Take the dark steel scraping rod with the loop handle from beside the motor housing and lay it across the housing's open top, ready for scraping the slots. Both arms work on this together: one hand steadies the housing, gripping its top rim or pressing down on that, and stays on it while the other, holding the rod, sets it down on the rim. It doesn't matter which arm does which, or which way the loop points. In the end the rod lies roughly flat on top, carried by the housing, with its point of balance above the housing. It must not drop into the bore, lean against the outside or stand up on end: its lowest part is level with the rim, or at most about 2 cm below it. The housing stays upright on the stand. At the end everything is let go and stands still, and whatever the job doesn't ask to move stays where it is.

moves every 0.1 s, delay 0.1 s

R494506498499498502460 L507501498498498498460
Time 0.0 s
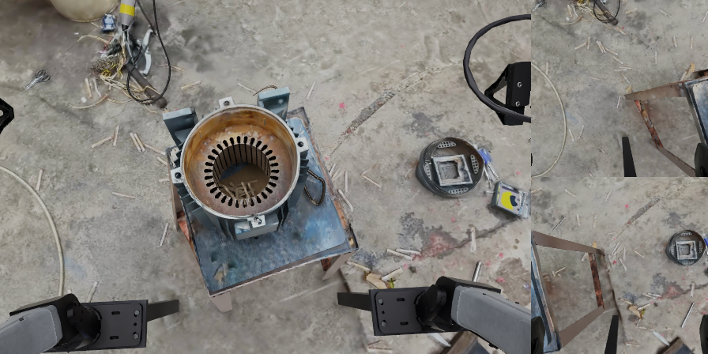C573 R586609308498587548600500505098 L410609299498590544600501502098

R489512496499496504460 L514503496497497497460
R480520493498494507469 L525505493495494495468
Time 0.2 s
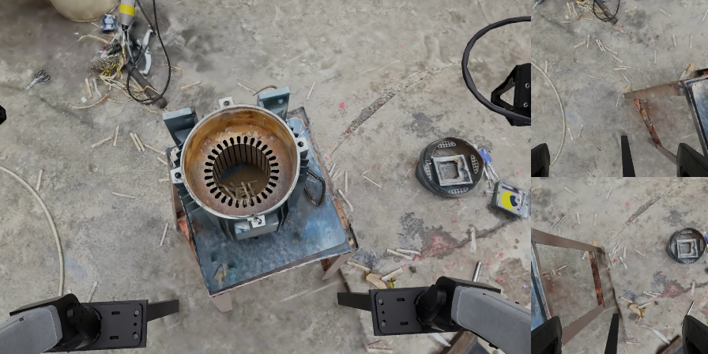C573 R586611308497589546600500505068 L411610298499590543600500502068

R472522491500491509487 L531506491493491493486
R472516492501491509494 L526505491494490493494
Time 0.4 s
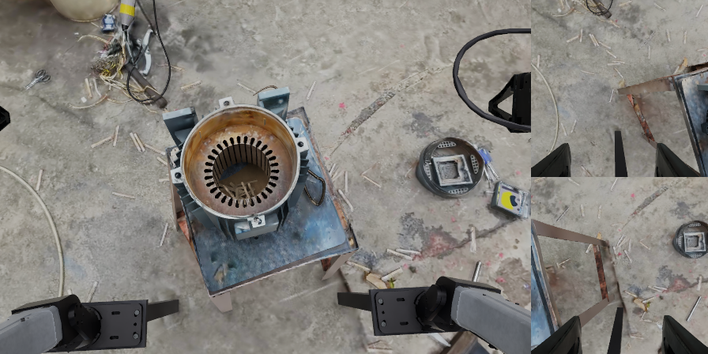C573 R584616306494590543600504507049 L416611297501592540600497503048

R470516492501491510500 L526505491494488493500
R468519492501490511500 L529506490493487493500
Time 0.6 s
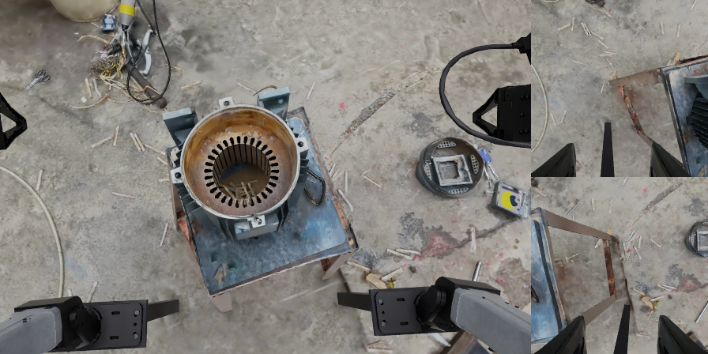C573 R580620305488590542599508511046 L421612295504593536600494507045

R466522490500489512500 L532507490492487492500
R465523490499489513500 L532508490492486492500
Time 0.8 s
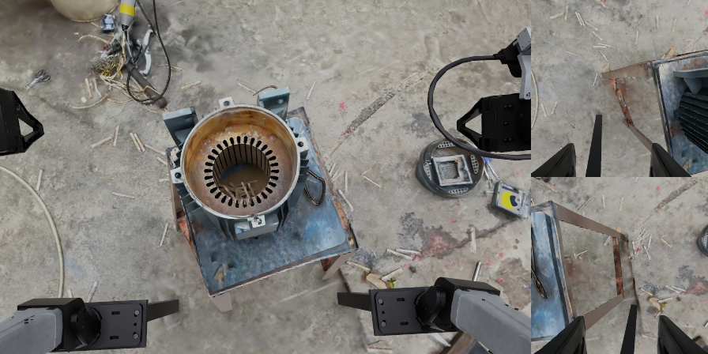C573 R576625303482590540598513516046 L426613293506594532599490511045

R464522490499489513500 L533508490491485492500
R464522490499489513500 L533508489491485492500
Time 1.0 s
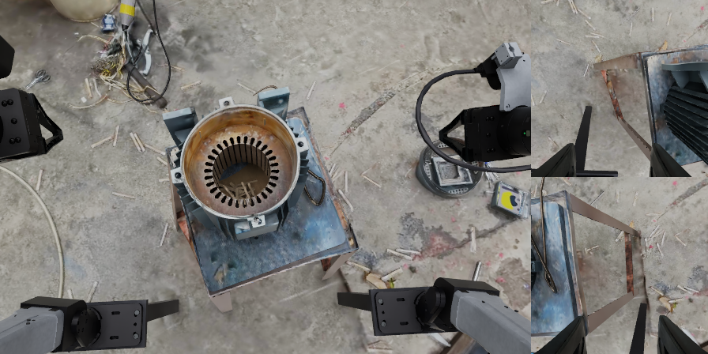C573 R571630302475589537596518520046 L432614291508596528598487516045

R464522489500489514500 L533508490491485492500
R464522489499489514500 L534508489491485491500
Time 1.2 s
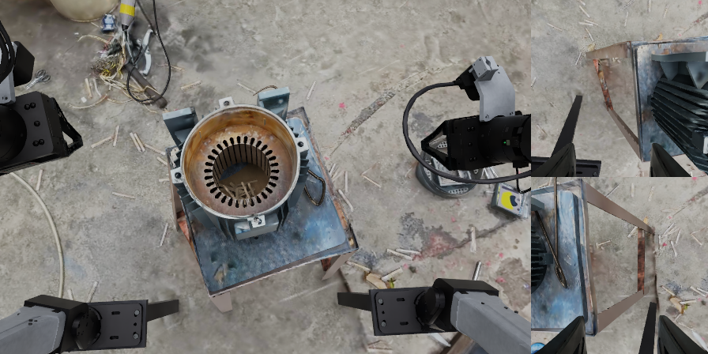C573 R567635300468589534594524525046 L438615289510596524596484522045

R464521488499490514500 L534509489491486491500
R464522489499490514500 L536510488490486490500
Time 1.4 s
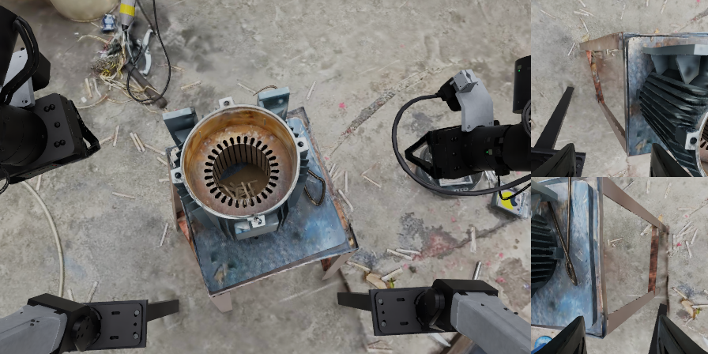C573 R562640299461587531591530530046 L444616288512597521594482528045

R464523489498490514500 L538510487489486490500
R466522489497490514500 L538509488490486490500
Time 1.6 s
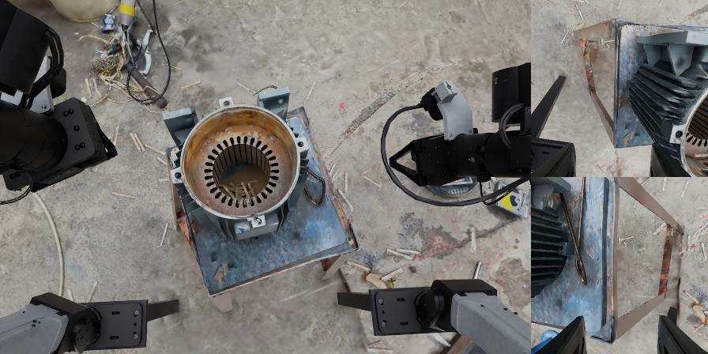C573 R557645297455585528587535534046 L449617286515597517592480534045

R466523491497490514500 L539508488490486489500
R467525493496490514500 L538508488490487489500
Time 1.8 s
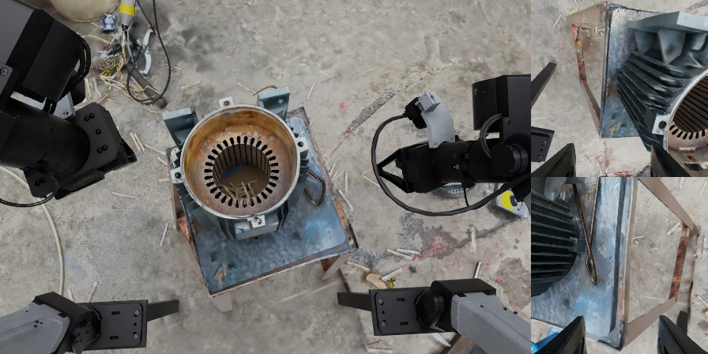C573 R552650296449582525583540538046 L455619284518597514589478540045

R470525492495490513500 L536508488490488490500
R477516493496493511500 L527506491491490493500
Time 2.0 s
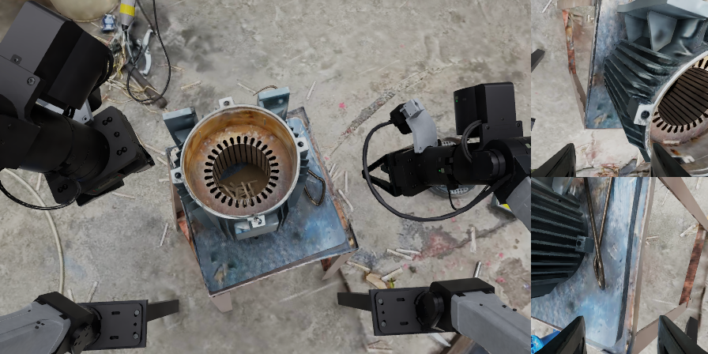C573 R548655295444580521579545541046 L461620282522597512585475546045

R480512495497494510500 L523505492492492494500
R482510497498494509500 L521505493493493494500
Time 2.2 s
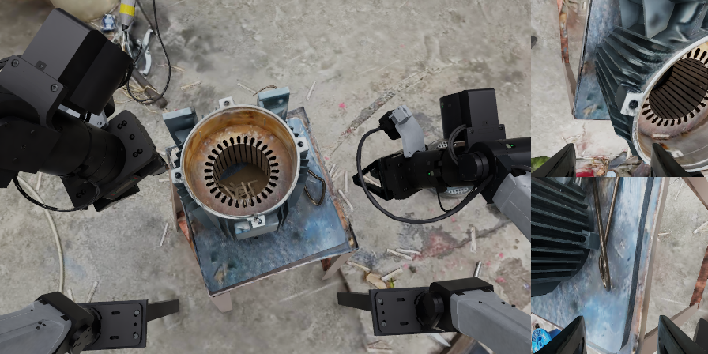C573 R546659295440578517576549542046 L465621281524597509582475551045

R483511497497494508500 L520504493494494494500
R485509497498494507500 L517504493495495495500
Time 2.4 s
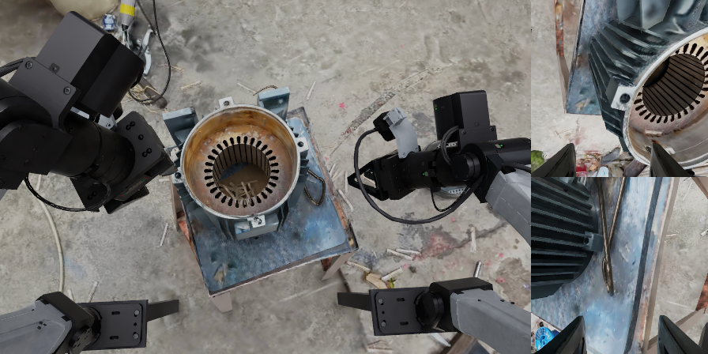C573 R544661295437576515574552543046 L468621280527596507580474554045

R486506498499495507500 L515504494495496496500
R488504497500495506500 L512504494496497497500
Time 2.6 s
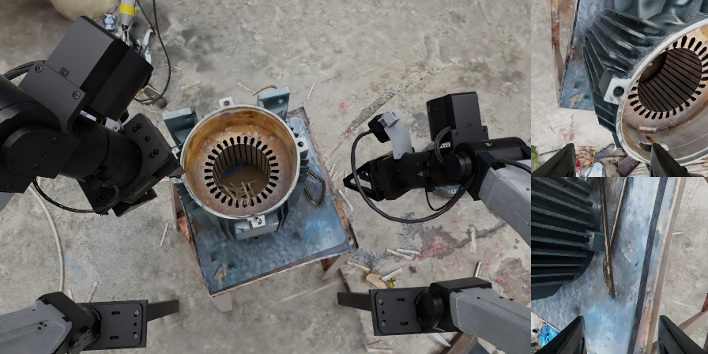C573 R542663295435575513572555543046 L470621279528596507578473556045

R488503497500495506500 L512504495496498497500
R489503498500495505500 L512504495496498497500
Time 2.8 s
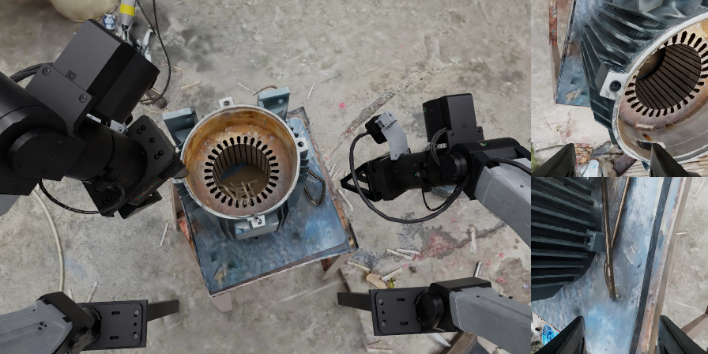C573 R541665295434574512570556544046 L471622279529595506577473558045

R489504498500495505500 L512503495496498497500
R490503498500496505500 L510503496496498497500
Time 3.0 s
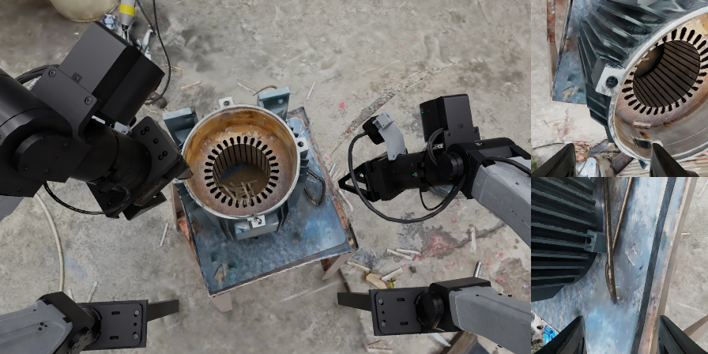C573 R541666295433573511569557545046 L473622279530595505576473559045

R491500497500496504500 L508503497497499498500
R492498497500497504500 L506503497
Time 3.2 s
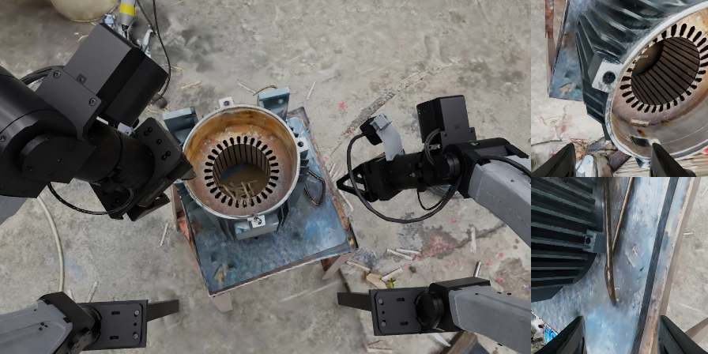C573 R540667295432572510568558545046 L474622278531595505575473561045

R493497498501497503500 L505502497
R494497498501497503500 L504502497
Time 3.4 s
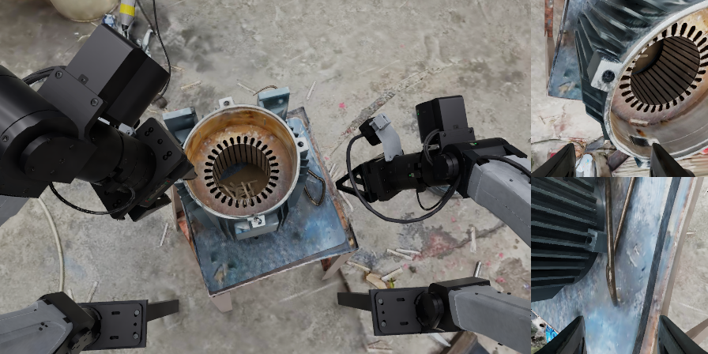C573 R540667294431572510568558545046 L474622278531595504574473561045

R494497499501497503500 L504502498
R494497499501498503500 L504502498
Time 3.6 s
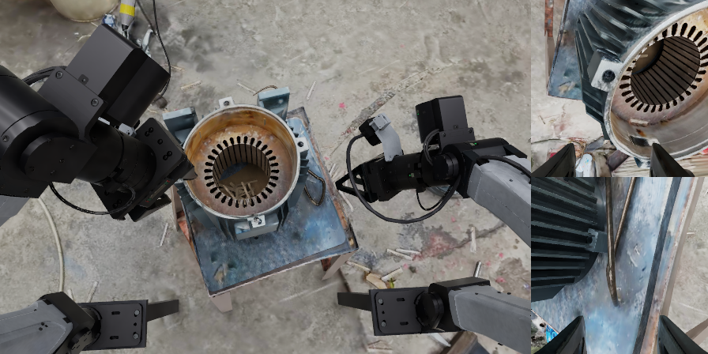C573 R540667294431572510568558545046 L474622278531595504574473561045

R494497499501498503500 L504502498
R494497499501498503500 L504502498
R494497499501498503500 L504502498
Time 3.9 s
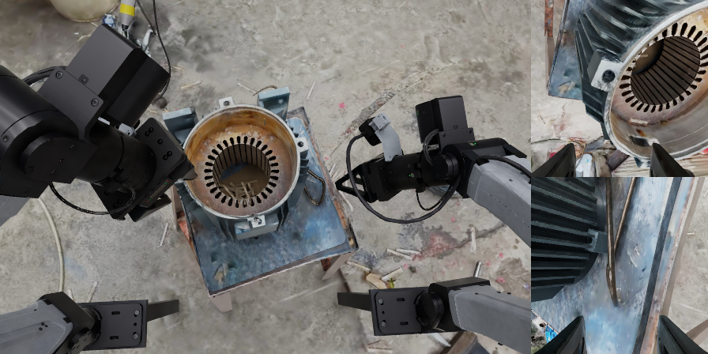C573 R540667294431572510567558545046 L474622278531595504574473561045

R494497498501498503500 L504502498
R495497498500498503500 L502501498
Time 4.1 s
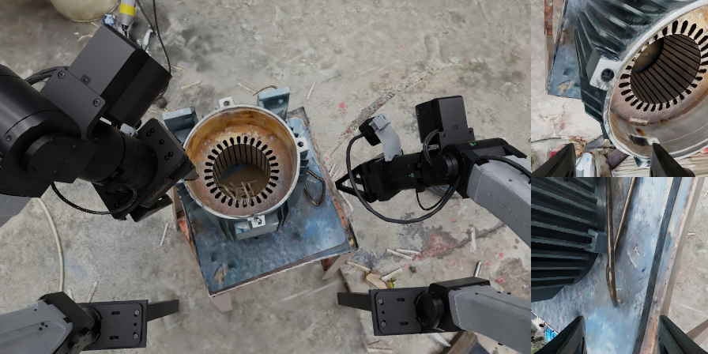C573 R540667295431572510567558545046 L475622278532595504574473561045

R494496498500498503500
R494496499501498503500
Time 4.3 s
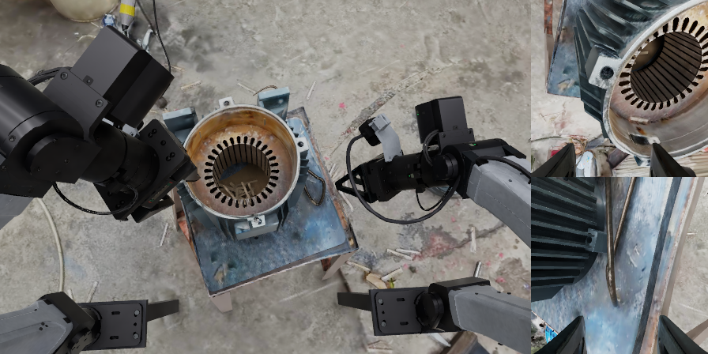C573 R540667294431572510567558545046 L475623278532595503574473561045

R495496499501498503500
R495496499501498503500
R494496499501498503500
R494496499501498502500
R495496499501498502500
R495496499501498503500
R495496499501498502500
R495496499501498502500
R495496499501498503500
R495496499501498503500
R495496499501498502500
R495496499501498502500
R489502501501498502488 L502507500499500502489
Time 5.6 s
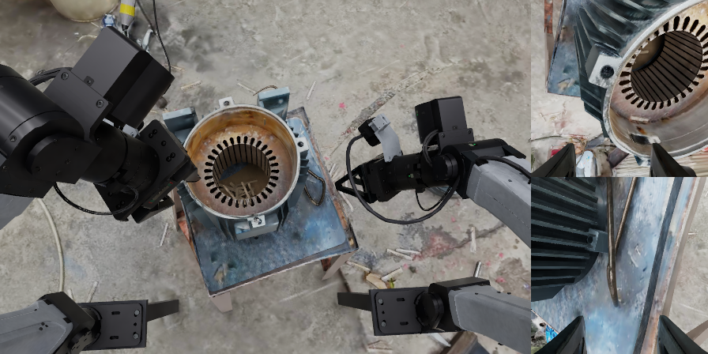C573 R539667294431572510567558545046 L475623278532595503574473561045

R483507504501498502488 L503514500498501503489
R480512502499498502495 L503518501497501505494
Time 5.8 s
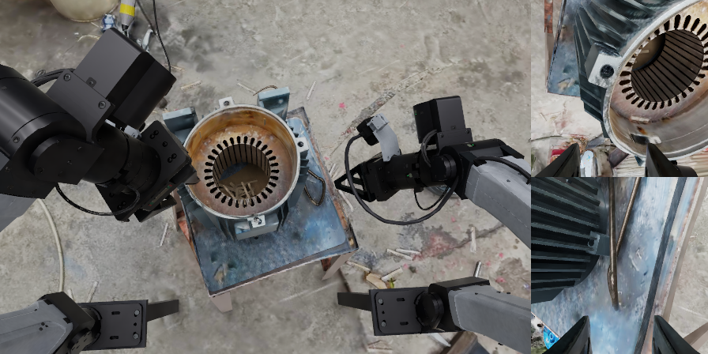C573 R538667295430571510566558548037 L475624277532595502575474561037

R482514499497500501500 L502519502496500505500
R485512499 L501517503497500505500
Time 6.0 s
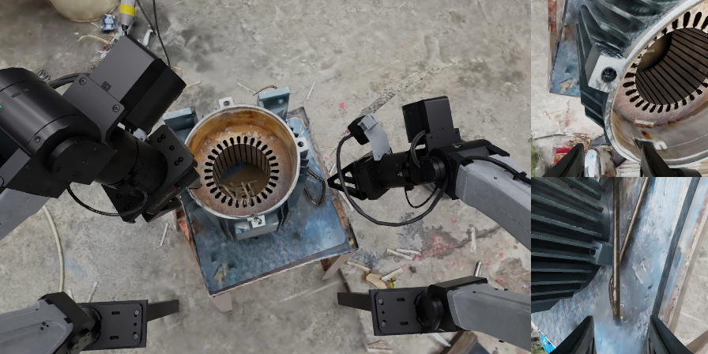C573 R535669296430570510565558549035 L476626277530595500576476561034

R488510499 L500514503498500505500
R490509500 L500511502499500504500
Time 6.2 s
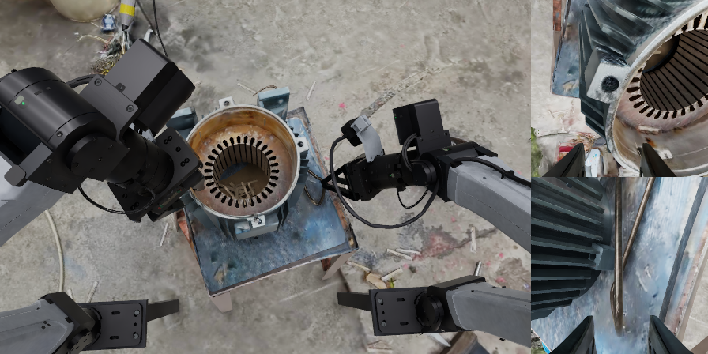C573 R533671296429570509565558549035 L477629277528596497577479561034

R492507500 L500509503500500504500
R493507500 L499508503500500504500
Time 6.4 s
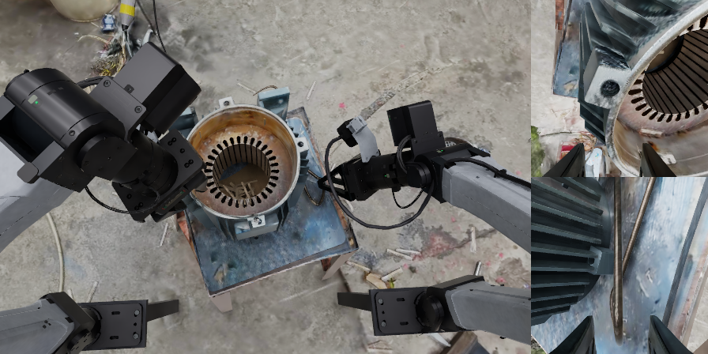C573 R531673296429570509565559548035 L477630277527596496577480561034

R493506499 L499509503500500504500
R492507499 L499510503499499504500
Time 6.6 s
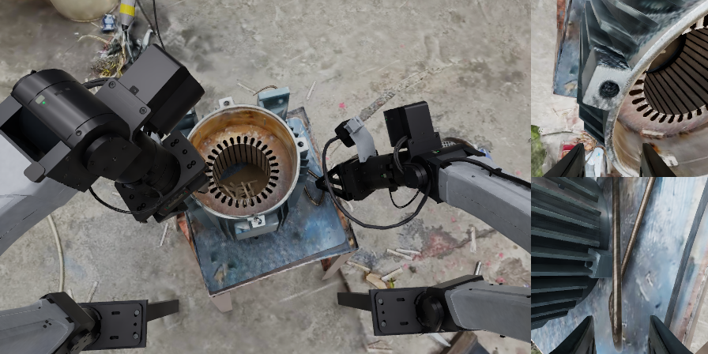C573 R530674296430570509565559548035 L477631277527596495577481561034

R493506499 L498509503500499504500
R495504499 L498506504500499503500
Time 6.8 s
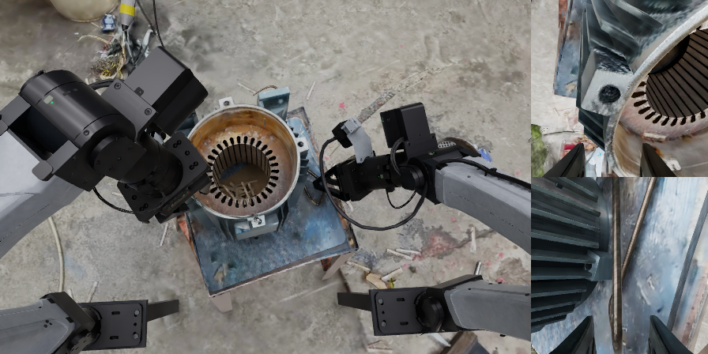C573 R530675296430570509565559548035 L478632276526596494577483561034

R497502499 L497504504501500503500
R497501500500500500466 L498503504501500503472
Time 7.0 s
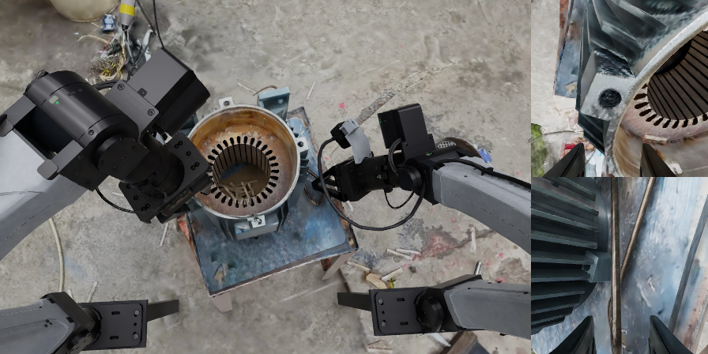C573 R529675296430571509565559547035 L478633276526596494577483561034

R497501500500499500466 L498503504501500503472
R498501499500499500490 L497503504501499503489
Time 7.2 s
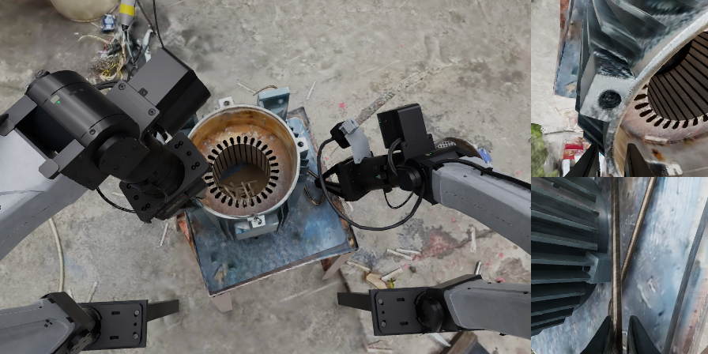C573 R529675297430570509565559548009 L478633277526596494577483561012

R498501499500500500494 L497502504
R499501499499500500494 L497502504
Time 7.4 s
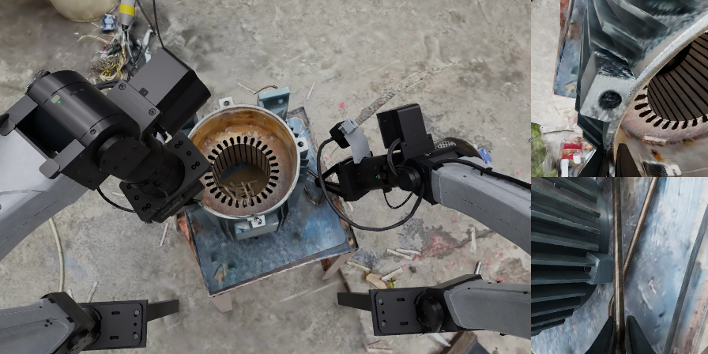C573 R529675297430570509565559548008 L478633277526596494577484562007

R499501499499500500494 L497502504502501502500
L497502504502501502500
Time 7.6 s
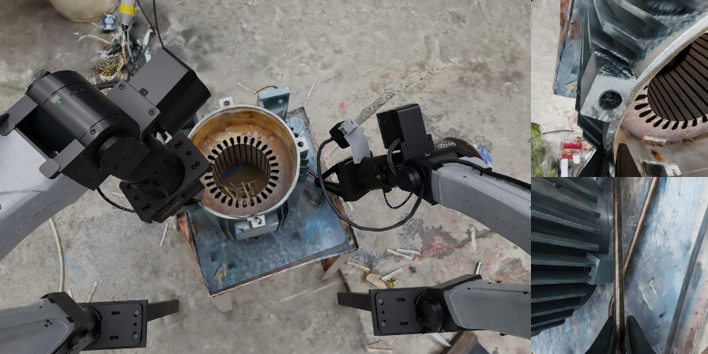C573 R529675297429570509565559548008 L478633277526596494577484562007

L497502504501501503500
L497502504501501503500
L497502504502501502500
L497502504502501502500
L497502504501501503500
L497502504501501503500
L497502504502501502500
L497502504502501502500
L497502504501501503500
L497502504501501503500
L497502504502501502500
L497502504502501502500
L497502504502501503500
L497502504502501503500
L497502504502501502500
L497502504502501503500
L497502504501501503500
L497502504502501502500
L497502504502501502500
L497502504501501503500
L497503504501501503500
L497502504502501502500
L497502504502501502500
L497502504502501503500
R507500506 L497502504501501503500
R513499513 L497502504502501502500
R521497522 L497502504502501502500
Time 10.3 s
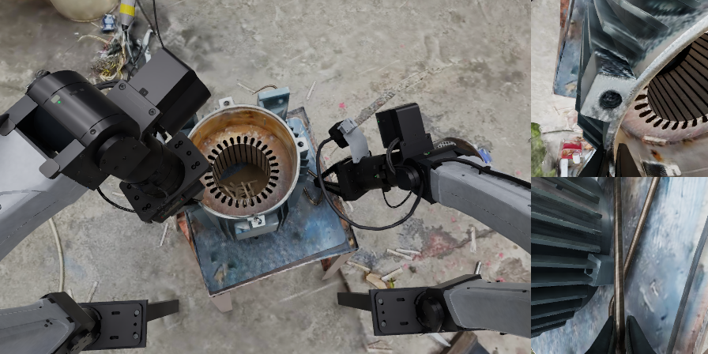C573 R528675297429570508564560548008 L478633277526596494577484562007

R528496528 L497502504502501503500
R530489532504501498493 L497502504501501503500
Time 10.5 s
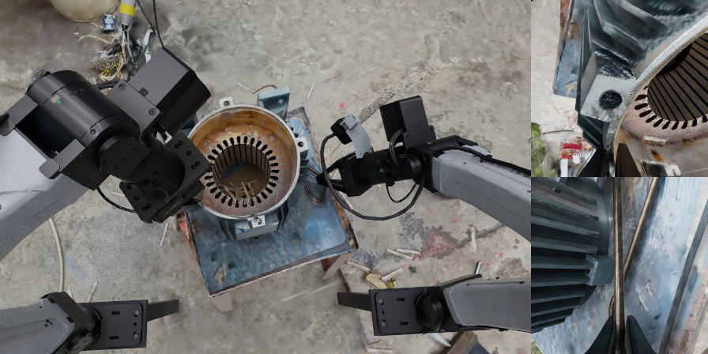C573 R531675299428569505562562547008 L478633277526596494577484562007

R529483532505501498493 L497502504502501502500
R521465526507500498493 L497502504502501502500
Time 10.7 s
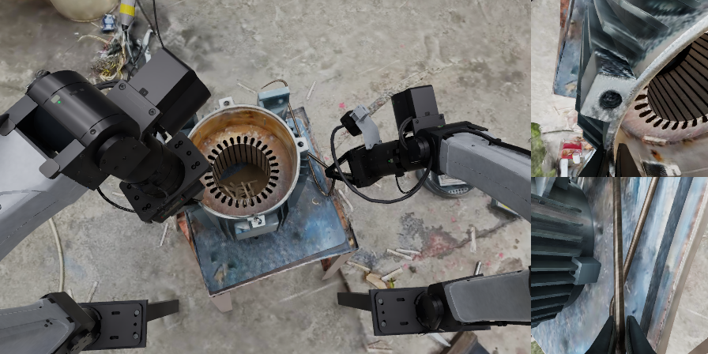C573 R535674302428570503564563545008 L478633277526596494577484562007

R514450522510499498493 L497502504502501503500
R506431520513497500493 L497502504501501503500
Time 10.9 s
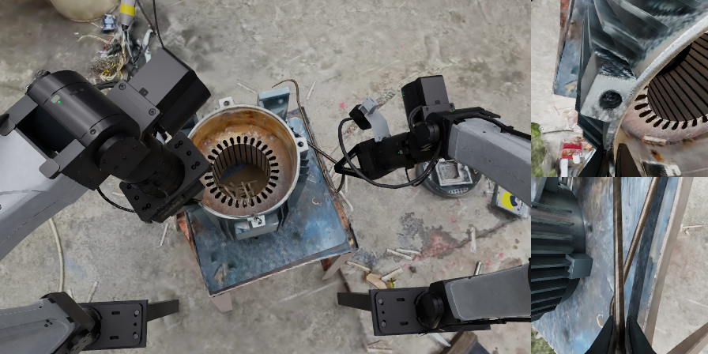C573 R538672302431572500566563540008 L478633277526596494577484562007

R503416521517497501493 L497502504502501502500
R501431524519497503493 L497502504502501502500
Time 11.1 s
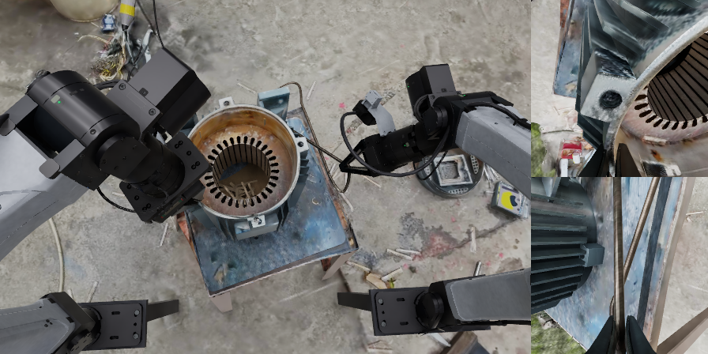C573 R539664302433574496568563538008 L478633277526596494577484562007

R501430521519497504493 L497502504501501503500
R502426513514496503493 L497503504501501503500
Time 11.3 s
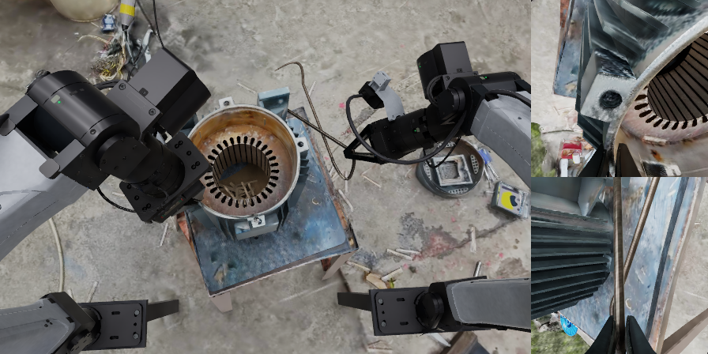C573 R539655304433574500567561541008 L478633277526596494577484562007

R501414514515496503493 L497502504502501502500
R500430518519497504493 L497502504502501502500
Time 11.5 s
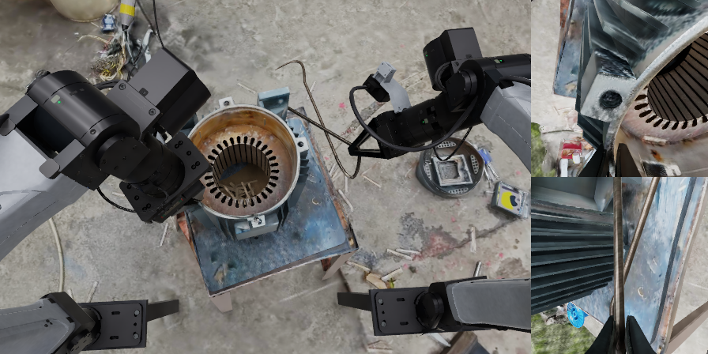C573 R539646304434575496568562540008 L478633277526596494577484562007

R501432515518497503493 L497502504502501503500
R501427507513497502494 L497502504501501503500
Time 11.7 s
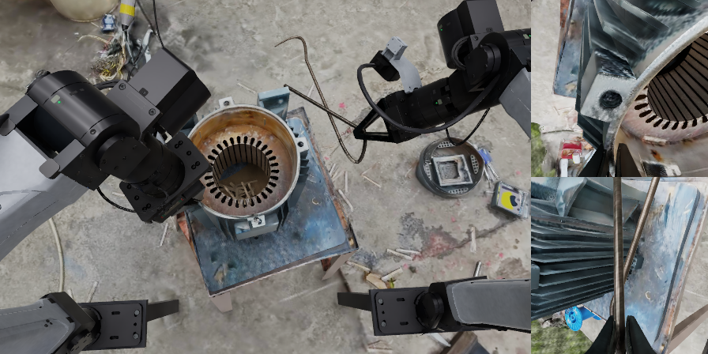C573 R539637306434575499567560543008 L478633277526596494577484562007

R499415509514496503493 L497502504502501502500
R487421503515496503493 L497502504502501502500
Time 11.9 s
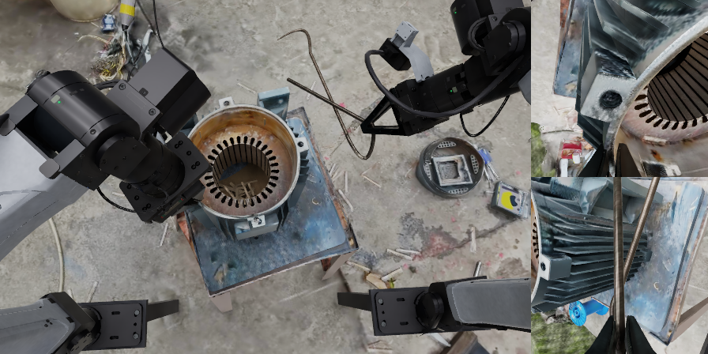C573 R540627305435576499568559543008 L478633277526596494577484562007

R476432491514495502493 L497502504502501503500
R467453481511496502493 L497502504502501503500
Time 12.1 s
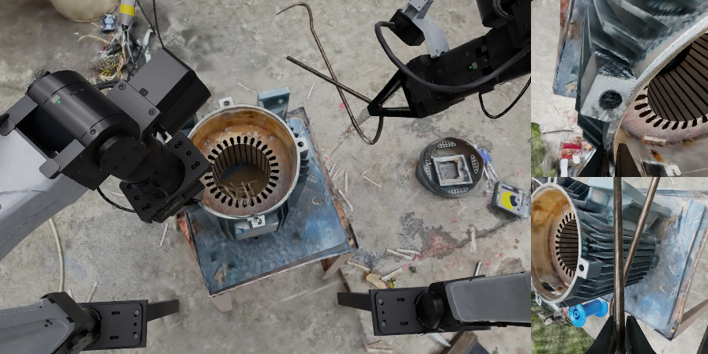C573 R538616306435576501567557547008 L478633277526596494577484562007

R466470478509498502493 L497502504502501502500
R469480475508500502494 L497502504502501502500
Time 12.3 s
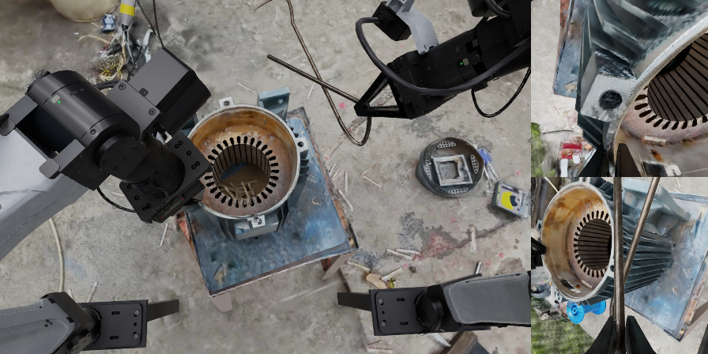C573 R531611302436577499566556551008 L478633277526596494577484562007

R481480479507501503494 L497502504502501503500
R482483476506502503494 L497502504501501503500
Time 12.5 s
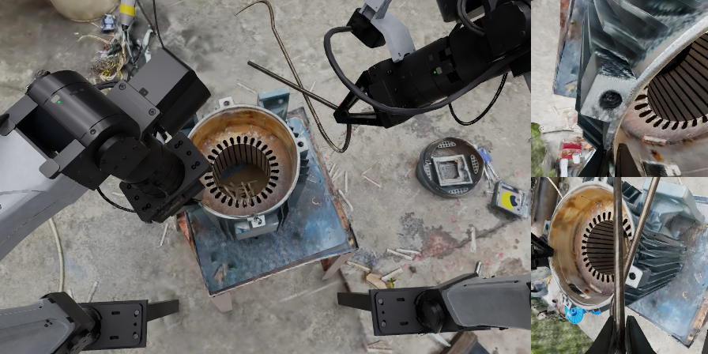C573 R525610299436577499565554553008 L478633277526596494577484562007

R478486477506502503494 L497502504502501502500
R472488471506500502494 L497502504502501502500
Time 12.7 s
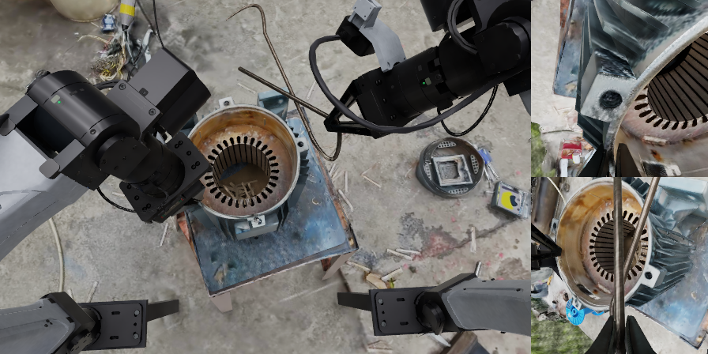C573 R521610296437577500566554553008 L478633277526596494577484562007

R483486478505501503493 L497502504502501503500
R484486480505502503494 L497502504502501503500
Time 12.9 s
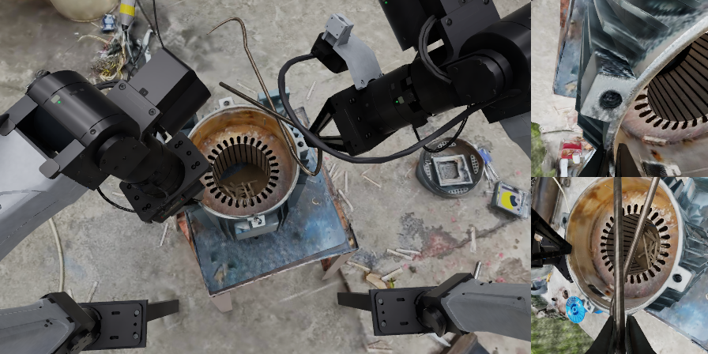C573 R515611291438578499565553554008 L478633277526596494577484562007

R480487480506502503494 L497502504502501503500
R475487475507501503493 L497502504502501502500
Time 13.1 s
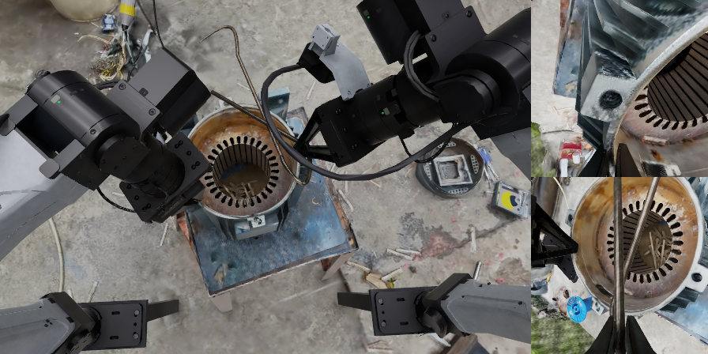C573 R511611288438579499566552554008 L478633277526596494577484562007

R484486481506502504494 L497502504502501502500
R489488487506503504494 L497502503501501502500
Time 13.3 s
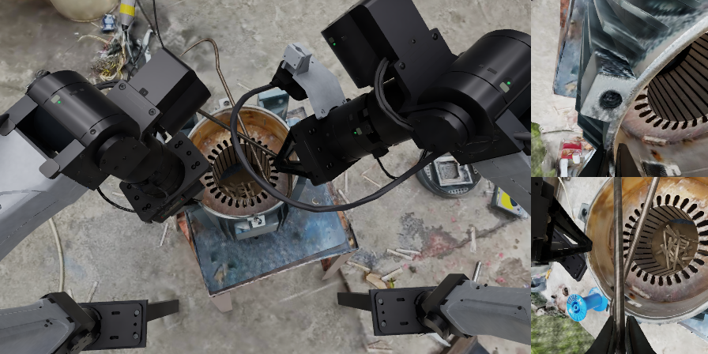C573 R505612283439579498566552555008 L478633277526596494577484562007

R491489490507503504494 L497502504501501503500
R491489489507501504494 L497502504502501502500
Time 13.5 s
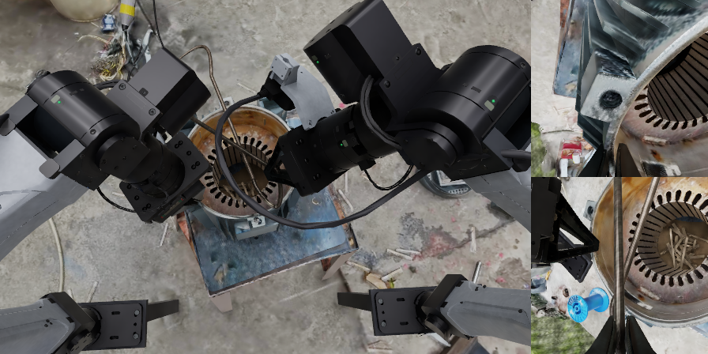C573 R503613281440580499567551555008 L478633277526596494577484562007

R494488491506501505494 L497502504502501502500
R496486495507501505494 L497502504502501502500
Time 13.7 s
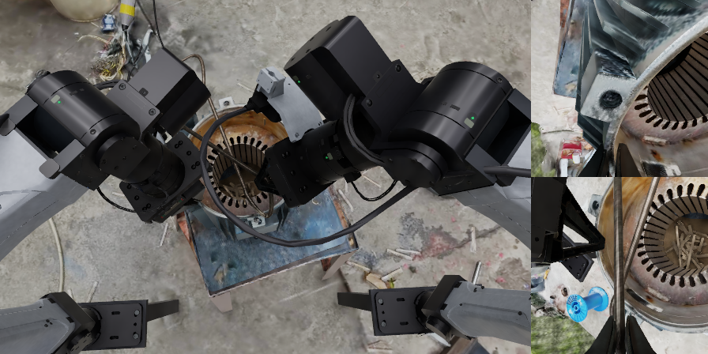C573 R500615279441581499567550555008 L478633277526596494577484562007

R498485496507501505494 L497502503501501503500
R499486498507500506493 L497502503502501502500
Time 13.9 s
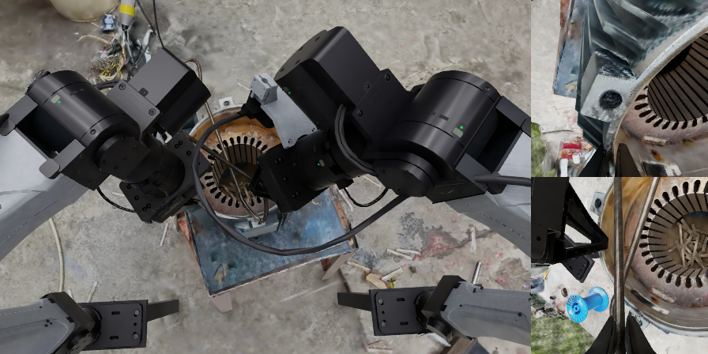C573 R499616278441581499568550554008 L478633277526596494577484562007

R501488500507500506494 L497502504502501502500
R502489500506500506494 L497502504502501503500
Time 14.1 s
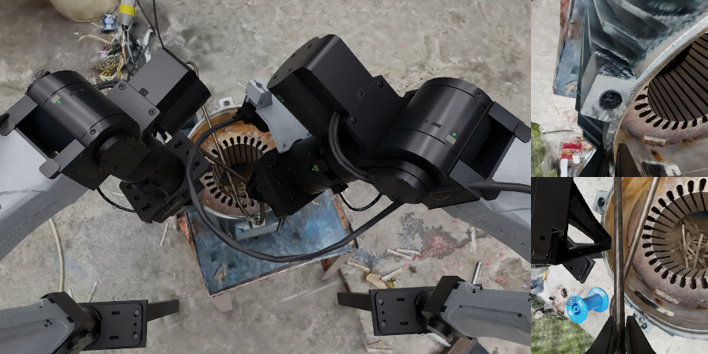C573 R498616277442581499568549554008 L478633277526596494577484562007

R502489499507500506494 L497502504501501503500
R503485500507499507493 L497502504502501502500
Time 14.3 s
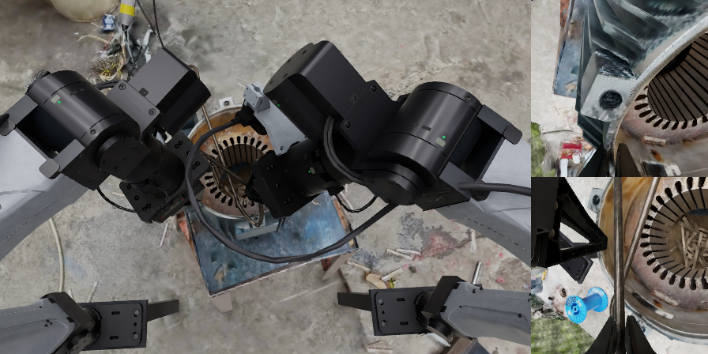C573 R497618277442582499569549554008 L478633277526596494577484562007

R504482500507499507494 L497502504502501502500
R504480501507499507494 L497502504502501502500
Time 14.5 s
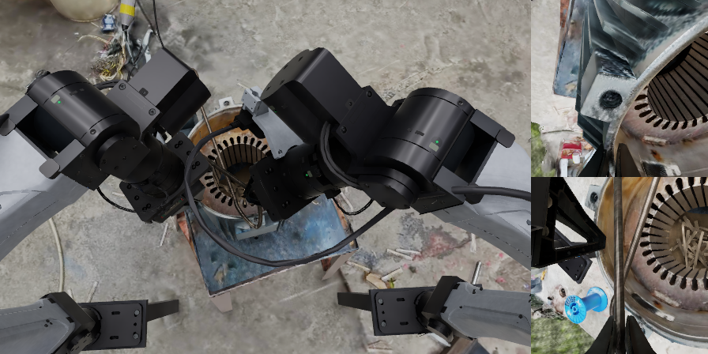C573 R497619276443582499569549554008 L478633277526596494577484562007

R504479501507499507494 L497502504502501502500
R504479502507499507493 L497502503501501502500
R504479502507499507494 L497502503501501502500
R504479502507499507493 L497502503
R504479502507499507494 L497502503502501502500
R504479502507499507493 L497502503501501502500
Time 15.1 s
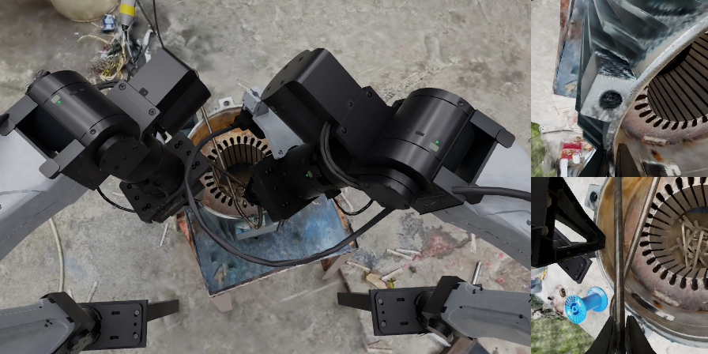C573 R497619276442582499569549554008 L478633277526596494577484562007

R503481502507499507493 L497502503
R502488502505499504494 L498502503
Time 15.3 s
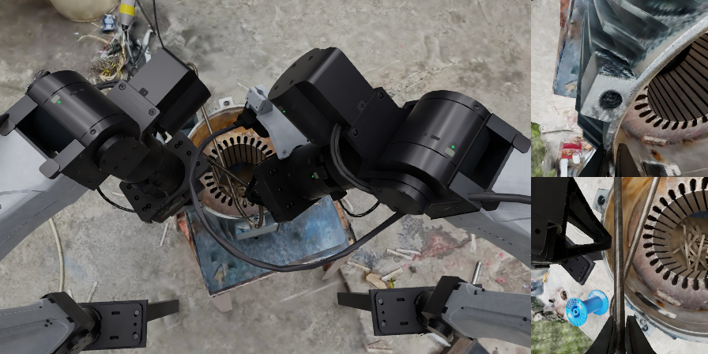C573 R498616276439580501567550555008 L478633277526596494577484562007

R501496502503499501493 L497502503
R501501503 L497502503
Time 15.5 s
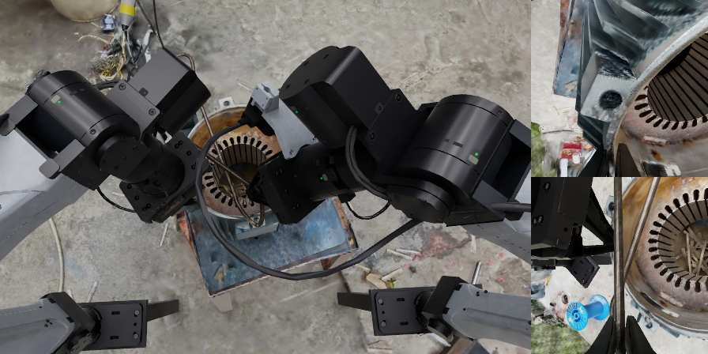C573 R498614276437578503565550557008 L478633277526596494577484562007

R501501503 L498502503
R500501503 L497502503
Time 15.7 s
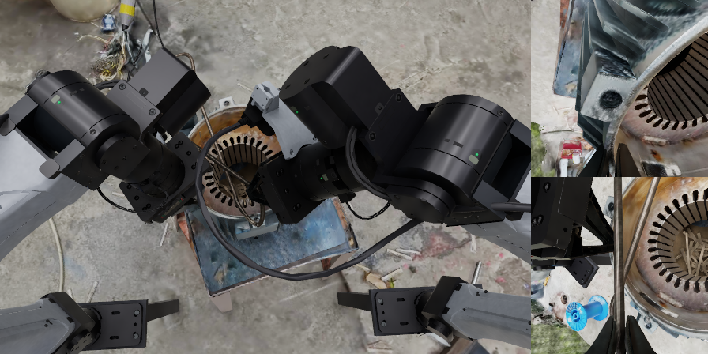C573 R498614276437578503565550557008 L478633277526596494577484562007

R500501503 L497502503
R500501503 L498502503
R500501503 L498502503
R500501503 L497502503
R500501502 L497502503
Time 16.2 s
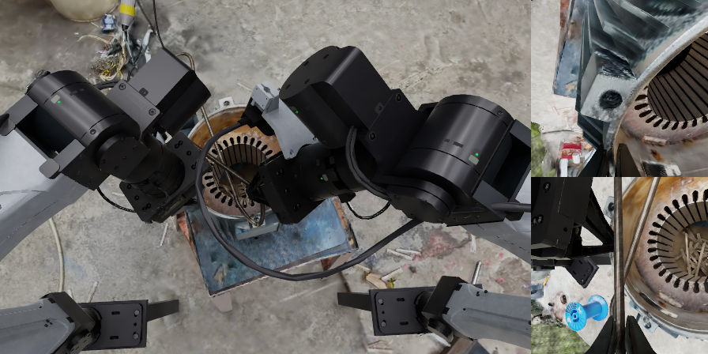C573 R498614276437578503565550558008 L478633277526596494577484562007

L498502503
R500504501 L497502503
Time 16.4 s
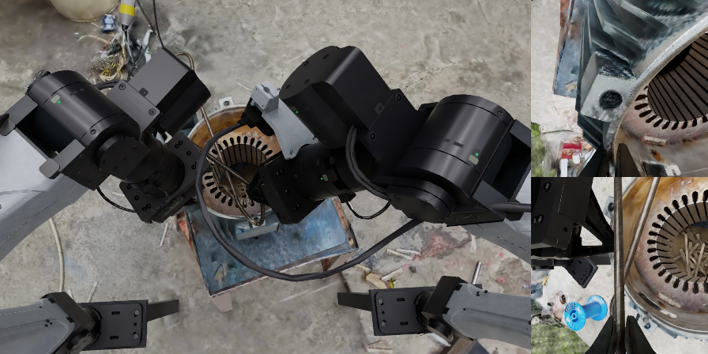C573 R498614276438578503565549558008 L478633277526596494577484562007

R501507501 L497502503
R501509501 L497502503
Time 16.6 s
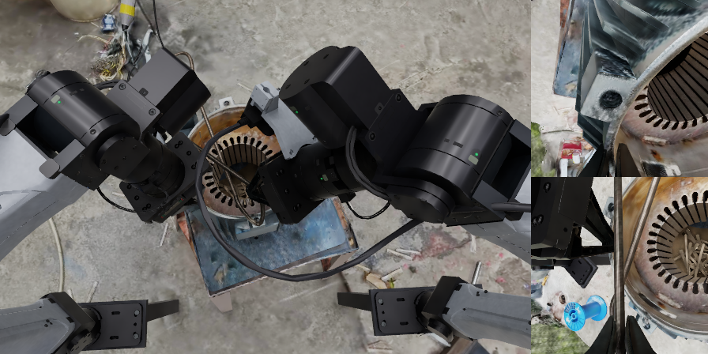C573 R498614276437578503565549558008 L478633277526596494577484562007

R503509500499500499494 L498502503
R503507500 L498502503
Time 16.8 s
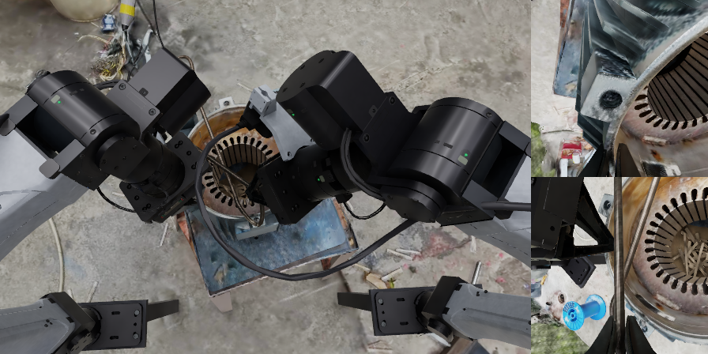C573 R498616276438579503565549558008 L478633277526596494577484562007

R503506500 L497502503
R503506500500501500494 L497502503
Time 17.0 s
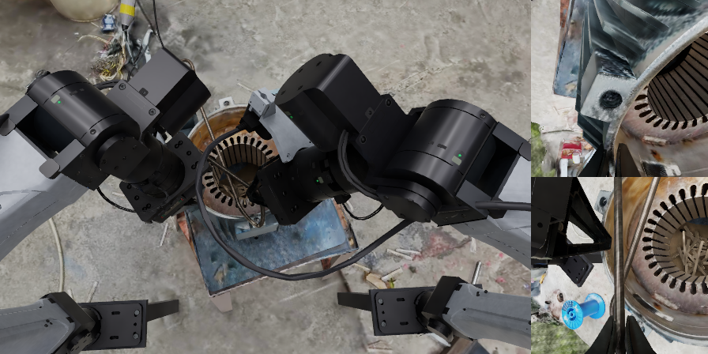C573 R498618276439579502565549558008 L478633277526596494577484562007

R503506499499501500494 L498502503
R503506500 L498502503
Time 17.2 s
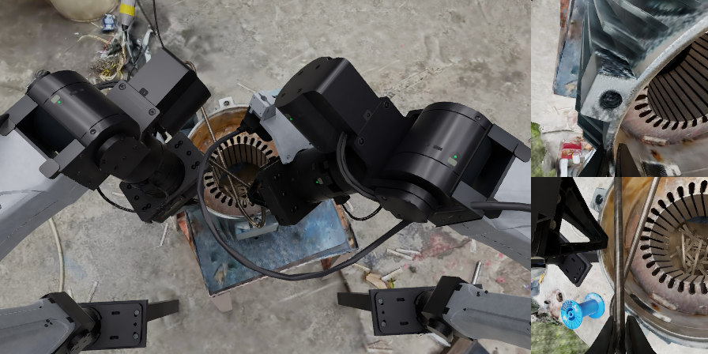C573 R498619276439579502565549558008 L478633277526596494577484562007

R503506500499501499494 L497502503
R503507500 L497502503
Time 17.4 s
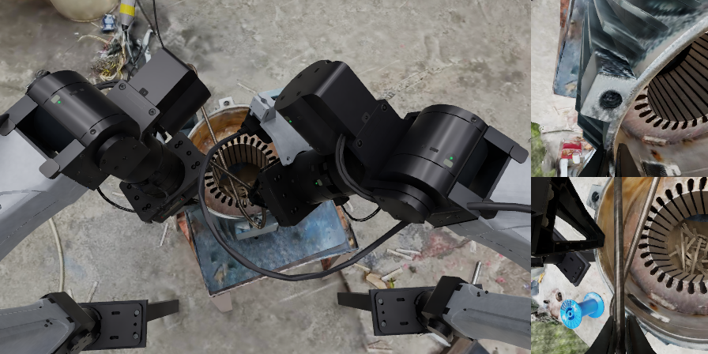C573 R498620276440580502566548558008 L478633277526596494577484562007

R503506500 L498502503
R503508500 L498502503
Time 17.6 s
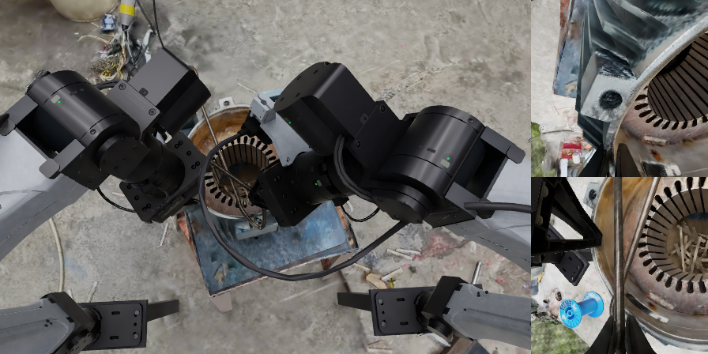C573 R498621276440580502566548558008 L478633277526596494577484562007

R503508500 L497502503
R503507500 L497502503
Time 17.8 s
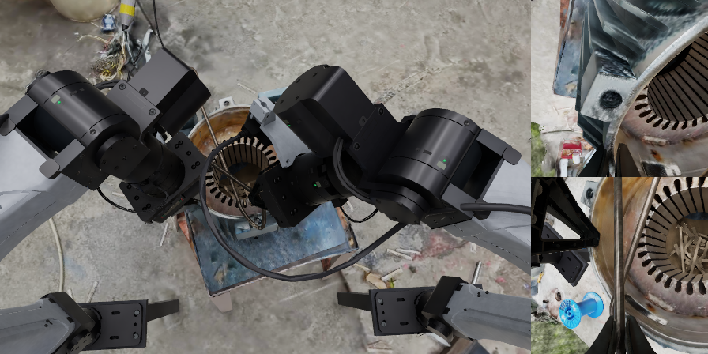C573 R498622276439580502566548558008 L478633277526596494577484562007

R503508500 L497502503
R503510500 L498502503
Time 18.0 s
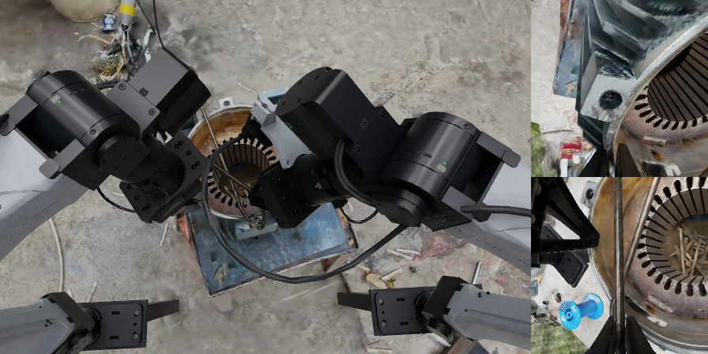C573 R498622276439579503565549558008 L478633277526596494577484562007

R504512500 L498502503
R504513499 L497502503
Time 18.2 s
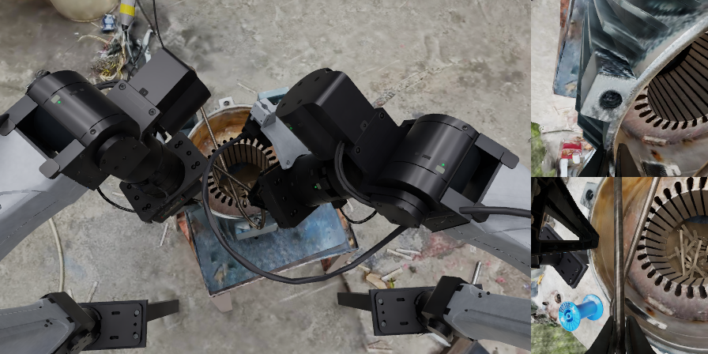C573 R498623276438579503565549559008 L478633277526596494577484562007

R504515499498501497494 L497502503
R500500500500500500494 L497502503
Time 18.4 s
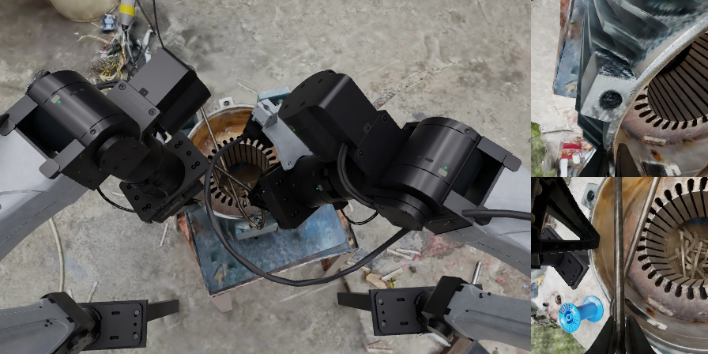C573 R498623276437578504564549559008 L478633277526596494577484562007

L498502503
L497502503
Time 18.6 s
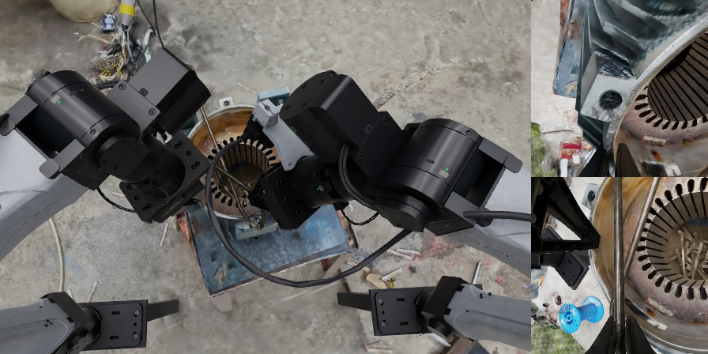C573 R498623276437578504564549559008 L478633277526596494577484562007

L497502503
R500502500 L498502503
R500502501 L498502503
R500502500500500500527 L498502503
R500502500500500500527 L497502503
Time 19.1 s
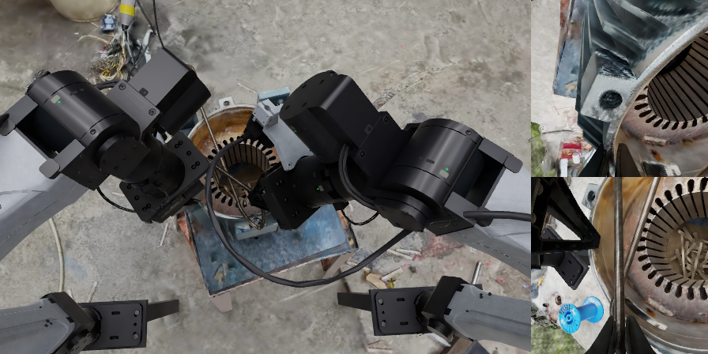C573 R498623276437578504564549559012 L478633277526596494577484562007

R500503500500500500518 L497502503
R501503500 L497502503
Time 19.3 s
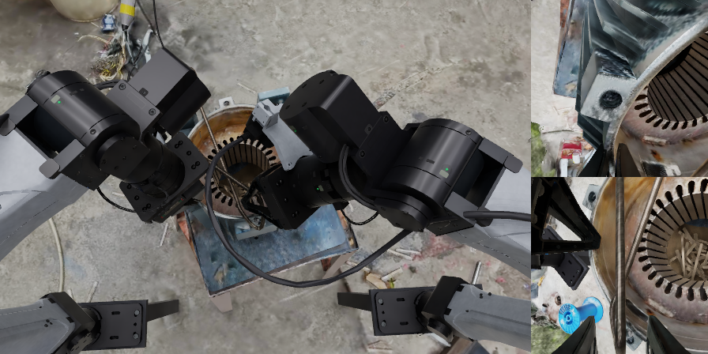C573 R498623276437577504564549559033 L478633277526596494577484562007

R501503500 L498502503
R501504499 L498502503
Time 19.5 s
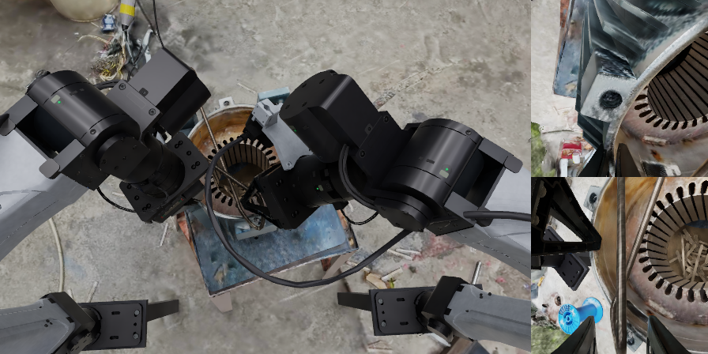C573 R498622276437577504564549560033 L478633277526596494577484562007

R501503499 L497502503
R501503499 L497502503
R506498499 L497502503
R510493499 L498502503
R519481499 L498502503502501502521
R523468499 L497502503501501502521
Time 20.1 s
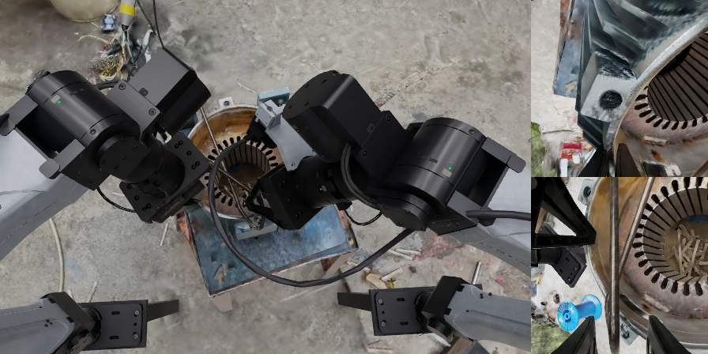C573 R500623276439579503565548559034 L478633277525597494577484562012

R521460499501500504500 L498501502501501502512
R519460498501499505500
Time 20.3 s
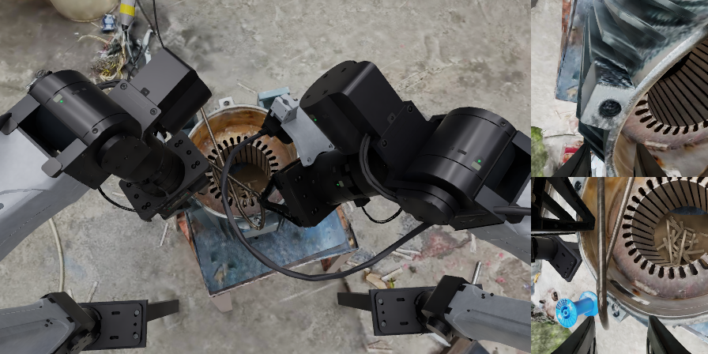C573 R505619276440580504567547558034 L477633277524597495578484561027

R513470498501498504500 L498491500502499497500
R508479498500498503500 L497481500503498494500
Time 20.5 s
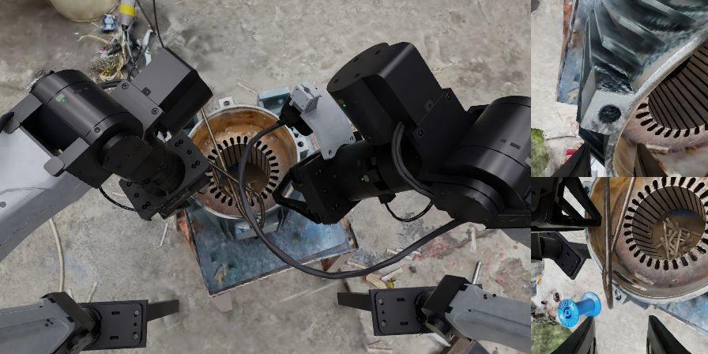C573 R509613276439579505567547558034 L477634278523597496578485561028

R503487497500498503500 L496474500505498492500
R500491497499498503500 L496468499506498490500
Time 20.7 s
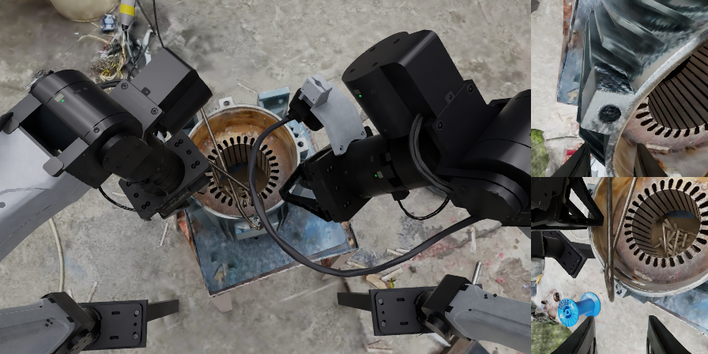C573 R510611277439579505566547559034 L477633278523597496578484561028

R499494497 L496465500507498489500
R499494497 L498467500506498490500
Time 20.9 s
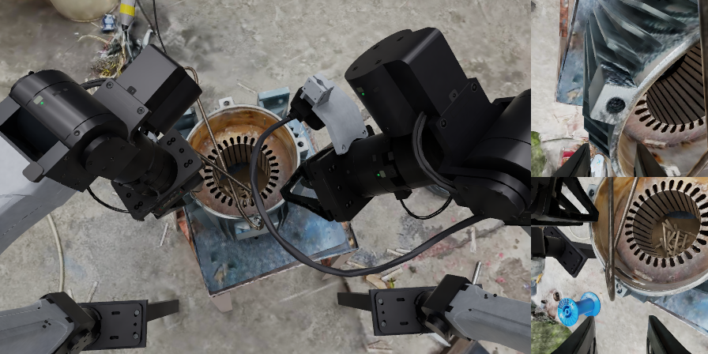C573 R510610276439579505565547559034 L475631278525597499577481561028

R499494497 L499471499505499490500
R500494497 L500475498504499491500
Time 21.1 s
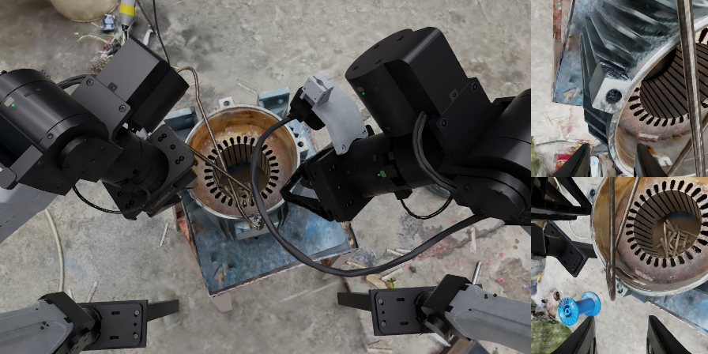C573 R510610276438579505565547559034 L475628279527596502576477561028

R500494498 L500476498503499491500
R499495498 L501475497503499491500
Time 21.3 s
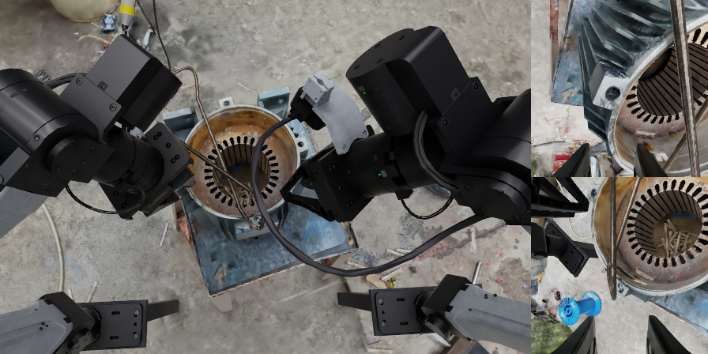C573 R510610276438578504565548559034 L474627279529596503575475561028

R499495498 L501475497503499491500
R499496498 L501475497504499491500
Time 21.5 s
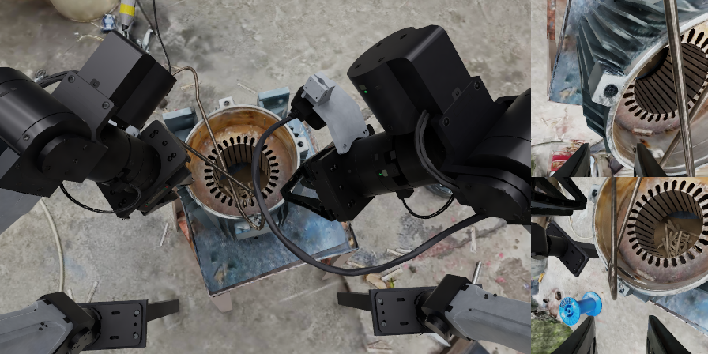C573 R510610276438578504565548559034 L474625279530595504575474561028

R499496498 L501477497503499492500
R500497498 L502480497502500493500
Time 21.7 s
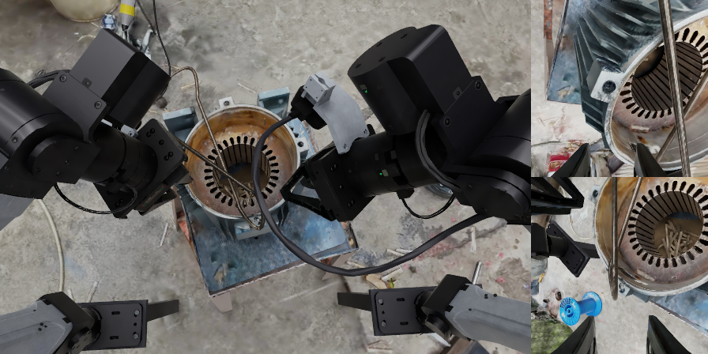C573 R510609276438578504565548559034 L474624279531595505574472561028

R500497498 L502482496502500493500
R499497498 L502484497502500494500
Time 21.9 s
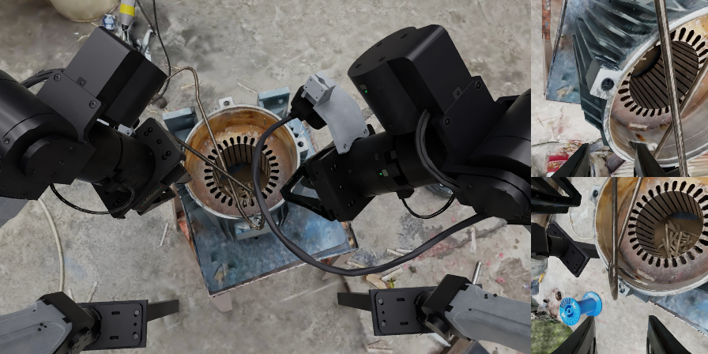C573 R510609276438578504565548559034 L474623279532595506574471561028

R500497498 L502484497502500494500
R500497498 L502484497502500494500
R500497498 L502484497502499494500
R500497498 L502484497501499494500
R500497498 L502484497501499494500
R500497499 L502484497502499494500
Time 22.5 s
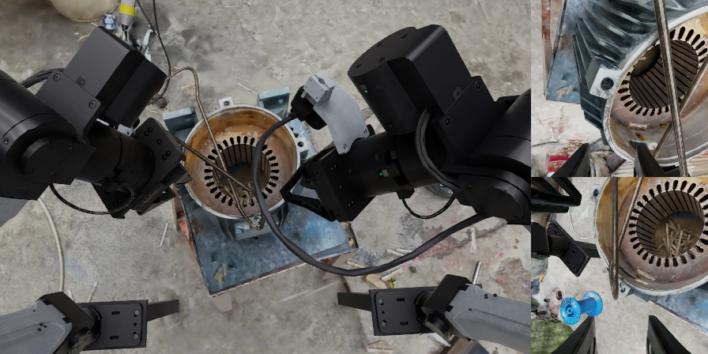C573 R510609276438578504564548559034 L474623279532595506574471560028

R499497499 L502485497502499494500
R499498499 L502485497501499494500
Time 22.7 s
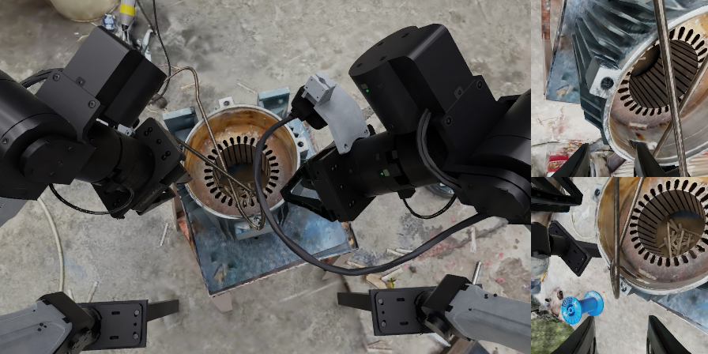C573 R510609276437578504564549559034 L474623279532595506574471560028

L502485497501499494500
L502485497501499494500
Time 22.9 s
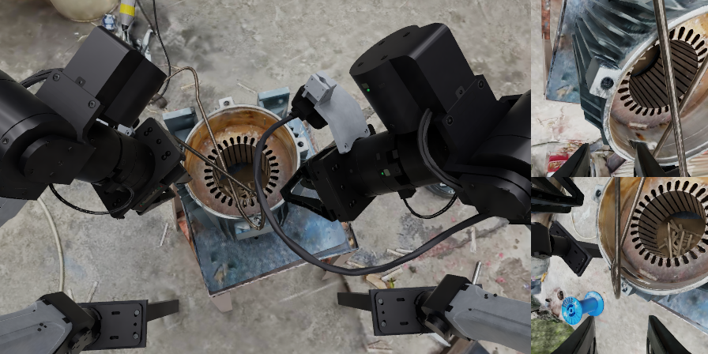C573 R510609276437578504564549559034 L474623279532595506574471560028

L502485497501499494500
L502485497501499494500
L502487497501500495500
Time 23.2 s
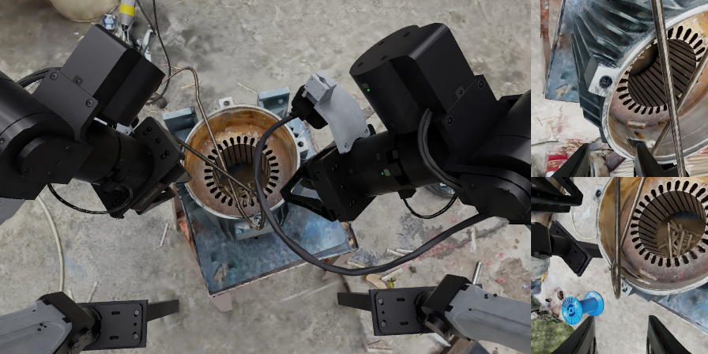C573 R510609276437578504564549559034 L474622279533594506574470560028

L501491497501500496500
L501496498
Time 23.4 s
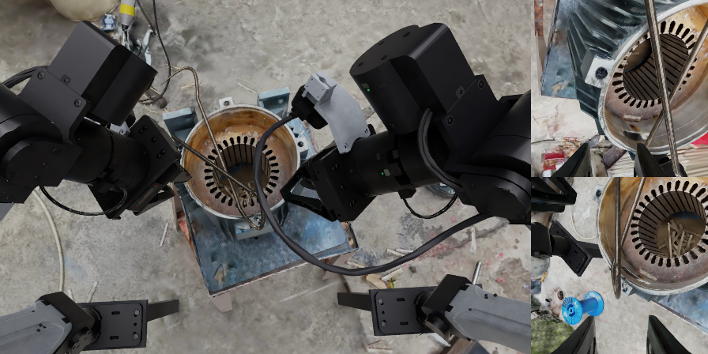C573 R510609276437578504564549559034 L474620279536593507573467560028

hold
hold
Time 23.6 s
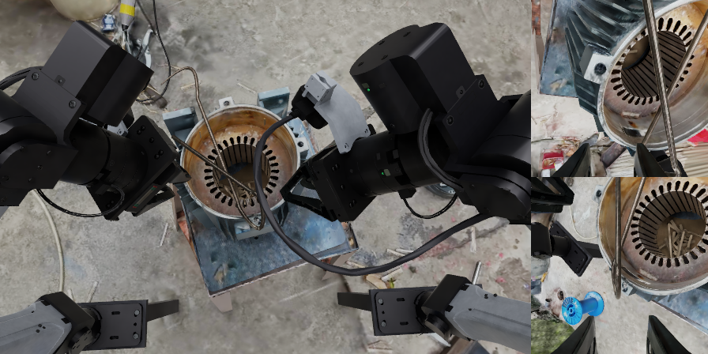C573 R510609276437578504564549559034 L474619278537593507573467560028

hold
hold
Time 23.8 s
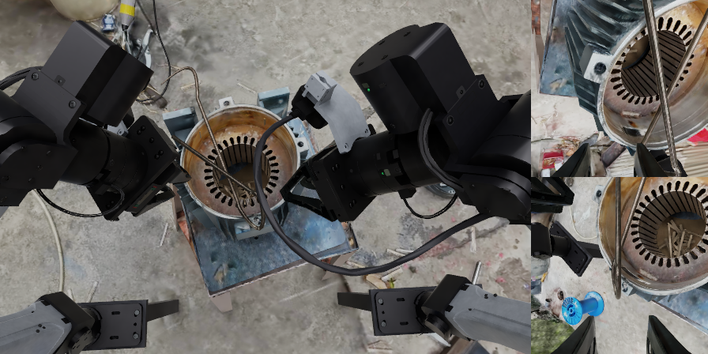C573 R510609276437578504564549559034 L474619278537593507573467560028

hold
hold
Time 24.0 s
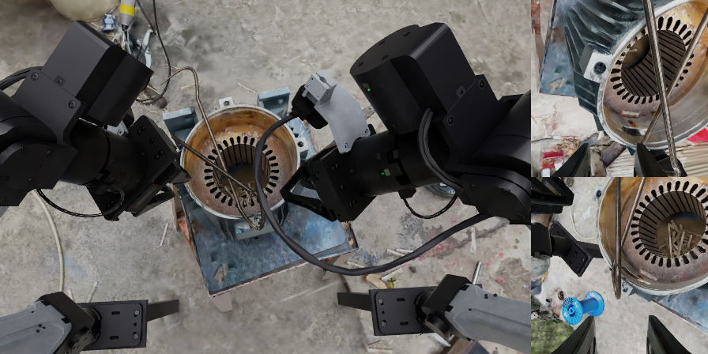C573 R510609276437578504564549559034 L474619278537593507573467560028

hold
hold
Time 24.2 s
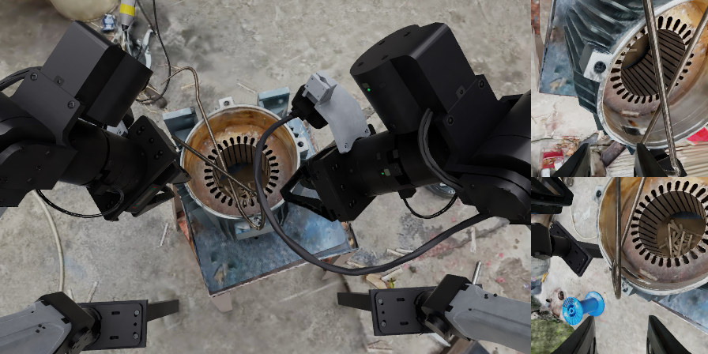C573 R510609276437578504564549559034 L474619278537593507573466560028

hold
hold
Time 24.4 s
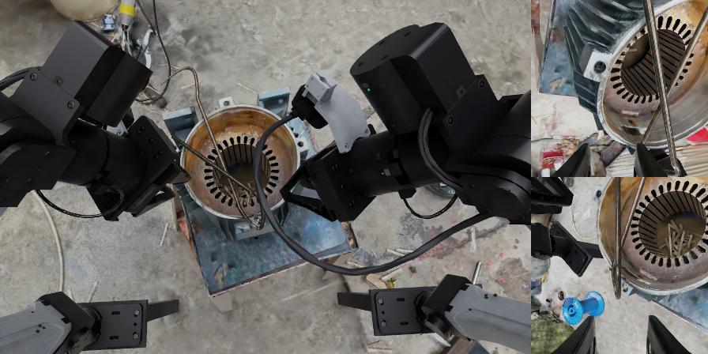C573 R510609276437578504564549559034 L474619278537593507573466560028

hold
hold
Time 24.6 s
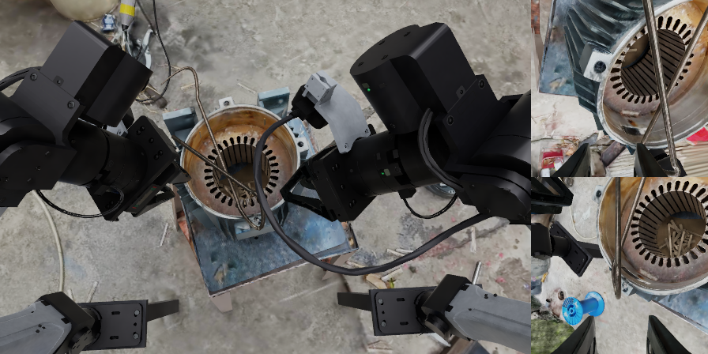C573 R510609276437578504564549559034 L474619278537593507573466560028

hold
hold
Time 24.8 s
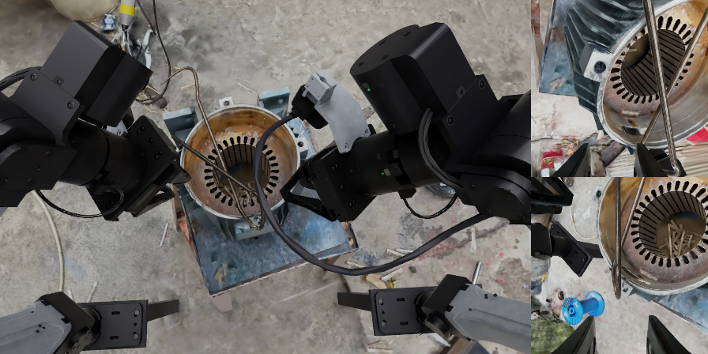C573 R510609276437578504564549559034 L474619278537593507572466560028

done
